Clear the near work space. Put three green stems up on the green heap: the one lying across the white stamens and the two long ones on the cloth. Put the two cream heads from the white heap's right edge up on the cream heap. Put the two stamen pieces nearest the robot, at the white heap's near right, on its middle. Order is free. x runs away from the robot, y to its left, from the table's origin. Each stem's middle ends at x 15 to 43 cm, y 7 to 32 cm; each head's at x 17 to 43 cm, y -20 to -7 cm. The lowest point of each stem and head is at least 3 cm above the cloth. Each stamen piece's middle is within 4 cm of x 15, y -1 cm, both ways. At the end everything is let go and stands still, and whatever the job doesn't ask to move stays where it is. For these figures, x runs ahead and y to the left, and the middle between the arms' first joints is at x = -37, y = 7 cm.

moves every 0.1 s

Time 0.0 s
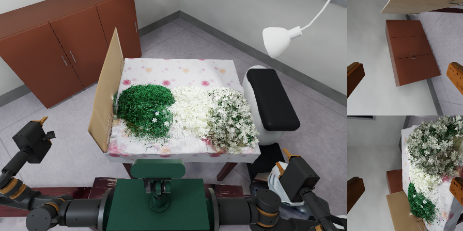C555 R616678324499537593499593463072e677697243 L368677360499534594500594466072e306697288

Re500498499
R502501500497501500500e498492493
R503501500493502501500e495484487
R504501501491503501500e493475483
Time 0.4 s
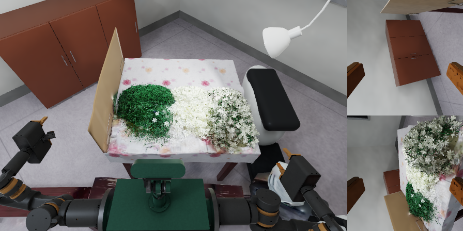C555 R617678324499543590497590457072e676693240 L368678360499534594500594466072e306697288

R505501501489504501500e490469481
R505500502487505502500e487460479
R505498504485506503500e483451480
R504497507483506502500e479443483
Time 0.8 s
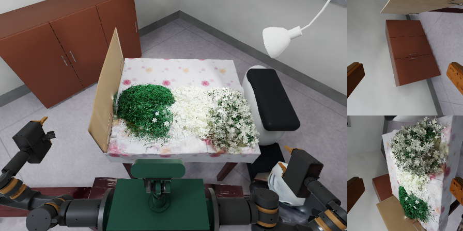C555 R618677325502560580491580441072e670676233 L368678360499534594500594466072e306697288

R502495510483506502500e475435489
R500494515483507501500e470430497
R498493521482507500500e465424508
R494494527482507500500e460422519
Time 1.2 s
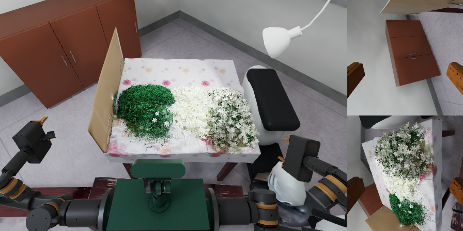C555 R617674333506578562482562424072e657647233 L368677360499534594500594466072e306697288

R490495533483507499500e456424531
R486498540484506498500e451428544
R480504547485504497500e447434556
R474510553486503497500e443442567
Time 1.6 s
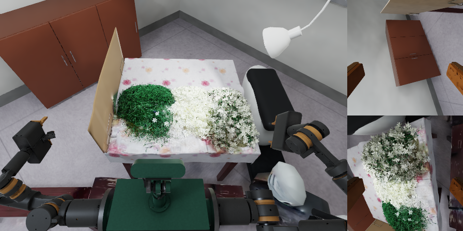C555 R610673351511589544477545414072e636619252 L368677360499534594500594466072e306697288

R467518557487502496500e440453577
R461528560487500495500e437465584
R455538560487497496500e435479588
R448548558489496496500e435493587
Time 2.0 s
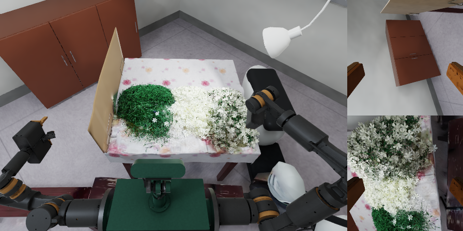C555 R592684377514595528480531407072e611606286 L368677360499534594500594466072e306697288

R442557553490494496500e436506585
R437566545489493498500e437518580
R433571537490492499500e439528573
R430575527491491500500e442536564
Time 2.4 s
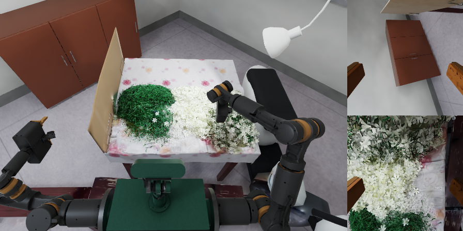C555 R565710396513598517490519402072e585614317 L368677360499534594500594466072e306697288

R429577516491490501500e445541555
R430575506491490502500e450543545
R432571497492491503500e455544536
R436565490493492504500e460541527
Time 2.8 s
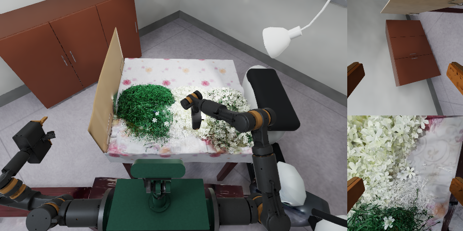C555 R539736400507599509501509400072e567628334 L368677360499534594500594466072e306697288

R443557485493493504500e465538520
R451548483494493503500e471533515
R461539483495494503500e477527510
R472528485496496502500e484519506
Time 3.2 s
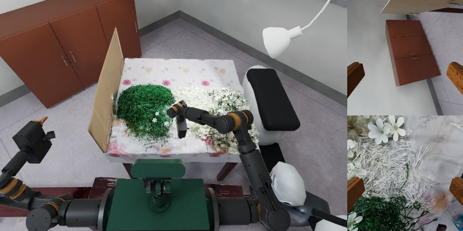C555 R517756394500600501511501401072e555642341 L368677360499534594500594466072e306697288

R484517489e490511503
R493508494e496505501
R498504496
R500503496
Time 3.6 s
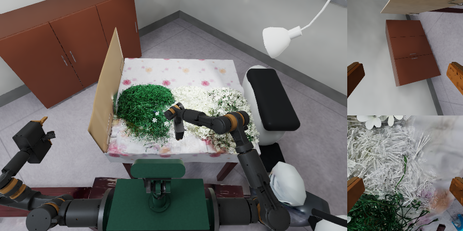C555 R514759393500600501512501401072e553645342 L368677360499534594500594466072e306697288

R500503496
R500503497
R500504496
R500502498
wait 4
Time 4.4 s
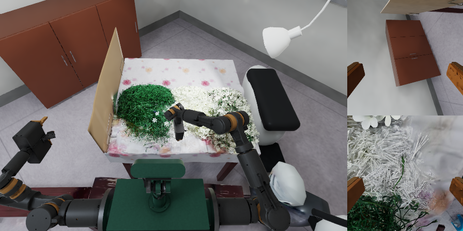C555 R514759393500600500512500401072e552645342 L368677360499534594500594466072e306697288

R500506500500500500460
R499512501500500500460
R499514501500500500460
R499515501500500500462e511511514
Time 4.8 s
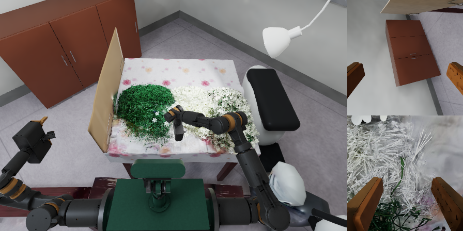C555 R513764393500600501512501401034e552648344 L368677360499534594500594466072e306697288

R499515501500500500474e514512516
R499515500499500501485
R500510500499500500495
R500510500
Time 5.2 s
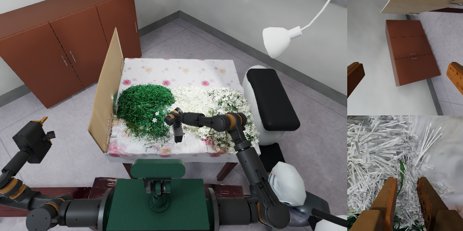C555 R513769393500600500512500401016e555652348 L368677360499534594500594466072e306697288

R500512500
R500509500e505506506
R500505500e507504506
R499502499500500501485
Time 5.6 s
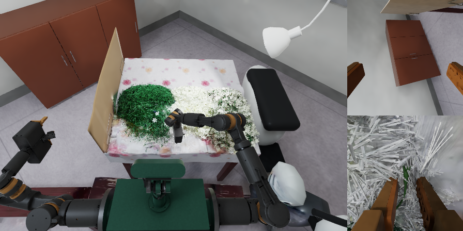C555 R513772393500600500512500401011e556654350 L368677360499534594500594466072e306697288

R500501500500500501485
R500500500500500500494
R498500501
hold
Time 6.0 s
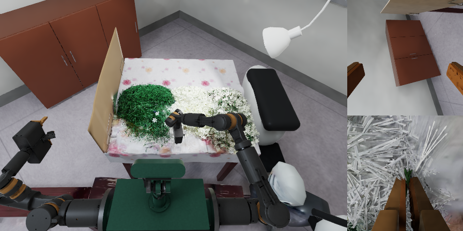C555 R513772393500600500512500401003e556653349 L368677360499534594500594466072e306697288

hold
R500494501
R500488500
R500486500
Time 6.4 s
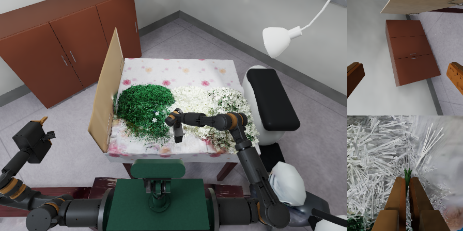C555 R513769393500600500512500401003e557652349 L368677360499534594500594466072e306697288

R500486501
R500486501
R500489500
R500489500
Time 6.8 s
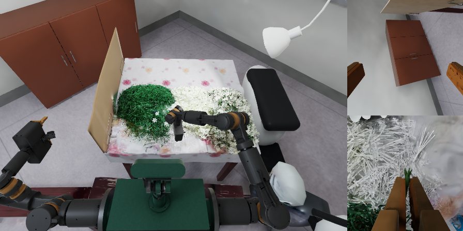C555 R513764393500600500512500401003e558649347 L368677360499534594500594466072e306697288

R500487500
R500485501
R500486501
R500486500
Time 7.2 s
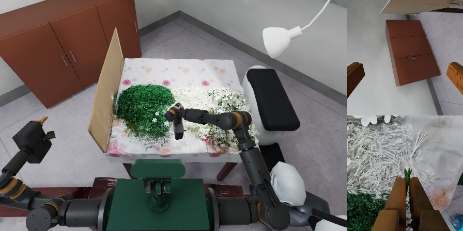C555 R513758393500600500513500401003e559646346 L368677360499534594500594466072e306697288

R500489500
R500495501
hold
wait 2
R490500505502499501498e496504501
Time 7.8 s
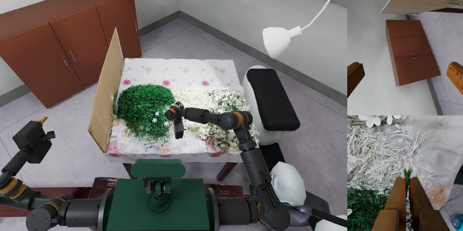C555 R513756393500600501513501401003e558646346 L368677360499534594500594466072e306697288

R466500518506496504498e488514504
R442500530510494507498e480525507
R430498532511494509498e475531506
R437497525510496509498e477529504
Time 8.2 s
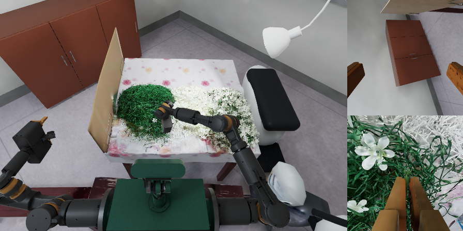C555 R490755406489598515519517403003e552654348 L368677360499534594500594466072e306697288

R459498515506498506498e486519502
R484500504502499503498e494509501
R496501500
hold
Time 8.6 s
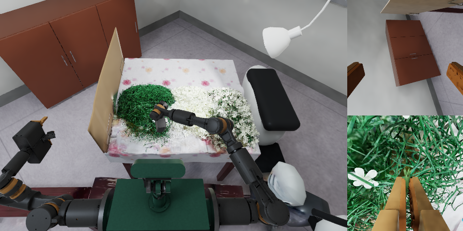C555 R482755407484597518520521404002e548658348 L368677360499534594500594466072e306697288

hold
hold
R500504500
R500508500
R500507500
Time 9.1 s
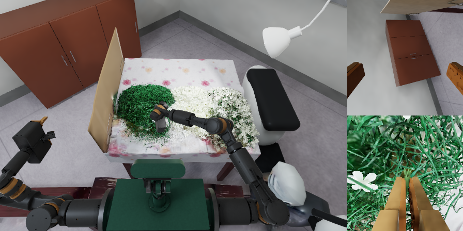C555 R482756408484597518520521404002e548659348 L368677360499534594500594466072e306697288

R500503500500500499514
R500500500500500500512
R500496501500500500506
R500492500
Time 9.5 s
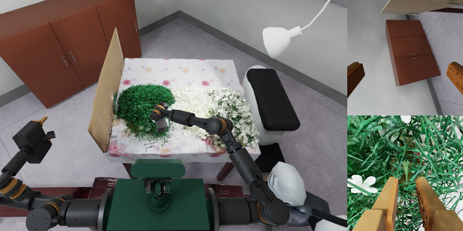C555 R482757408485597518520521404014e548659348 L368677360499534594500594466072e306697288

R500488500500500500524
R500486500500500500524
R500486500500500500516
R500486500
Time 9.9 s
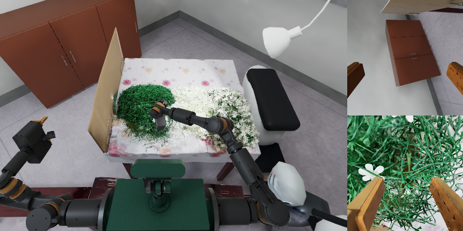C555 R482751408485597518520521404038e548657347 L368677360499534594500594466072e306697288

R500490501
R499496501
hold
hold
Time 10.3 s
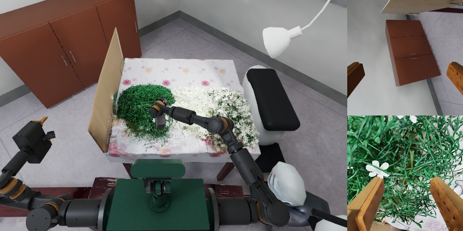C555 R482748408485597519520521404038e548656347 L368677360499534594500594466072e306697288

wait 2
R501501499500501500500e501499500
R504502499499505501500e502499501
R509504500497510501500e503499501
R513505501496514501500e504499502
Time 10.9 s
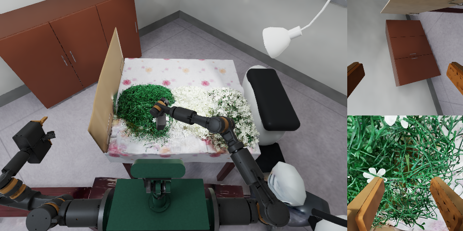C555 R483749408485597517512519403038e549655347 L368677360499534594500594466072e306697288

R516507500495518501500e506497502
R520509500495521502500e507496502
R523510499495524502500e509495502
R527509500494527501500e510495502
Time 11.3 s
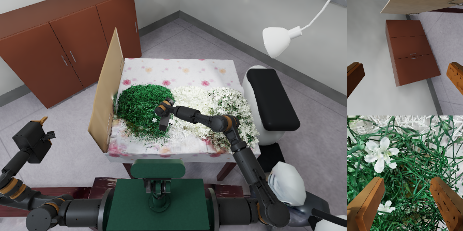C555 R493753407488598513474510404038e552654348 L368677360499534594500594466072e306697288

R528510499493530502500e510496502
R529510499494531502500e510495502
R531510499494531501500e511495502
R532510498493532501500e511496502
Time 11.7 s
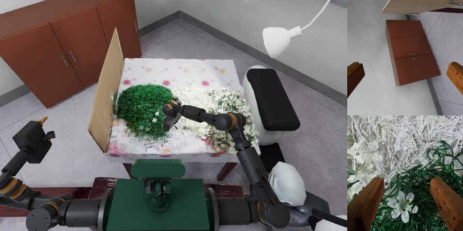C555 R505758406490599508433500426038e557652349 L368677360499534594500594466072e306697288

R532509498494532500500e511496502
R530508498495531500500e510496502
R528508497495530500500e510496501
R527507497495528500500e509497501
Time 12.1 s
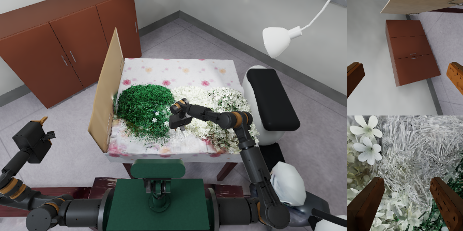C555 R516761405493600504408495460038e561650350 L368677360499534594500594466072e306697288

R524506497495525500500e509497501
R521505498496522500500e508497501
R517504498498517500500e506497500
R513503498498512500500e505497500
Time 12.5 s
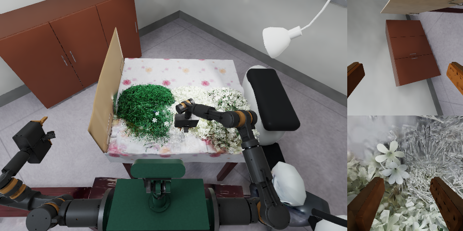C555 R525764404493600501400493495038e564649350 L368677360499534594500594466072e306697288

R507502498499507500500e503499500
R503501500500503500500e501499500
hold
hold
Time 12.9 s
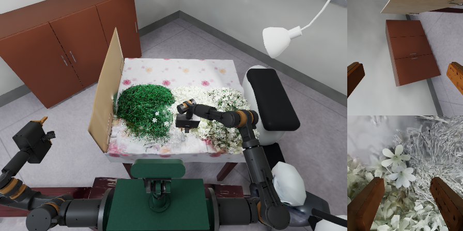C555 R527764404493600500400493499038e564649350 L368677360499534594500594466072e306697288

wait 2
R501506500
R502511501
R503514501
R502510500e513508509
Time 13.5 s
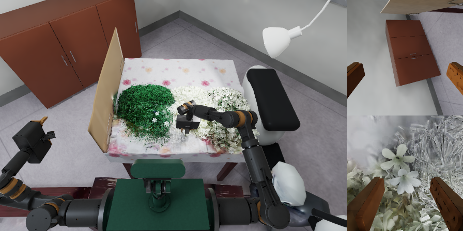C555 R528768404493600501400493499038e565651351 L368677360499534594500594466072e306697288

R501509499e515508510
R499511499
R500509500
R500505499
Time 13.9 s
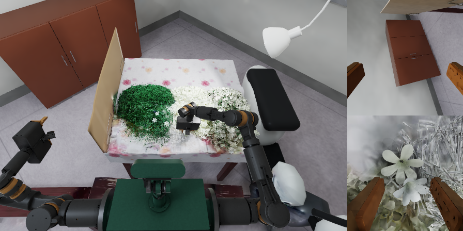C555 R528771404493600500400493500038e568654354 L368677360499534594500594466072e306697288

R500502500500500500495
R500500500500500500495e505502503
R500500500500500500495e505502503
R500501500500500500495
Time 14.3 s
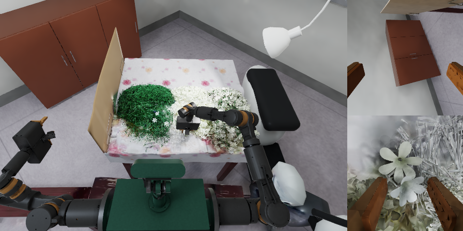C555 R528772404493600501400493500032e569654355 L368677360499534594500594466072e306697288

R500500500500500500495
R500500500500500500495
R500500500500500500495
R500500500500500500495
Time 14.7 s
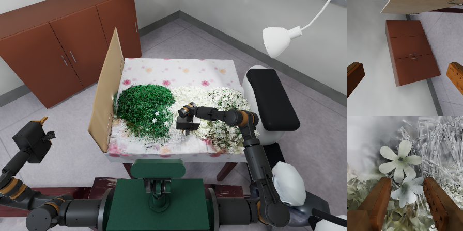C555 R528772404493600501400493499026e569654355 L368677360499534594500594466072e306697288

R500500500500500500495
R500500500500500500495
R500500500500500500495
R500500500500500500495
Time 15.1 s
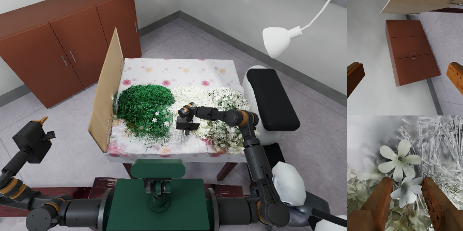C555 R528772404493600501400493499022e569654355 L368677360499534594500594466072e306697288

R500499500500500500507
R500498500500500500507
hold
hold
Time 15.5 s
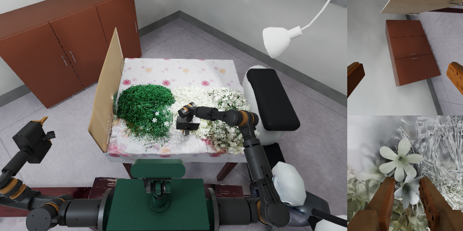C555 R528772404493600501400493499019e569654355 L368677360499534594500594466072e306697288

R500500500500500500507
hold
hold
R500500500500500500507
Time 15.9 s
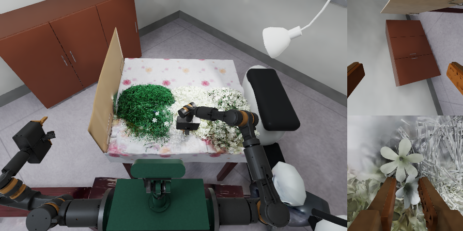C555 R528772404493600501400493499017e569654355 L368677360499534594500594466072e306697288

hold
R500494500
R500488500500500500507
R500485500
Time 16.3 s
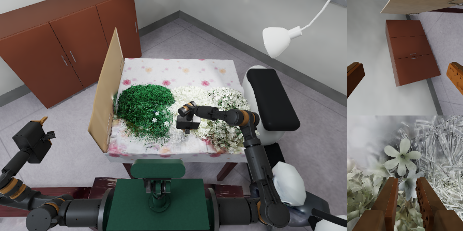C555 R528768404493600501400493499014e570652354 L368677360499534594500594466072e306697288

R500486500
R500486501500500500507e507494499
R500490501e507497500
R500490500
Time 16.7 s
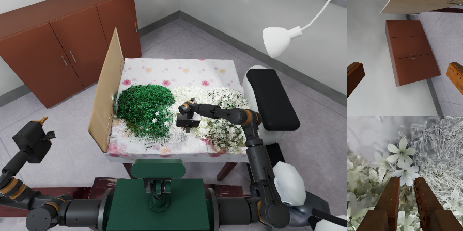C555 R528763404493600501400493499012e572650353 L368677360499534594500594466072e306697288

R500487500500500500507
R500485500
R500486500
R500486501500500500507
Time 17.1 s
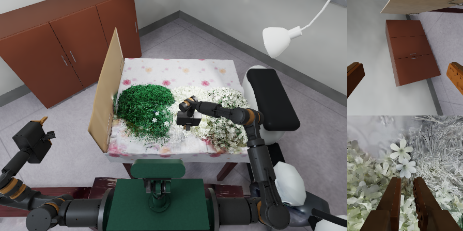C555 R528758404494600501400494499010e572647352 L368677360499534594500594466072e306697288

R500490501
R500496501
R500499500500500500507
hold
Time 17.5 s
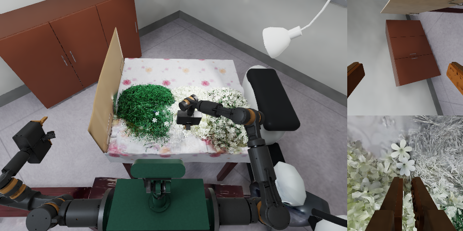C555 R528756404494600500400494499006e573646351 L368677360499534594500594466072e306697288

hold
R500500500500500500507
hold
hold
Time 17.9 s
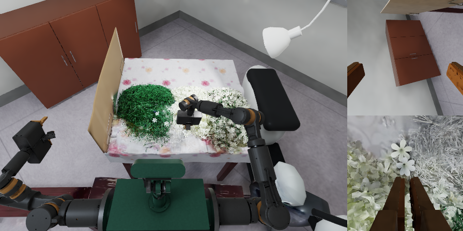C555 R528756404494600500400494499004e573646351 L368677360499534594500594466072e306697288

R500500500500500500507
hold
hold
R500500500500500500507
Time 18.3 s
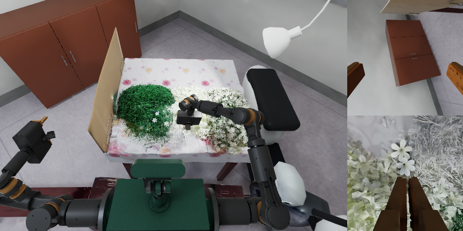C555 R528756404494600500400494499002e573646351 L368677360499534594500594466072e306697288

hold
hold
hold
R500506500500500499536
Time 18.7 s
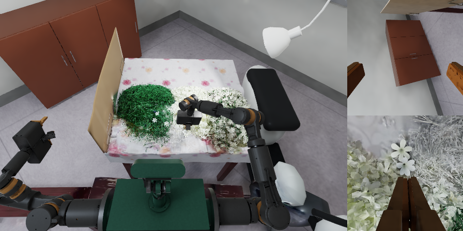C555 R528756404494600500400494499004e572646351 L368677360499534594500594466072e306697288

R500512500500500499536
R500514500500500498527
R500513499500500498516
R499511499
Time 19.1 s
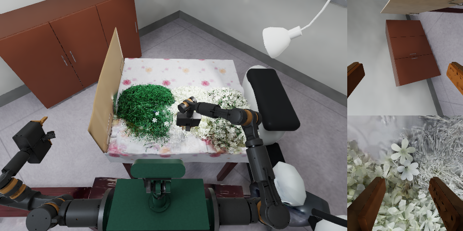C555 R528761404496600500400496500036e571649352 L368677360499534594500594466072e306697288

R500510500
R500509500500500498500
R500508500
R499507500
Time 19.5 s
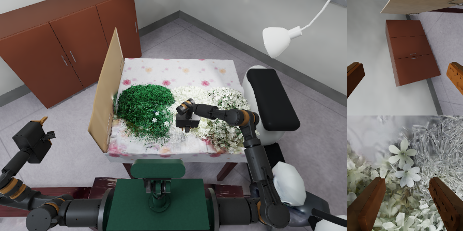C555 R528765404497600500400497500036e569651353 L368677360499534594500594466072e306697288

R500507500
R500506500
R500506500500500499500
R500505500
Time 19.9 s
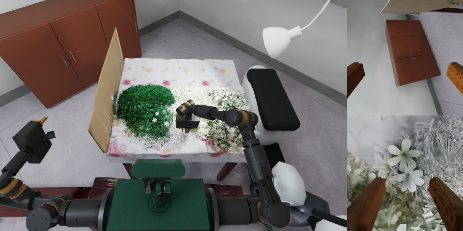C555 R528767404498600500400498500036e568653354 L368677360499534594500594466072e306697288

R500504500
R500504500500500499500
R500503500
R500503499
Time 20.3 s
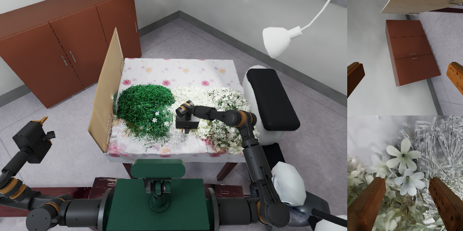C555 R528768404499600500400499500036e567654354 L368677360499534594500594466072e306697288

R500503500
R500503500
R500503500
R500502500
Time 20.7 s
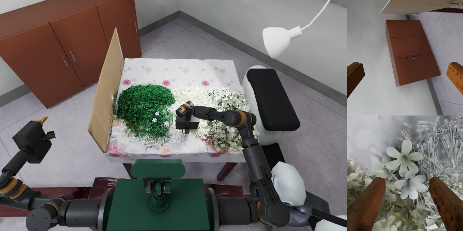C555 R528769404499600500400499500036e567654354 L368677360499534594500594466072e306697288

R500502500
R500503500
R500503500
R500503500
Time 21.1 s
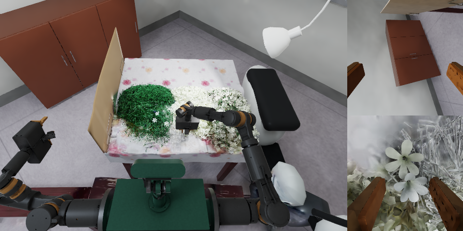C555 R528771404499600500400499500036e567655354 L368677360499534594500594466072e306697288

hold
R500502500
R500502500
R500503500
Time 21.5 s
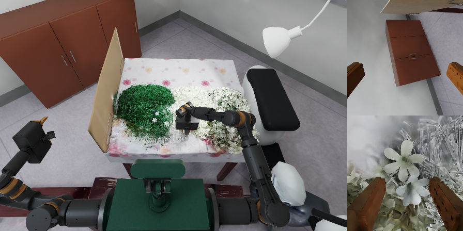C555 R528771404499600500400499500036e567655355 L368677360499534594500594466072e306697288

R500502500500500500495
R500500500500500500495
R500500500500500500495
R500500500500500500495
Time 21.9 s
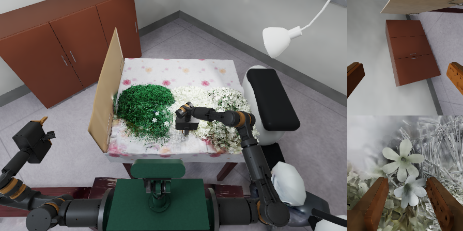C555 R528772404499600500400499500030e567656355 L368677360499534594500594466072e306697288

R500500500500500500495
R500500500500500500495
R500500500500500500495
R500500500500500500495
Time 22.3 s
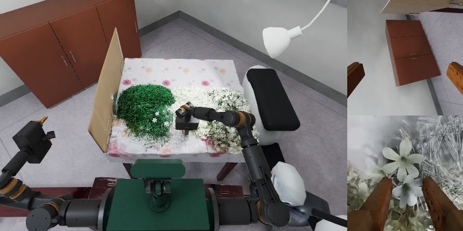C555 R528772404499600500400499500024e567656355 L368677360499534594500594466072e306697288

R500500500500500500495
R500500500500500500495
R500500500500500500495
R500500500500500500495
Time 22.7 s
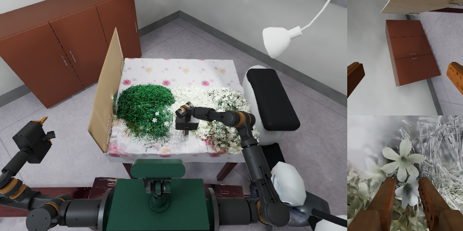C555 R528772404499600500400499500018e567656355 L368677360499534594500594466072e306697288

R500500500500500500495
R500500500500500500495
R500500500500500500495
R500500500500500500495
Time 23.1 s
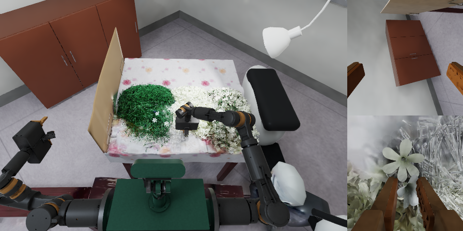C555 R528772404499600500400499500015e567656355 L368677360499534594500594466072e306697288

R500500500500500500507
hold
hold
hold
hold
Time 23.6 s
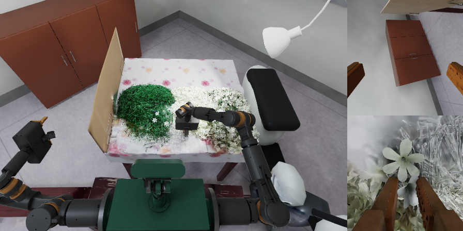C555 R528772404499600500400499500014e567656355 L368677360499534594500594466072e306697288

R500500500500500500515
R500500500500500500515
R500500499500500500508
hold
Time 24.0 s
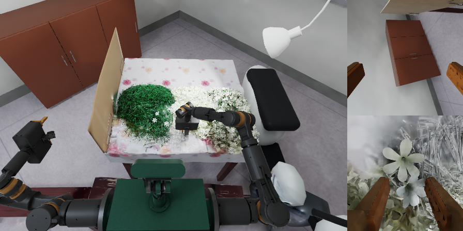C555 R528772404499600500400499500029e567656355 L368677360499534594500594466072e306697288

hold
hold
R499500500500500500512
R498500500500500500512
R498500500500500500505
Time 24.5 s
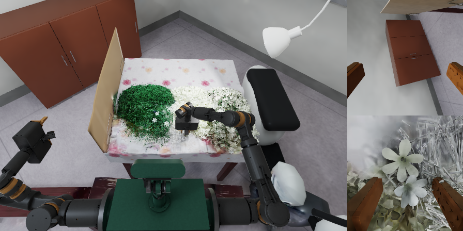C555 R528772404499600500400499500041e567656355 L368677360499534594500594466072e306697288

hold
hold
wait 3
R500494500
R500489500
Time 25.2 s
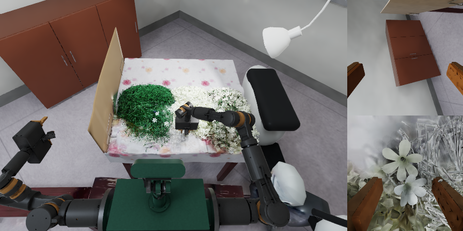C555 R528770404499600500400499500041e566655354 L368677360499534594500594466072e306697288

R500491500
R497494500
R495494501
R494496500500500500477
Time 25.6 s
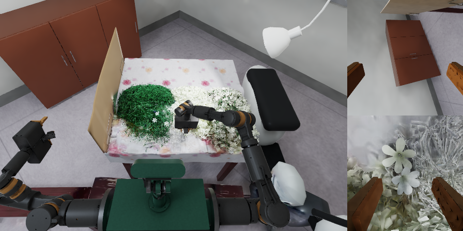C555 R527768404499600501400499500037e566654354 L368677360499534594500594466072e306697288

R493499500500500500477
R496500500500500500485
R497501500500500500495
R497502500
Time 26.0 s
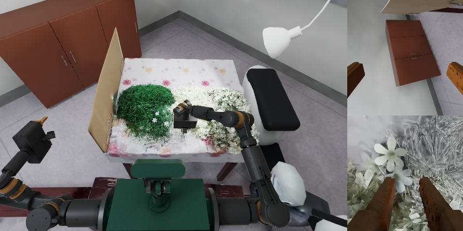C555 R525767405499600501400499500019e565654353 L368677360499534594500594466072e306697288

R498504500
R499505500
R500504500
R501502500
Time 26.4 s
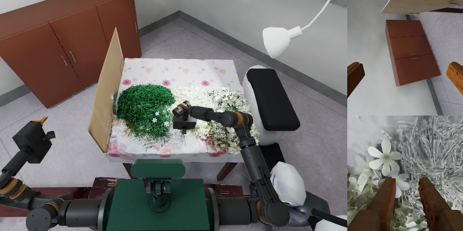C555 R524769404499600500400499500019e564655354 L368677360499534594500594466072e306697288

R503502500
R503502500
R503501500
R503501500
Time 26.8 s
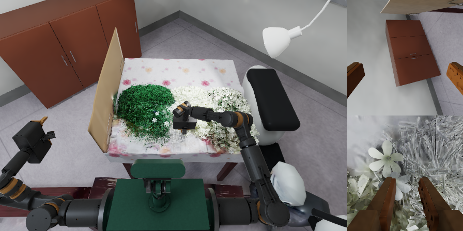C555 R525770404499600500400499500018e565655354 L368677360499534594500594466072e306697288

R503500500
R503500500
R502501500
R502500500500500500523
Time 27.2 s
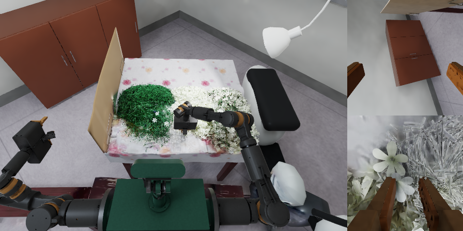C555 R526770404499600500400499500018e565655354 L368677360499534594500594466072e306697288

R503500500500500500523
R503500500500500500514
R502500500
R502500500
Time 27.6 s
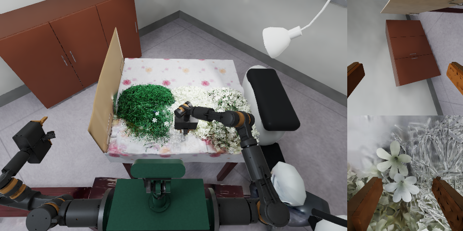C555 R527770404499600500400499500041e566655354 L368677360499534594500594466072e306697288

hold
R502499500
R502499500
R502500501
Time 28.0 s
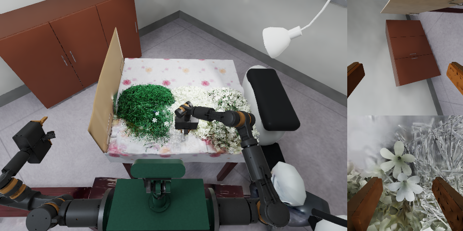C555 R527770404499600500400499500041e566655354 L368677360499534594500594466072e306697288

R502500500
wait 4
R500501501
R499502501
R499502500
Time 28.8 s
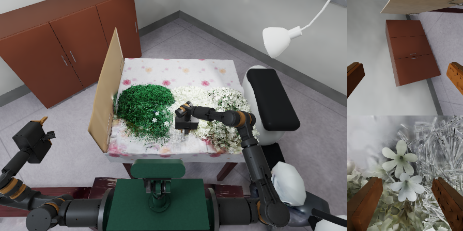C555 R528770404499600500400499500041e567655354 L368677360499534594500594466072e306697288

R499502500
R499502500
R499502501
R500502501
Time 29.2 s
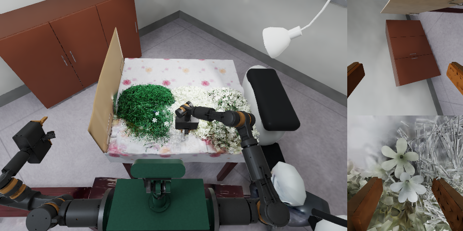C555 R528771404499600500400499500041e567655354 L368677360499534594500594466072e306697288

R500503500
R499503500
hold
R500501500500500500495
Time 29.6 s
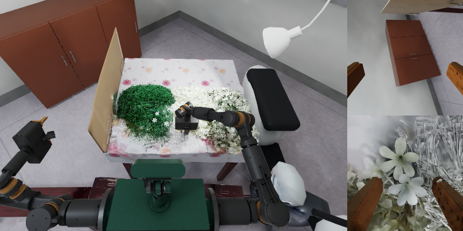C555 R528771404499600500400499500040e566656355 L368677360499534594500594466072e306697288

R500500500500500500495
R500500500500500500495
R500500500500500500495
R500500500500500500495
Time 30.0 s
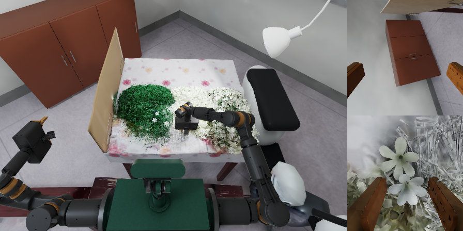C555 R528771404499600500400499500033e566656355 L368677360499534594500594466072e306697288

R500500500500500500495
R500500500500500500495
R500500500500500500495
R500500500500500500495
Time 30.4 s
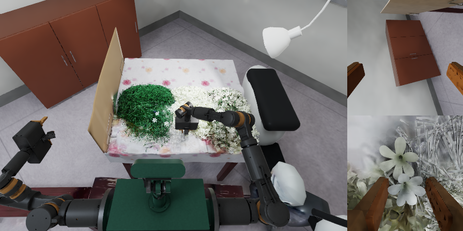C555 R528771405499600500400499500030e566656355 L368677360499534594500594466072e306697288

R500500500500500500495
R500500500500500500507
hold
hold
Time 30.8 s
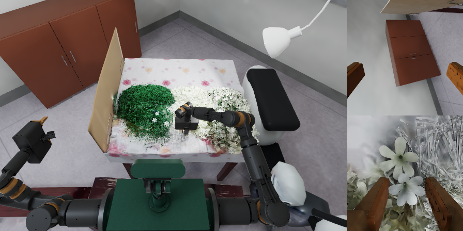C555 R528771405499600500400499500029e566656355 L368677360499534594500594466072e306697288

hold
R500494500
R500488500
R500486501
R500486500
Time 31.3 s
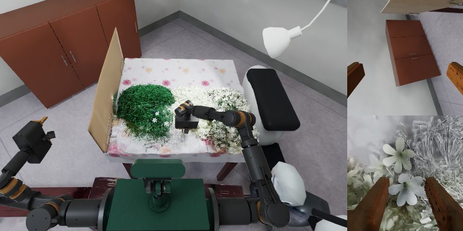C555 R527767404500600501400500500029e567654354 L368677360499534594500594466072e306697288

R500486500
R500489500
R500489501
R500487500
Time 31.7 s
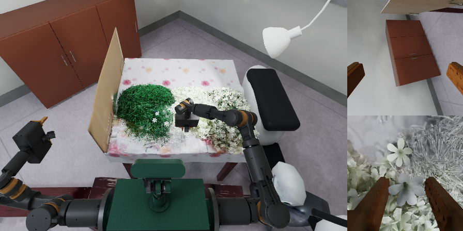C555 R527763404500600500400500499029e567651352 L368677360499534594500594466072e306697288

R499486500
R500485500
R500485501
R500489501
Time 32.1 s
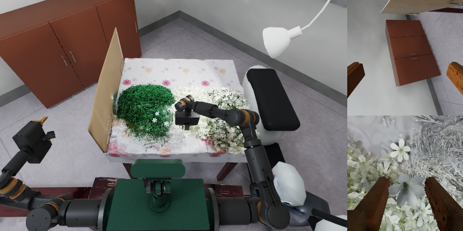C555 R527757404500600500400500499029e568648351 L368677360499534594500594466072e306697288

R500495500
hold
hold
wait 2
R507492521503499502500e509503505
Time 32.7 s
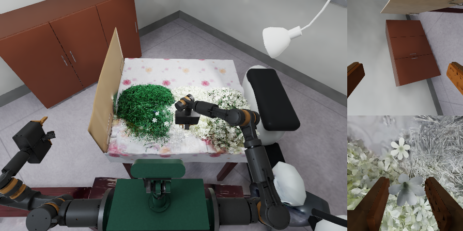C555 R527756404499600501400499500029e568647351 L368677360499534594500594466072e306697288

R530475565509499504500e529511514
R561465593513501504500e544517520
R562474573510503502500e537515515
R531490530504503501500e517507506
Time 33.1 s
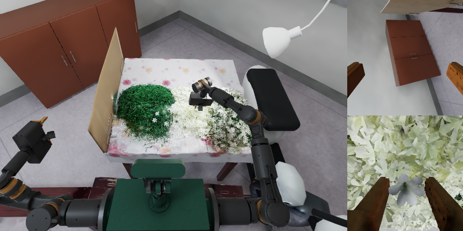C555 R548743435496599516400496500029e582652357 L368677360499534594500594466072e306697288

R505499504
hold
hold
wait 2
R500505500
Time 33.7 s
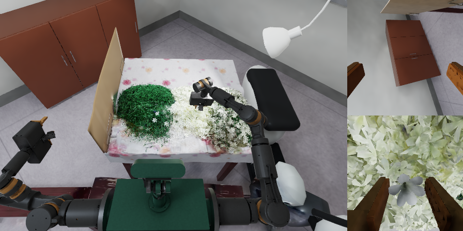C555 R549744435495599516400495500029e583653357 L368677360499534594500594466072e306697288

R500509500
R500510500
R500509500
R500508500
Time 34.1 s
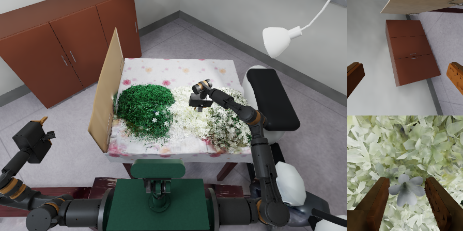C555 R548747435495599516400495500029e583654358 L368677360499534594500594466072e306697288

R500504500500500499514
R500501500500500499510
hold
hold
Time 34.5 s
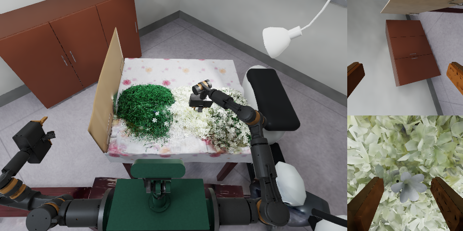C555 R548748435495599516400495500039e583655358 L368677360499534594500594466072e306697288

hold
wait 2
R501496500
R500491500
R498489497
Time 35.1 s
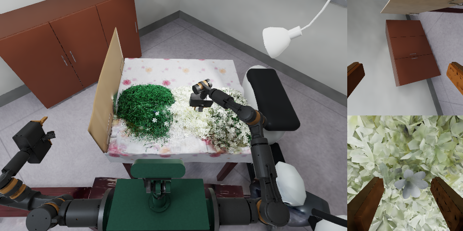C555 R549746435496599516400496500039e583654357 L368677360499534594500594466072e306697288

R497488494
R496488493
R497491495
R499496498
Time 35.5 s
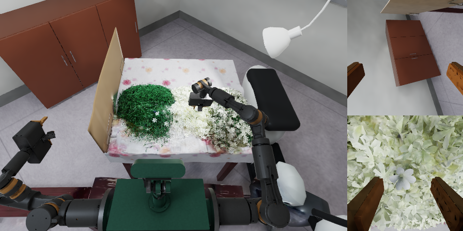C555 R547742433496599516400496500039e583650356 L368677360499534594500594466072e306697288

hold
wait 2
R493503493499499502500e501497499
R478512477497497505500e499492495
R466522457495496507500e495487492
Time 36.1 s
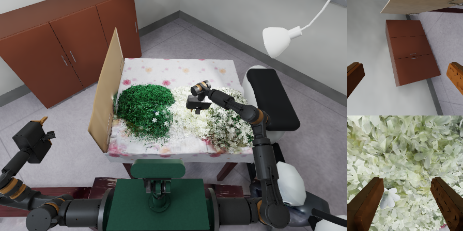C555 R543744428491599513400491498039e583649355 L368677360499534594500594466072e306697288

R465528442492497508500e494484489
R472528436491499507500e493484489
R484524444492502505500e494486490
R494515464495502503500e496491493
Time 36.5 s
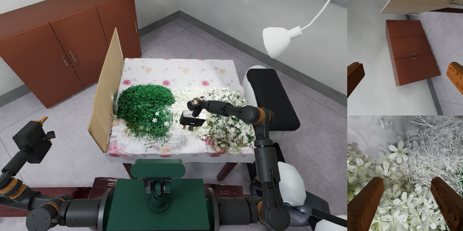C555 R530757402480598501402480499039e580643350 L368677360499534594500594466072e306697288

R499505487e499496497
R500501498
hold
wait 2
R500506499
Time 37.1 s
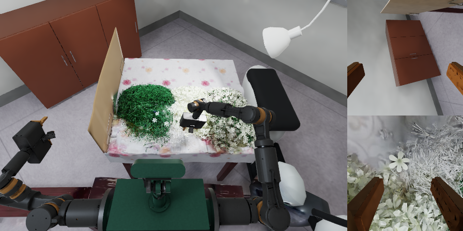C555 R530758400479598501402479500039e580642350 L368677360499534594500594466072e306697288

R500512499500500501500
R500514498e513511509
R500514498500500502500e515512510
R499509498
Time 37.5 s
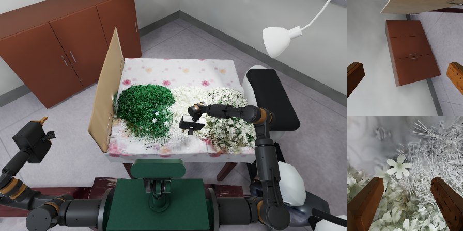C555 R529763400478597501403478499039e583646353 L368677360499534594500594466072e306697288

R500509499
R500512499500500501500
R500515498e509511508
R500515498499500501500e509512508
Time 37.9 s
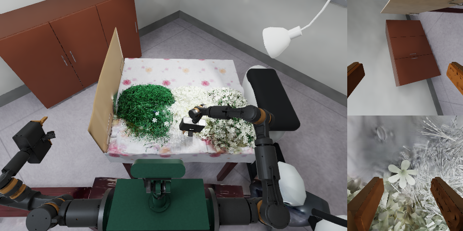C555 R530768399477597501403477499039e585649355 L368677360499534594500594466072e306697288

R499509498
R500507499
R500509500
R500508500
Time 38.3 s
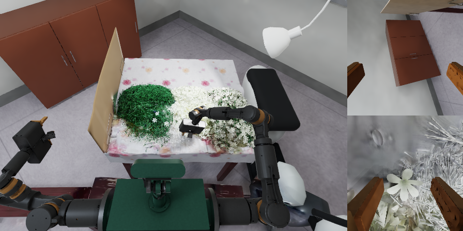C555 R529772399476597500403476500039e585651356 L368677360499534594500594466072e306697288

R500505500
R500502499500500501495
R500501499500500500495
R500501500500500500495
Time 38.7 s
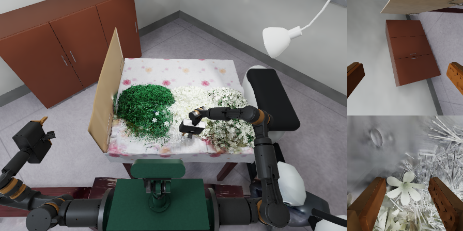C555 R529773399475597500403475500035e585652357 L368677360499534594500594466072e306697288

R500500500500500500495
R500500500500500500495
R500500500500500500495
R500500500500500500495
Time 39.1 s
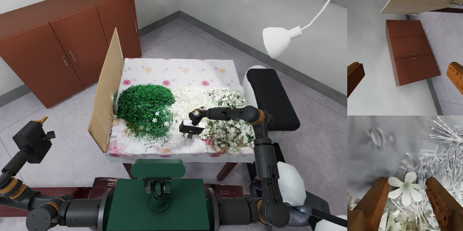C555 R529773399475597500403475500030e585652357 L368677360499534594500594466072e306697288

R500500500500500500495
R500500500500500500495
R500499500500500500507
hold
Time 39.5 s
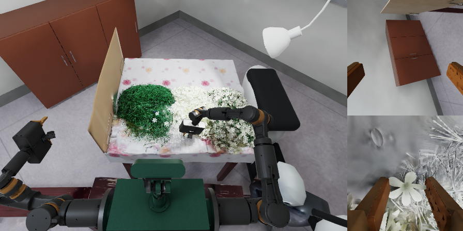C555 R529773399475597500403475500029e585652357 L368677360499534594500594466072e306697288

hold
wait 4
R500494500
R500487500
R500485501
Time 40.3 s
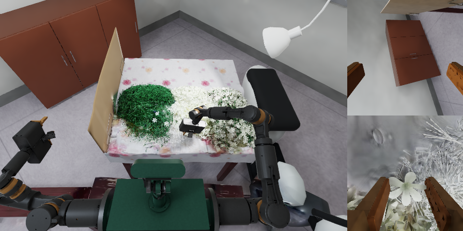C555 R529769399475597500403475500029e586650356 L368677360499534594500594466072e306697288

R500486501
R500486500
R500485500
R500489500
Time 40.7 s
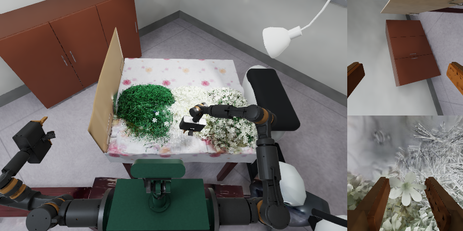C555 R529764399475597500403475500029e587647354 L368677360499534594500594466072e306697288

R500495501
hold
hold
hold
R502497504500500499500e499500500
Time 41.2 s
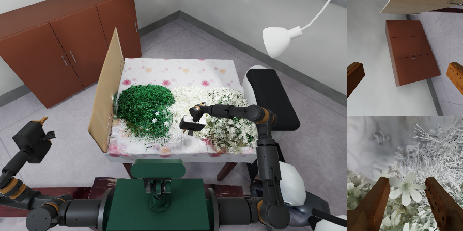C555 R529763399476597500403476500029e587647354 L368677360499534594500594466072e306697288

R508490514500499495500e497502501
R516481526501500490500e495504503
R522474533501502488500e494506503
R526471532500503488500e493507504
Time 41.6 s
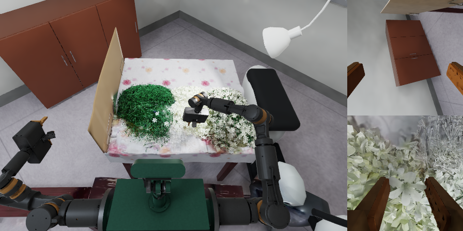C555 R538754410491600500400491501028e585648355 L368677360499534594500594466072e306697288

R525474526500504489500e494506503
R517483516500504493500e496504502
R505493505500502498500e498502501
R501499501
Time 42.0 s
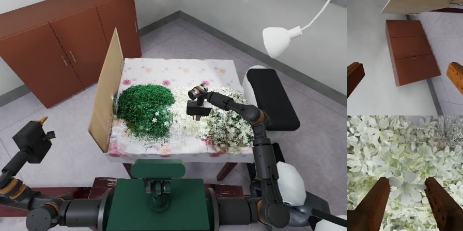C555 R544748416499600501400499506028e584649355 L368677360499534594500594466072e306697288

hold
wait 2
R502504503
R505507506
R505508506
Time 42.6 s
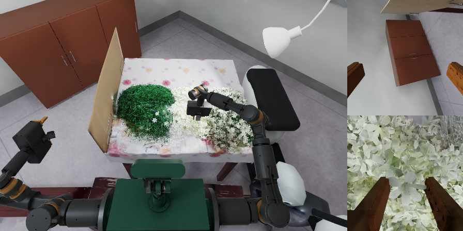C555 R545750417499600500400499505028e584651356 L368677360499534594500594466072e306697288

R504507505
R504506505
R504506504
R504506504
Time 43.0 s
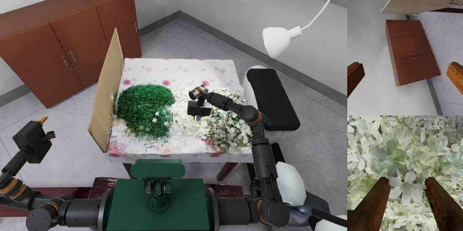C555 R546752419499600500400499505028e584653357 L368677360499534594500594466072e306697288

R502503502500500500514
R500501501500500500512
R500500500500500500505
hold
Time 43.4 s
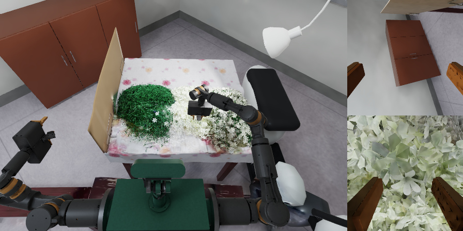C555 R547753419499600500400499505041e584654358 L368677360499534594500594466072e306697288

hold
hold
R500495500
R500491500
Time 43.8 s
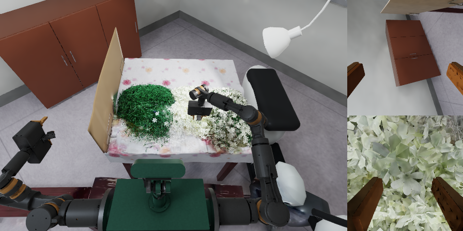C555 R547752419499600500400499505041e584653357 L368677360499534594500594466072e306697288

R500488500500500500495
R500486500500500500495
R500487501500500500495
R500493501500500500495
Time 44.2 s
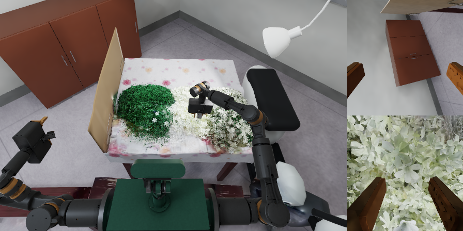C555 R547747419499600500400499505035e584652357 L368677360499534594500594466072e306697288

R500498500500500500495
R500500500500500500495
R500500500500500500495
R500500500500500500495
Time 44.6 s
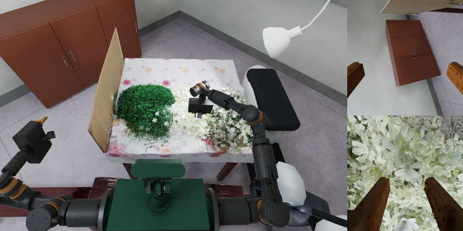C555 R547747419499600500400499505029e584651356 L368677360499534594500594466072e306697288

R500500500500500500495
R500500500500500500495
hold
hold
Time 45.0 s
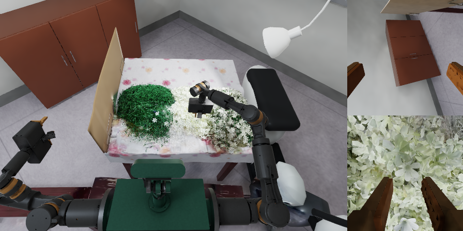C555 R547747419499600500400499505023e584651356 L368677360499534594500594466072e306697288

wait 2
R493501496e497497498
R476506483501498501500e489491494
R460514465501496502500e480483487
R456521449500497502500e472478482
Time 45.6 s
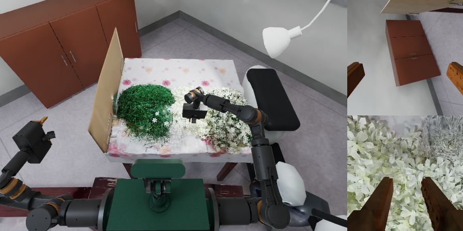C555 R535751409496600501400496503023e578646352 L368677360499534594500594466072e306697288

R463527437499501501500e468476477
R479531432499504499500e466476473
R498531435499507498500e468479472
R513527445499510497500e472483474
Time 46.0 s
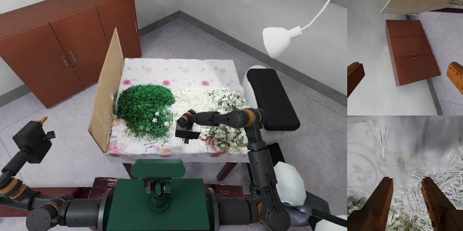C555 R527762385495600500401495509023e566638343 L368677360499534594500594466072e306697288

R519520460500510496500e478488479
R515511477501506497500e486493487
R507503492e495497494
hold
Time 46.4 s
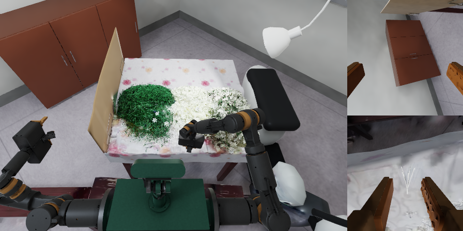C555 R532768373499600500402499519023e560635337 L368677360499534594500594466072e306697288

hold
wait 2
R499505500
R498510499
R499511498
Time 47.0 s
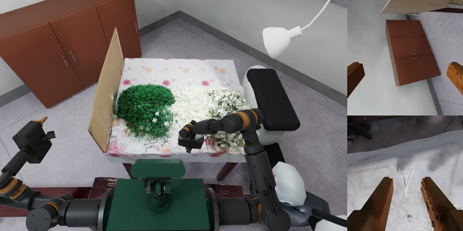C555 R532770373499600501402499519023e560636338 L368677360499534594500594466072e306697288

R500507499e510506510
R500506500e514506512
R499507499
R500507499
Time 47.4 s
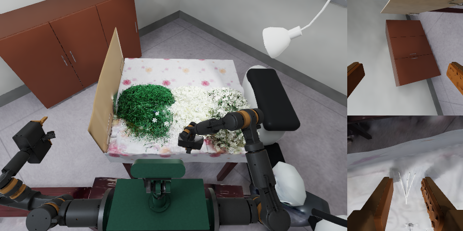C555 R532773374499600501402499519023e562638341 L368677360499534594500594466072e306697288

R500505500
R500504500
R500502500500500500495e505503504
R500501499500500500495e506502504
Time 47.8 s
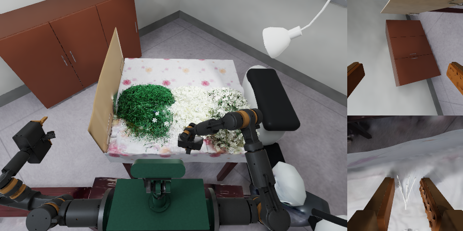C555 R532774373500600501402499519020e562639342 L368677360499534594500594466072e306697288

R500500499499500500495
R500500500500500500495
R500500500500500500495
R500500500500500500495
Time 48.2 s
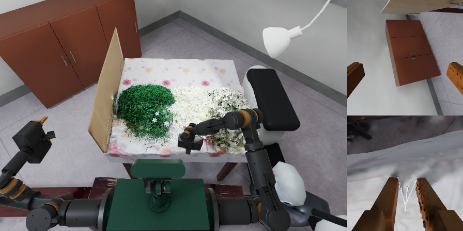C555 R532774373499600501402499519014e563639343 L368677360499534594500594466072e306697288

R500500500500500500495
R500500500500500500495
R500500500500500500495
R500500500500500500495
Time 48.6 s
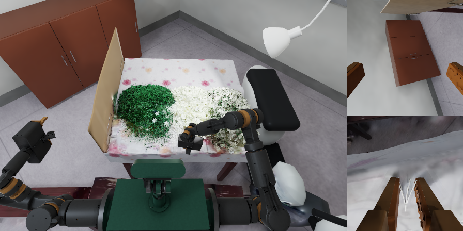C555 R532774373499600501402499519012e563639343 L368677360499534594500594466072e306697288

R500494500500500500509
R500488500
R500486501
R500486500
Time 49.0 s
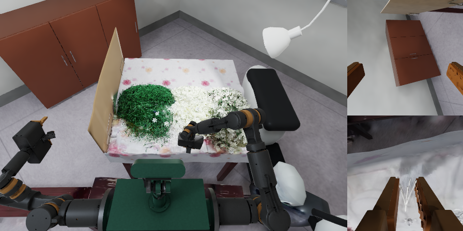C555 R532770373500600501402500519012e565637342 L368677360499534594500594466072e306697288

R500490500
R499496501
hold
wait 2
R498500500500498500500e500501501
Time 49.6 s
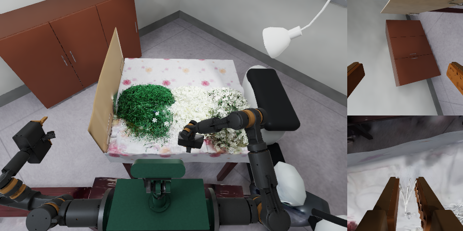C555 R531768373500600501402500518012e565636341 L368677360499534594500594466072e306697288

R490500503500492501500e501505504
R481499507499484501500e501510509
R473498511499478501500e501515513
R467496516500474502500e501519516
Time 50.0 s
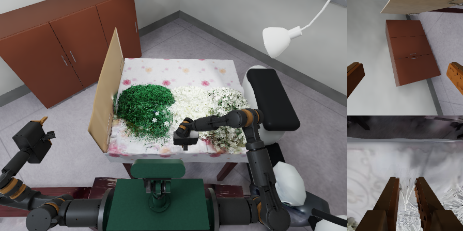C555 R523767377499600500400498491012e566641345 L368677360499534594500594466072e306697288

R465495519500472502500e502522517
R466493523501471502500e502526519
R470492527502471502500e503528519
R477493530502473501500e503530518
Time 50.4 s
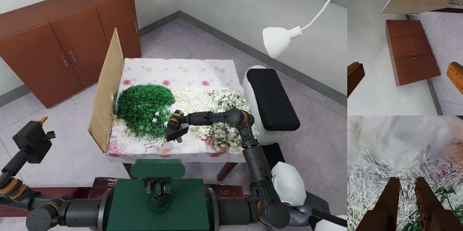C555 R510764388497600501414498448012e567651353 L368677360499534594500594466072e306697288

R484494532501475501500e503531517
R491496531500478500500e503531515
R499499529500483499500e503529513
R504501525500486499500e503526511
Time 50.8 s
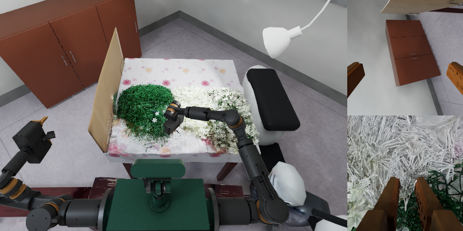C555 R508762401498600501435500424012e568663359 L368677360499534594500594466072e306697288

R507503520499489499500e503521508
R507503514499493499500e501516506
R505502508500496499500e501510503
R502501503e500504501
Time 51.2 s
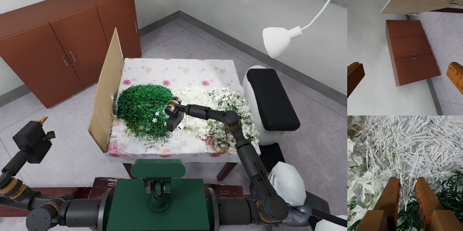C555 R511763406500600500443500418012e569669361 L368677360499534594500594466072e306697288

hold
hold
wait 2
R500504500
R500507500
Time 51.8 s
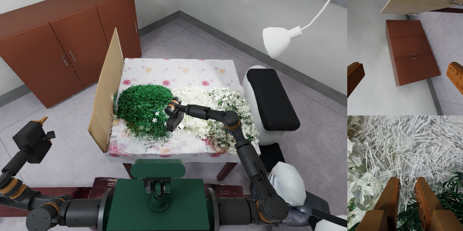C555 R511764406500600500443500418012e569669361 L368677360499534594500594466072e306697288

R500508500
R500505500e491494496
R500501500500500500514e490491494
R501498502500500500506
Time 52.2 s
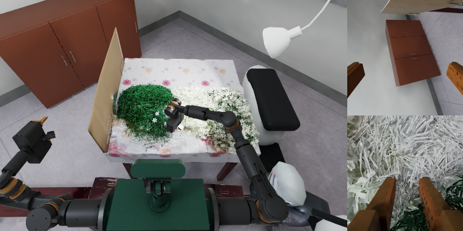C555 R511766406500600500443500418020e567668360 L368677360499534594500594466072e306697288

R500495500
R500491500
R500488500
R500487500e494487494
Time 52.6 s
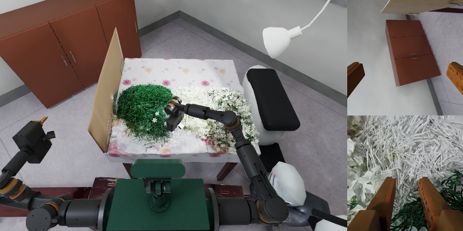C555 R511762406499600499443499418019e567666360 L368677360499534594500594466072e306697288

R500487500e493486493
R501492502
R500498501
hold
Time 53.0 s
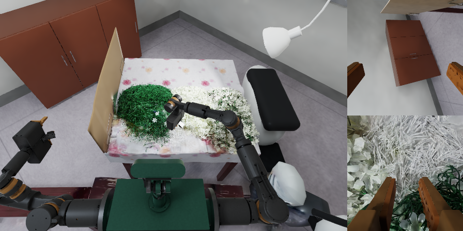C555 R511759407499600500443499418019e566662358 L368677360499534594500594466072e306697288

hold
R500501497501498500500e500496498
R501504488502493500500e502487495
R508509477501489500500e505477492
R518515469500488499500e507472488
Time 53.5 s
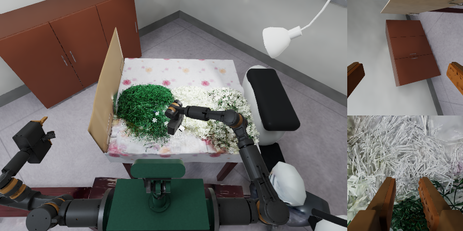C555 R512762399498600501453500412019e566657355 L368677360499534594500594466072e306697288

R529517467500490499500e508471487
R533515470499493499500e508474488
R526509480499497499500e506484492
R511503493e502493497
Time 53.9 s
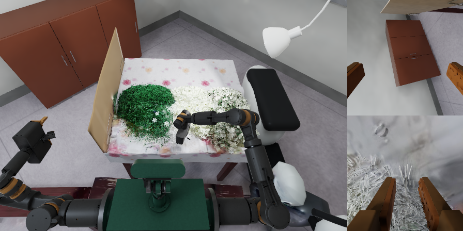C555 R522768389500600500461500408019e569648351 L368677360499534594500594466072e306697288

R502500499
hold
hold
hold
R501506498500500500481
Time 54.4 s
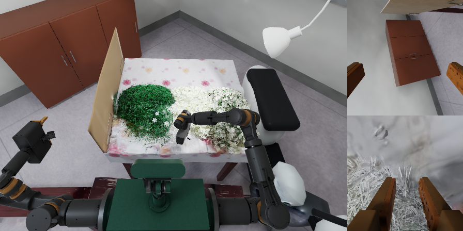C555 R523768389499600500461500408014e569648351 L368677360499534594500594466072e306697288

R502511497500500500482
R502509497500500499490
R501508498
R500508499
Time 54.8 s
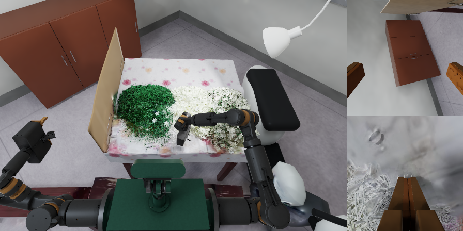C555 R523772388500600500461500408000e568649352 L368677360499534594500594466072e306697288

R500506500
R500504500
R503503496
R505501493
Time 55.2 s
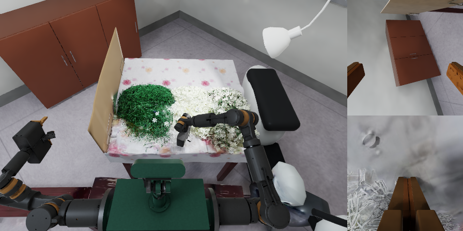C555 R524773388500600500461500408000e568650352 L368677360499534594500594466072e306697288

R506501493
R506501494
R506500494
R505500494
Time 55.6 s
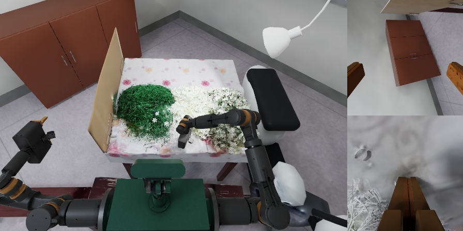C555 R525773385499600501461501408000e569647351 L368677360499534594500594466072e306697288

R504501495
R504501495
R503501496
R502496498
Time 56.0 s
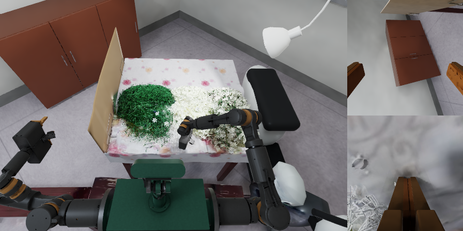C555 R527773383500600501461501408000e569646350 L368677360499534594500594466072e306697288

R501492499
R500489500500500500522
R500488501500500501522
R500493500500500501515
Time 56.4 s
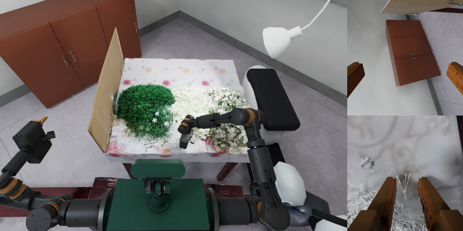C555 R527770383499600500461500408020e571644349 L368677360499534594500594466072e306697288

R500498500
hold
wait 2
R498504502500498500500
R497507504500496500500
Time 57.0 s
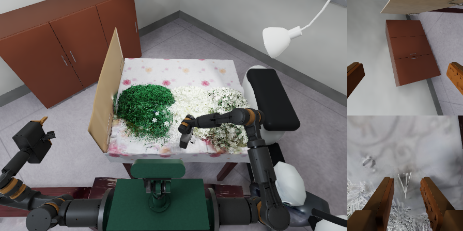C555 R527770383499600500463500407022e571644350 L368677360499534594500594466072e306697288

R497506503
R499507501
R500508500
R500507499
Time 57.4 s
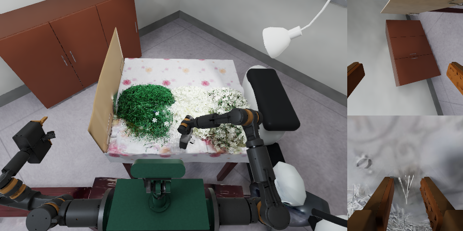C555 R527773384499600500464499407022e570647351 L368677360499534594500594466072e306697288

R500505500
R500504500
R500502500500500500495
R500500500500500500495
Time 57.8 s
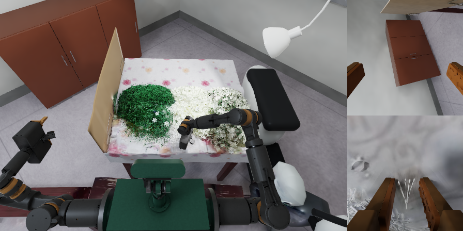C555 R527774384499600500464499407019e570648351 L368677360499534594500594466072e306697288

R500500500500500500495
R500500500500500500495
R500500500500500500495
R500500500500500500495
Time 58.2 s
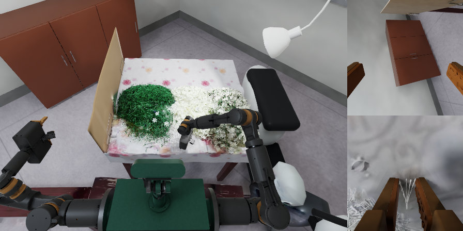C555 R527774384499600500464499407012e570648351 L368677360499534594500594466072e306697288

R500500500500500500495
R500500500500500500495
R500500500500500500495
R500500500500500500495
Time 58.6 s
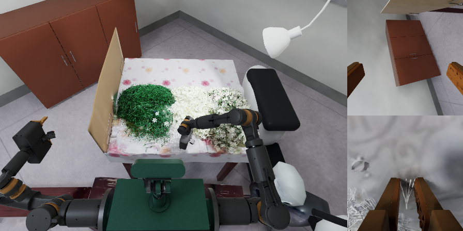C555 R527774384499600500464499407011e570647351 L368677360499534594500594466072e306697288

R500494500500500500509
R500488500
R499485501
R500486500
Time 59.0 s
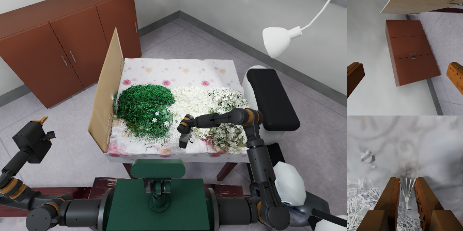C555 R526770384499600500464500407012e571645350 L368677360499534594500594466072e306697288

R500491500
R500496500
hold
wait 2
R494499505500499500500e498504502
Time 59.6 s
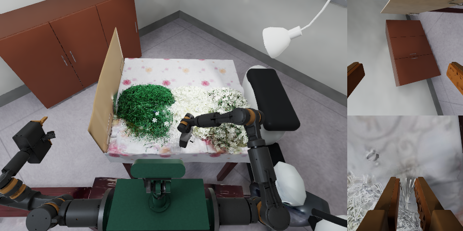C555 R526768384499600500464500407012e571645350 L368677360499534594500594466072e306697288

R482496517501498500500e498515509
R471492532501498501500e499527517
R470491540e499536520
R480493541500503501500e500539519
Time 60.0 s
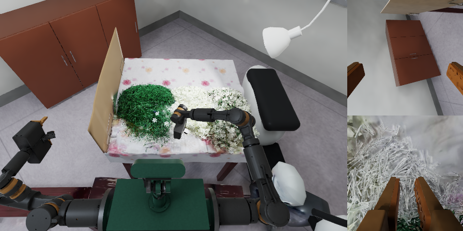C555 R517764398499600501466501406012e571655356 L368677360499534594500594466072e306697288

R492497533499506500500e501534515
R499499520499505500500e500523509
R499501508e500509504
R500501501
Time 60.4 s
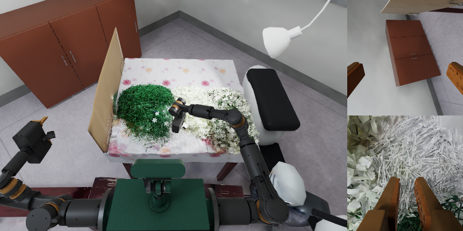C555 R516764406499600500461500408012e571664360 L368677360499534594500594466072e306697288

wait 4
R499503500
R500507500
R500508500
R500504500500500500514
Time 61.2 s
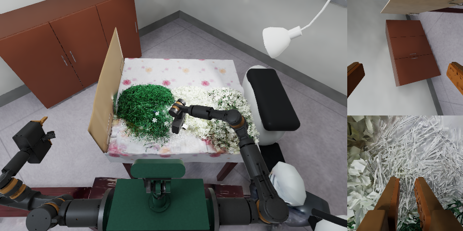C555 R516766405499600500461500408015e571664360 L368677360499534594500594466072e306697288

R500501500499500500506
R500494500
R500488500
R500490500
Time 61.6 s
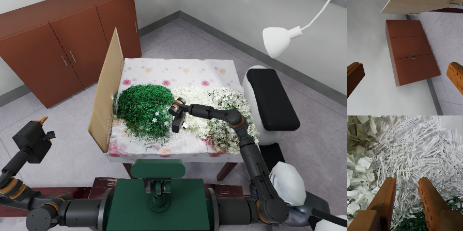C555 R516764406499600500461500408018e571664360 L368677360499534594500594466072e306697288

R500490500501500500521e496490495
R500487500501500500521e496489495
R500489501500500500513
R500496500
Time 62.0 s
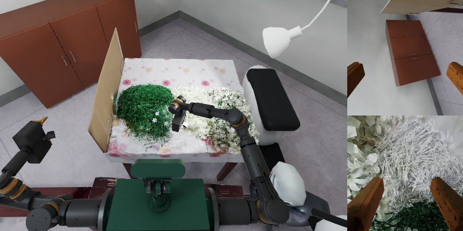C555 R516759406499600500461500408039e571660358 L368677360499534594500594466072e306697288

hold
hold
hold
R502499500e501499500
R510497499500500499500e507495500
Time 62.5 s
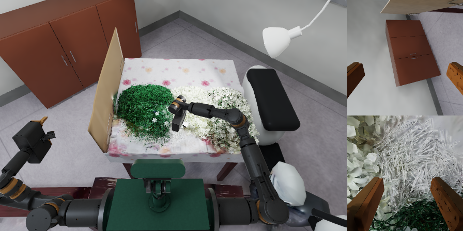C555 R516759405499600500461499408039e572660358 L368677360499534594500594466072e306697288

R521494497501500498500e516489499
R531490495501500497500e526484498
R539487491500501497500e533481497
R544485487500501498500e540477493
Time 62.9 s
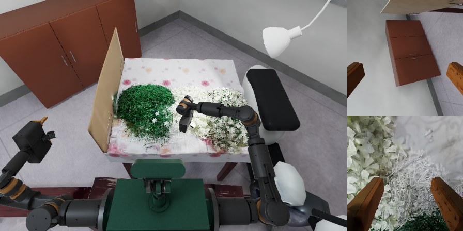C555 R530755401503600500461501408039e583653357 L368677360499534594500594466072e306697288

R548482482500501498500e545475490
R549481476e548474485
R548480471e550474481
R546480466e550475477
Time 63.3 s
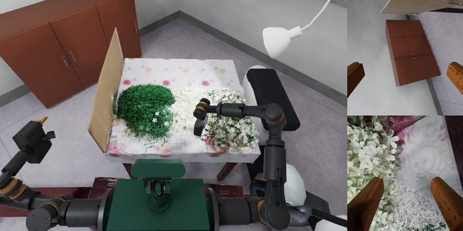C555 R550747390505600500460502408039e603642350 L368677360499534594500594466072e306697288

R541481461e549478474
R536481459e547481472
R531483459500500502500e544484470
R525486460500500503500e540487470
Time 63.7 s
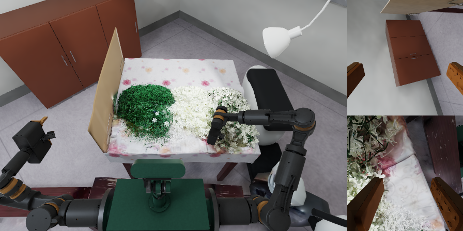C555 R565740373504600500460501408039e622635339 L368677360499534594500594466072e306697288

R520488463500499503500e535491473
R515491469500499503500e528494476
R510494477e520496482
R506496486e511498490
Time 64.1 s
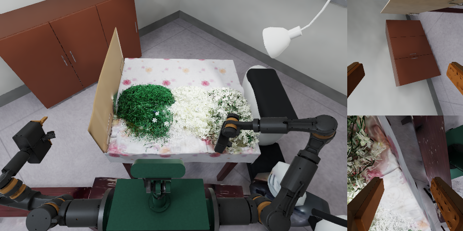C555 R570737361500600500461500408039e632632331 L368677360499534594500594466072e306697289

R502498495e505499495
hold
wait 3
L506501501498502500500e501497505
L522504504494508501500e503489517
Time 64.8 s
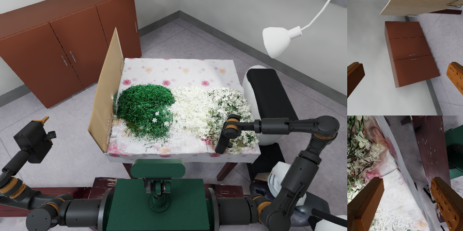C555 R571737360500600500461500408039e633632330 L371678361502537593499593463072e306695291

L540508505489515503500e507478530
L554510502485519505500e512468540
L561510495484521507500e517460543
L560510488484521508500e521457540
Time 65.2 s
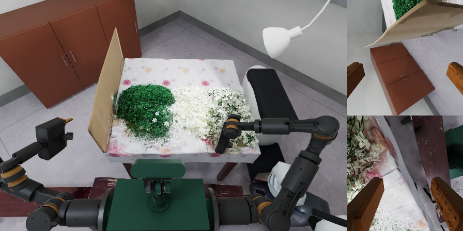C555 R571737360500600500461500408039e633632330 L393683360522558579479582446072e311682306

L551509483485518509500e522459533
L539507483488514508500e520465525
L523503488493509505500e513479514
L509501495497503502500e505492505
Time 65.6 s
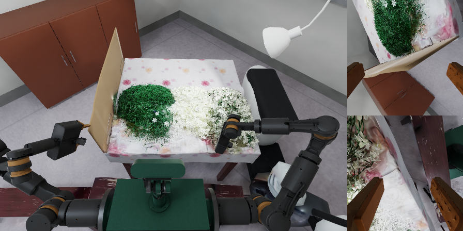C555 R571737360500600500461500408039e633632330 L407686354529571564462570440072e318670315

hold
hold
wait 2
L503501501499502501500e502499502
L514505502495505503500e508493509
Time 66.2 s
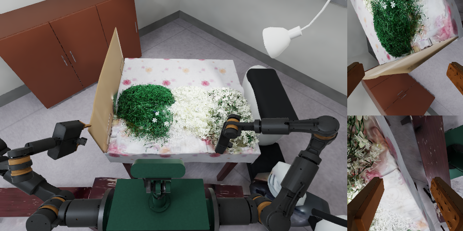C555 R571737360500600500461500408039e633632330 L409686354530573562460568439072e320668317

L528512504490509505500e518484519
L541518505486513507500e528478528
L551525506483516509500e539474535
L559533507481517510500e551472539
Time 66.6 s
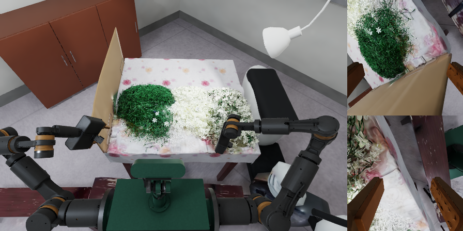C555 R571737360500600500461500408039e633632330 L428695357532587538440549437072e334659329

L564541507480516510500e561473541
L566549507480515511500e571476540
L564558509482514512500e580481537
L561565511486512512500e585487531
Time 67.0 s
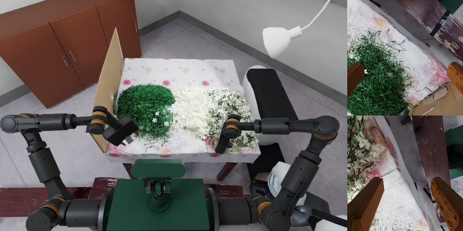C555 R571737360500600500461500408039e633632330 L453713360524597509423524441072e359650344

L555569512490509511500e587494524
L547571514493508511500e586500516
L539570516497508510500e582506509
L532564517500507509500e574510503
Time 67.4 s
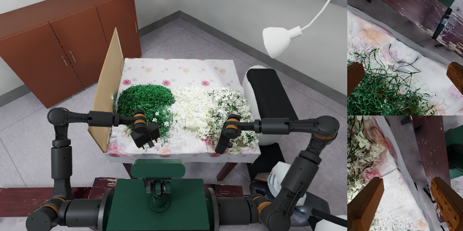C555 R571737360500600500461500408039e633632330 L475746368508600496413505451072e398650351

L525555516502506508500e565512499
L519544515504506506500e552511496
L512532512504505504500e537509495
L506518507502503503500e521506497
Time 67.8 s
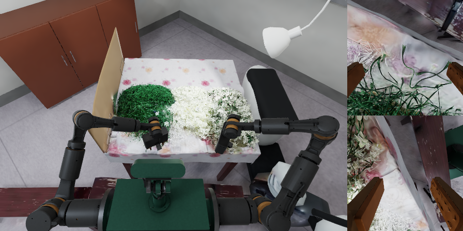C555 R571737360500600500461500408039e633632330 L482762374500600500409500458072e418654350

L502507502e508503499
hold
hold
hold
hold
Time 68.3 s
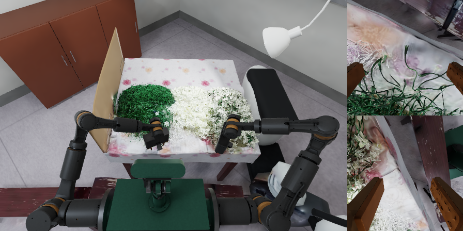C555 R571737360500600500461500408039e633632330 L483763374500600500409500459072e420655350

L500506500500502500460
L500512499500503500460
L500514498500504500460
L499514498500505500462
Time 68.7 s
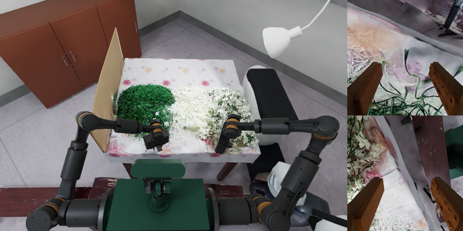C555 R571737360500600500461500408039e633632330 L483768374500600501407500463034e420657351

L499514498500504500474
L500511498500503500485
L500510498500501500495
L500512499
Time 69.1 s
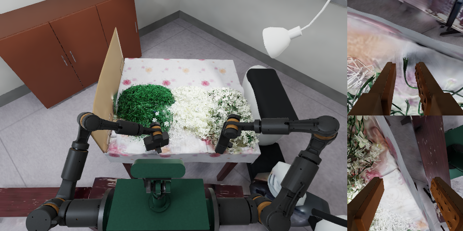C555 R571737360500600500461500408039e633632330 L483773373500600501406500467016e421659352

L499509500
L499505500
L500502500500500500485
L500501500500500500485
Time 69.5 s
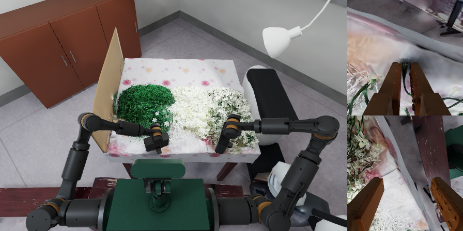C555 R571737360500600500461500408039e633632330 L483774373500600501406500467004e421661352

L500500500500500500494
hold
hold
hold
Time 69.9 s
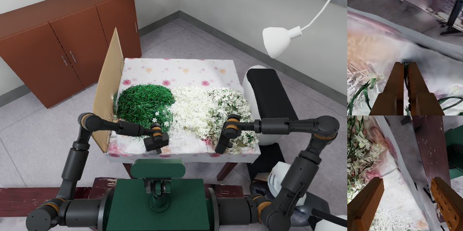C555 R571737360500600500461500408039e633632330 L483774374500600501406500467002e421661352

L503497500
L506494500
L504490500
L501487500
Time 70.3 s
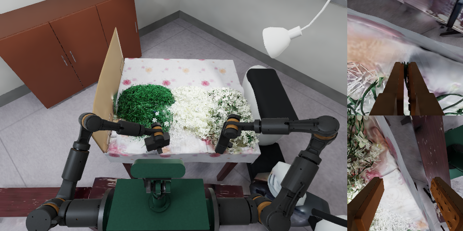C555 R571737360500600500461500408039e633632330 L484772373500600501406500467002e422660352

L500486500
L500486500
L500488500
L500488501
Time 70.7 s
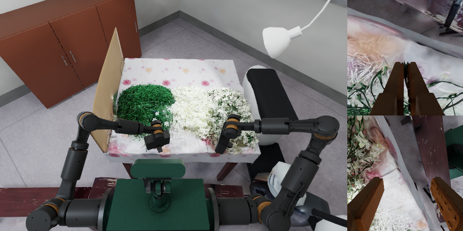C555 R571737360500600500461500408039e633632330 L484767373500600501406500467002e421657351

L500487501
L500485501
L499485500
L500489500
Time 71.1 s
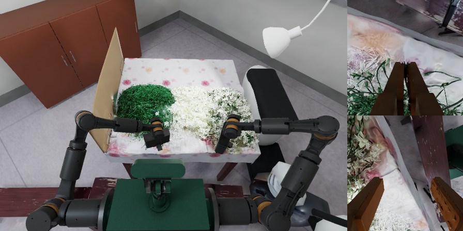C555 R571737360500600500461500408039e633632330 L484761373500600501406500467002e419654350

L500495500
hold
hold
hold
L498498510500496500499e500501501
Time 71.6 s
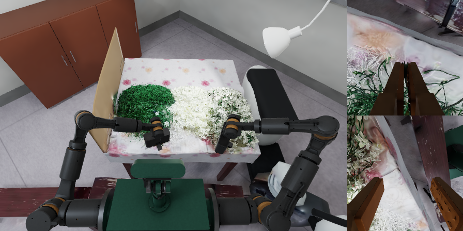C555 R571737360500600500461500408039e633632330 L484760374500600501406500466002e419654350

L490494535500484500499e500502501
L481488562501471499499e501503502
L473481577503464498499e501504502
L471476577504464497499e501504503
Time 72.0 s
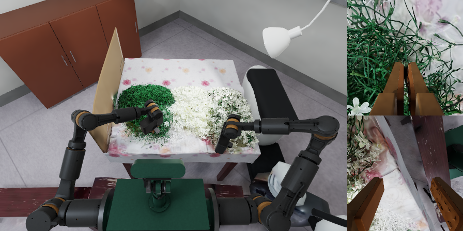C555 R571737360500600500461500408039e633632330 L475754400501600503429503429002e419655351

L474475564504470496499e501504503
L482483540503482497499e500502502
L492493516502493499499e499500501
L499499503
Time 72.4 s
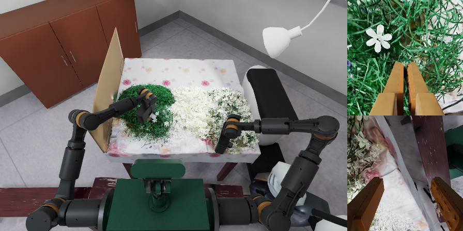C555 R571737360500600500461500408039e633632330 L468748414503600507448508415002e419656351

hold
hold
hold
L499506502
L499511503
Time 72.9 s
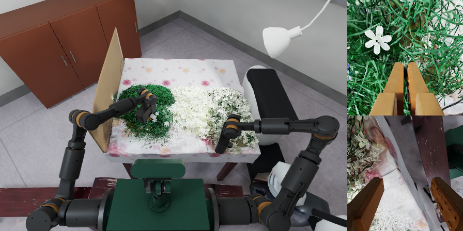C555 R571737360500600500461500408039e633632330 L468749414503600507448508415002e419657352

L499512503
L499511503e493513508
L499510503e492513508
L500510502
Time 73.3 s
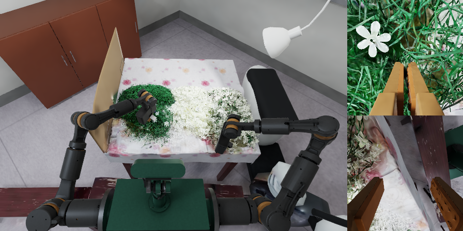C555 R571737360500600500461500408039e633632330 L468754416503600507448508415002e418661354

L499509502
L499505501500500500514
L500501500500500500512
L500495500500500500507
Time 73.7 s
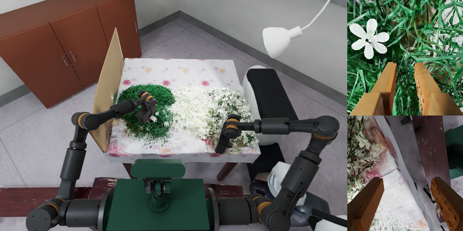C555 R571737360500600500461500408039e633632330 L468755416503600507448508415014e417662354

L500491500
L500489497
L500489493
L501488492
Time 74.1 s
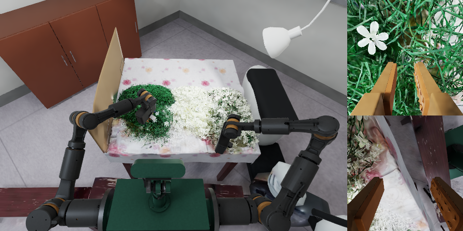C555 R571737360500600500461500408039e633632330 L468751414503600507447508415014e417659353

L501490494e494494499
L500495498e495499501
hold
hold
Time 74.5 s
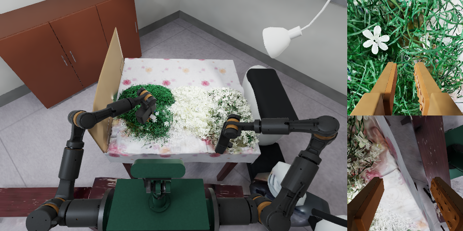C555 R571737360500600500461500408039e633632330 L468748414503600508448508415014e415657353

hold
L501501498e500500500
L504502493499496500500e502497498
L508505487499492499500e504493496
L510507481499490499500e505489493
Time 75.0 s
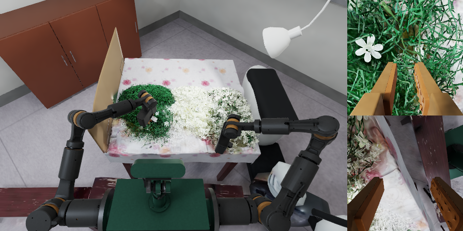C555 R571737360500600500461500408039e633632330 L470751409504600506455507411014e416656352

L509508475498487499500e507487491
L509510472498484500500e508486490
L506512469498482500500e509485489
L503513467498481500500e509484488
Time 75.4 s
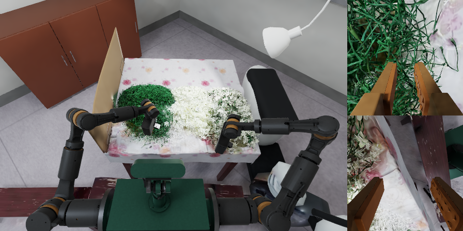C555 R571737360500600500461500408039e633632330 L474756397504600504480505402014e419650348

L499513468498480501500e510485487
L496513468497480501500e510487487
L493512471498480502500e509488488
L492511475499482502500e508489489
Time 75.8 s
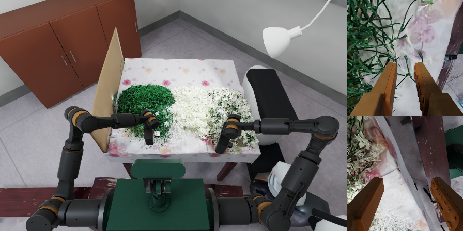C555 R571737360500600500461500408039e633632330 L472761385502600501508501400014e423645343

L492509479499486502500e507491490
L493506485499489501500e505493493
L495503491499493501500e502496496
L498501497e501499498
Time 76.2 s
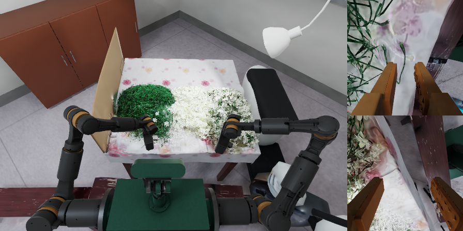C555 R571737360500600500461500408039e633632330 L470764378500600500524500403014e425642340

hold
hold
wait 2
L499506500500499500500
L498512500500498500500
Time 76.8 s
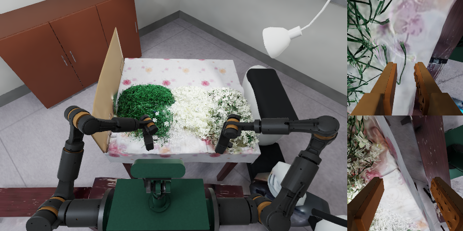C555 R571737360500600500461500408039e633632330 L469765378499600500526500403014e425643341

L499514499500498500500e493510511
L499513499500498500500e489511513
L499513498499498499500
L499512499500498500500
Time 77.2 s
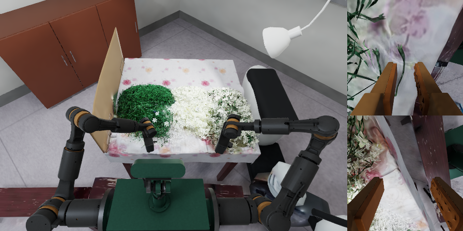C555 R571737360500600500461500408039e633632330 L469770378500600500529500404014e423647344

L499507500
L500506500e490508509
L500508500e488510511
L500508498
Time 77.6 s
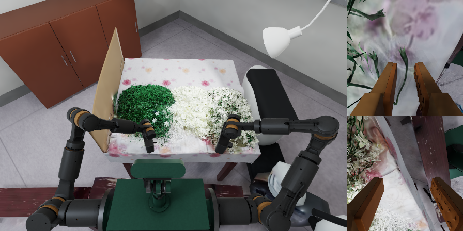C555 R571737360500600500461500408039e633632330 L469773378499600500529500404014e422650347

L500505499
L500504499
L500502500500500500495
L500500500500500500495
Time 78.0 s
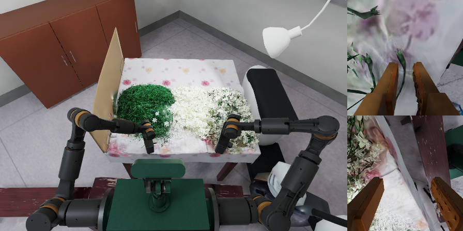C555 R571737360500600500461500408039e633632330 L469775377500600500529500404012e422650347

L500500500500500500495
L500500500500500500495
L500500500500500500495
hold
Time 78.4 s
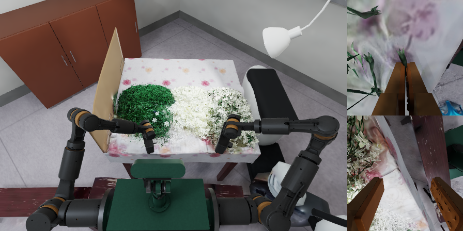C555 R571737360500600500461500408039e633632330 L469775378499600500529500404001e422650347

hold
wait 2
L500494500
L500488500
L500486500
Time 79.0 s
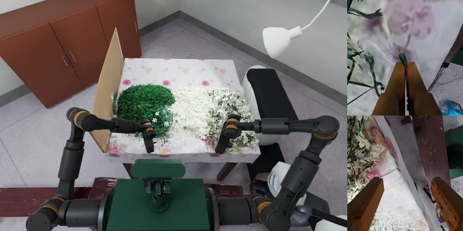C555 R571737360500600500461500408039e633632330 L469773377499600500529500404001e421649347

L500486500e490495500
L500491500e491498502
L501497500
hold
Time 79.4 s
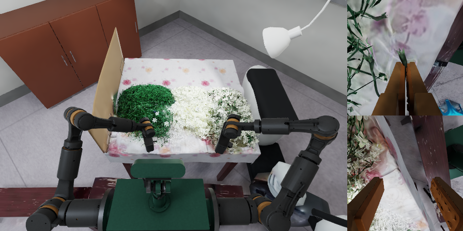C555 R571737360500600500461500408039e633632330 L469769377500600500529500404001e418648347

hold
hold
L500497504500501500500e497501502
L500490513500505500500e492502504
L500481524500510499500e488504506
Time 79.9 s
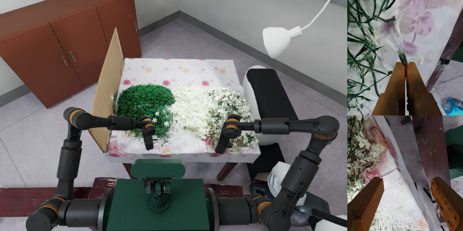C555 R571737360500600500461500408039e633632330 L469766381499600500523500403001e416649348

L497473532501513499500e484505508
L492469537501513499500e481507509
L488469536500513500500e482508509
L485472531499511500500e484509508
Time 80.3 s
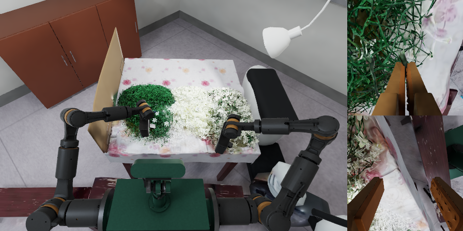C555 R571737360500600500461500408039e633632330 L464753396499600501503501400001e409651351

L486478524499508499500e486507506
L490487515499505499500e491504504
L496495506e497502502
hold
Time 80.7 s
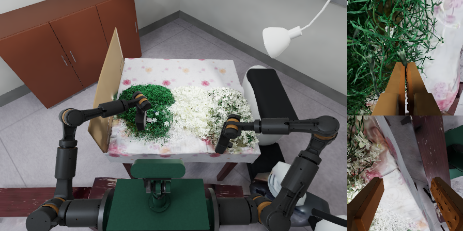C555 R571737360500600500461500408039e633632330 L461748401500600500497500400001e406653353

hold
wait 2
L498504504
L497508509
L497509510
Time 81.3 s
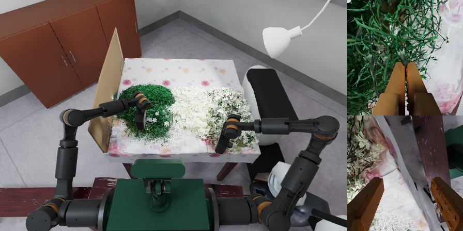C555 R571737360500600500461500408039e633632330 L460750404500600500497500400001e406655354

L496509510
L497506507
L498505506
L498506508
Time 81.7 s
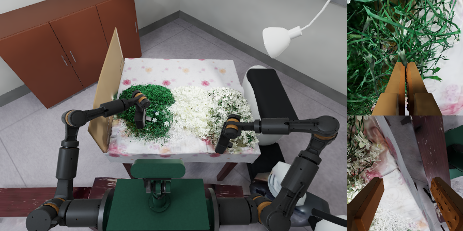C555 R571737360500600500461500408039e633632330 L459752407500600500497500400001e407658355

L497507508
L497507507
L498506506
L498505506
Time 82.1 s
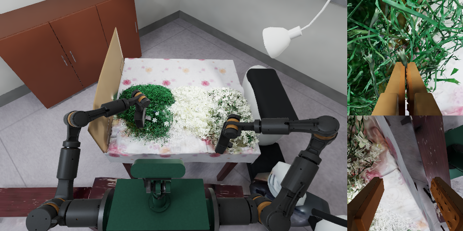C555 R571737360500600500461500408039e633632330 L458755410500600499497499400001e407661356

L499503503
L500501501500500500511
L500499500500500500511
L500494500500500500506
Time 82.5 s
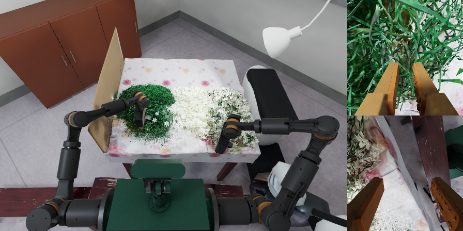C555 R571737360500600500461500408039e633632330 L457755411500600499497499400011e407662357

L500488500
L500490501
L500490501501500500528
L501487500501500500528
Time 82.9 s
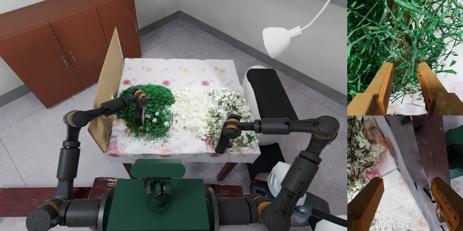C555 R571737360500600500461500408039e633632330 L457751411500600500497500400025e407660356

L500489500500500500519
L500495500500500500508
hold
hold
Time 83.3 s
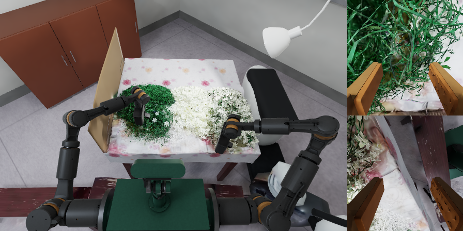C555 R571737360500600500461500408039e633632330 L457749411500600500497500400039e407658355

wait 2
L501498496e499497499
L502494483e493487495
L502488467500499500500e485476490
L501483456e480469486
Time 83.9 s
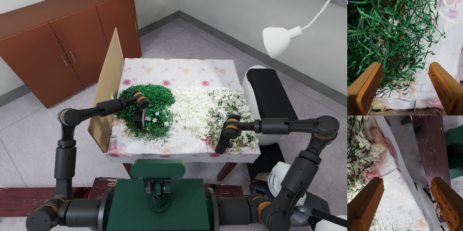C555 R571737360500600500461500408039e633632330 L458746400500600499498499400039e403652353

L499482453e479469484
L497485458e482474485
L497490473e489483490
L498495490e496493496
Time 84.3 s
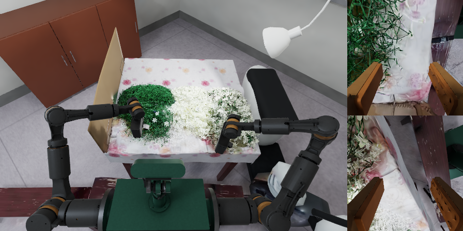C555 R571737360500600500461500408039e633632330 L458741386500600500497500400039e397643348

L499499498
hold
hold
hold
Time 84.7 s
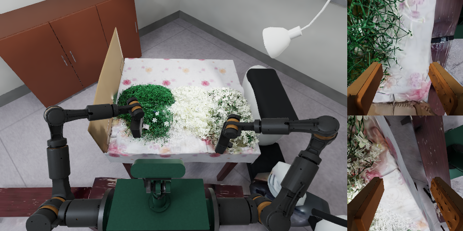C555 R571737360500600500461500408039e633632330 L458741385500600500497500400039e397643347

hold
hold
hold
hold
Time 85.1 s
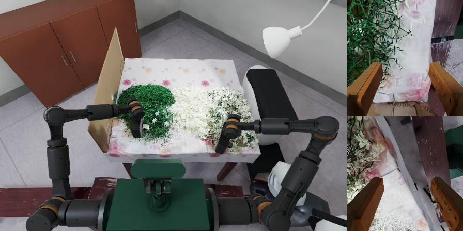C555 R571737360500600500461500408039e633632330 L458741385500600500498500400039e396643347

hold
hold
hold
hold
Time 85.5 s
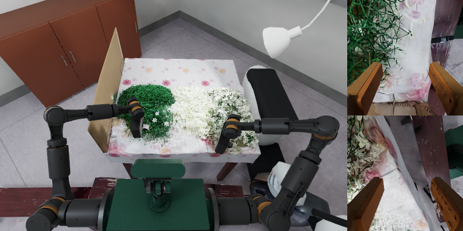C555 R571737360500600500461500408039e633632330 L458741385500600500498500400039e396643347

hold
hold
hold
hold
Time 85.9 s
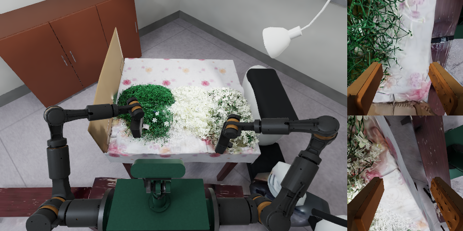C555 R571737360500600500461500408039e633632330 L458741385500600500498500400039e396643347

done
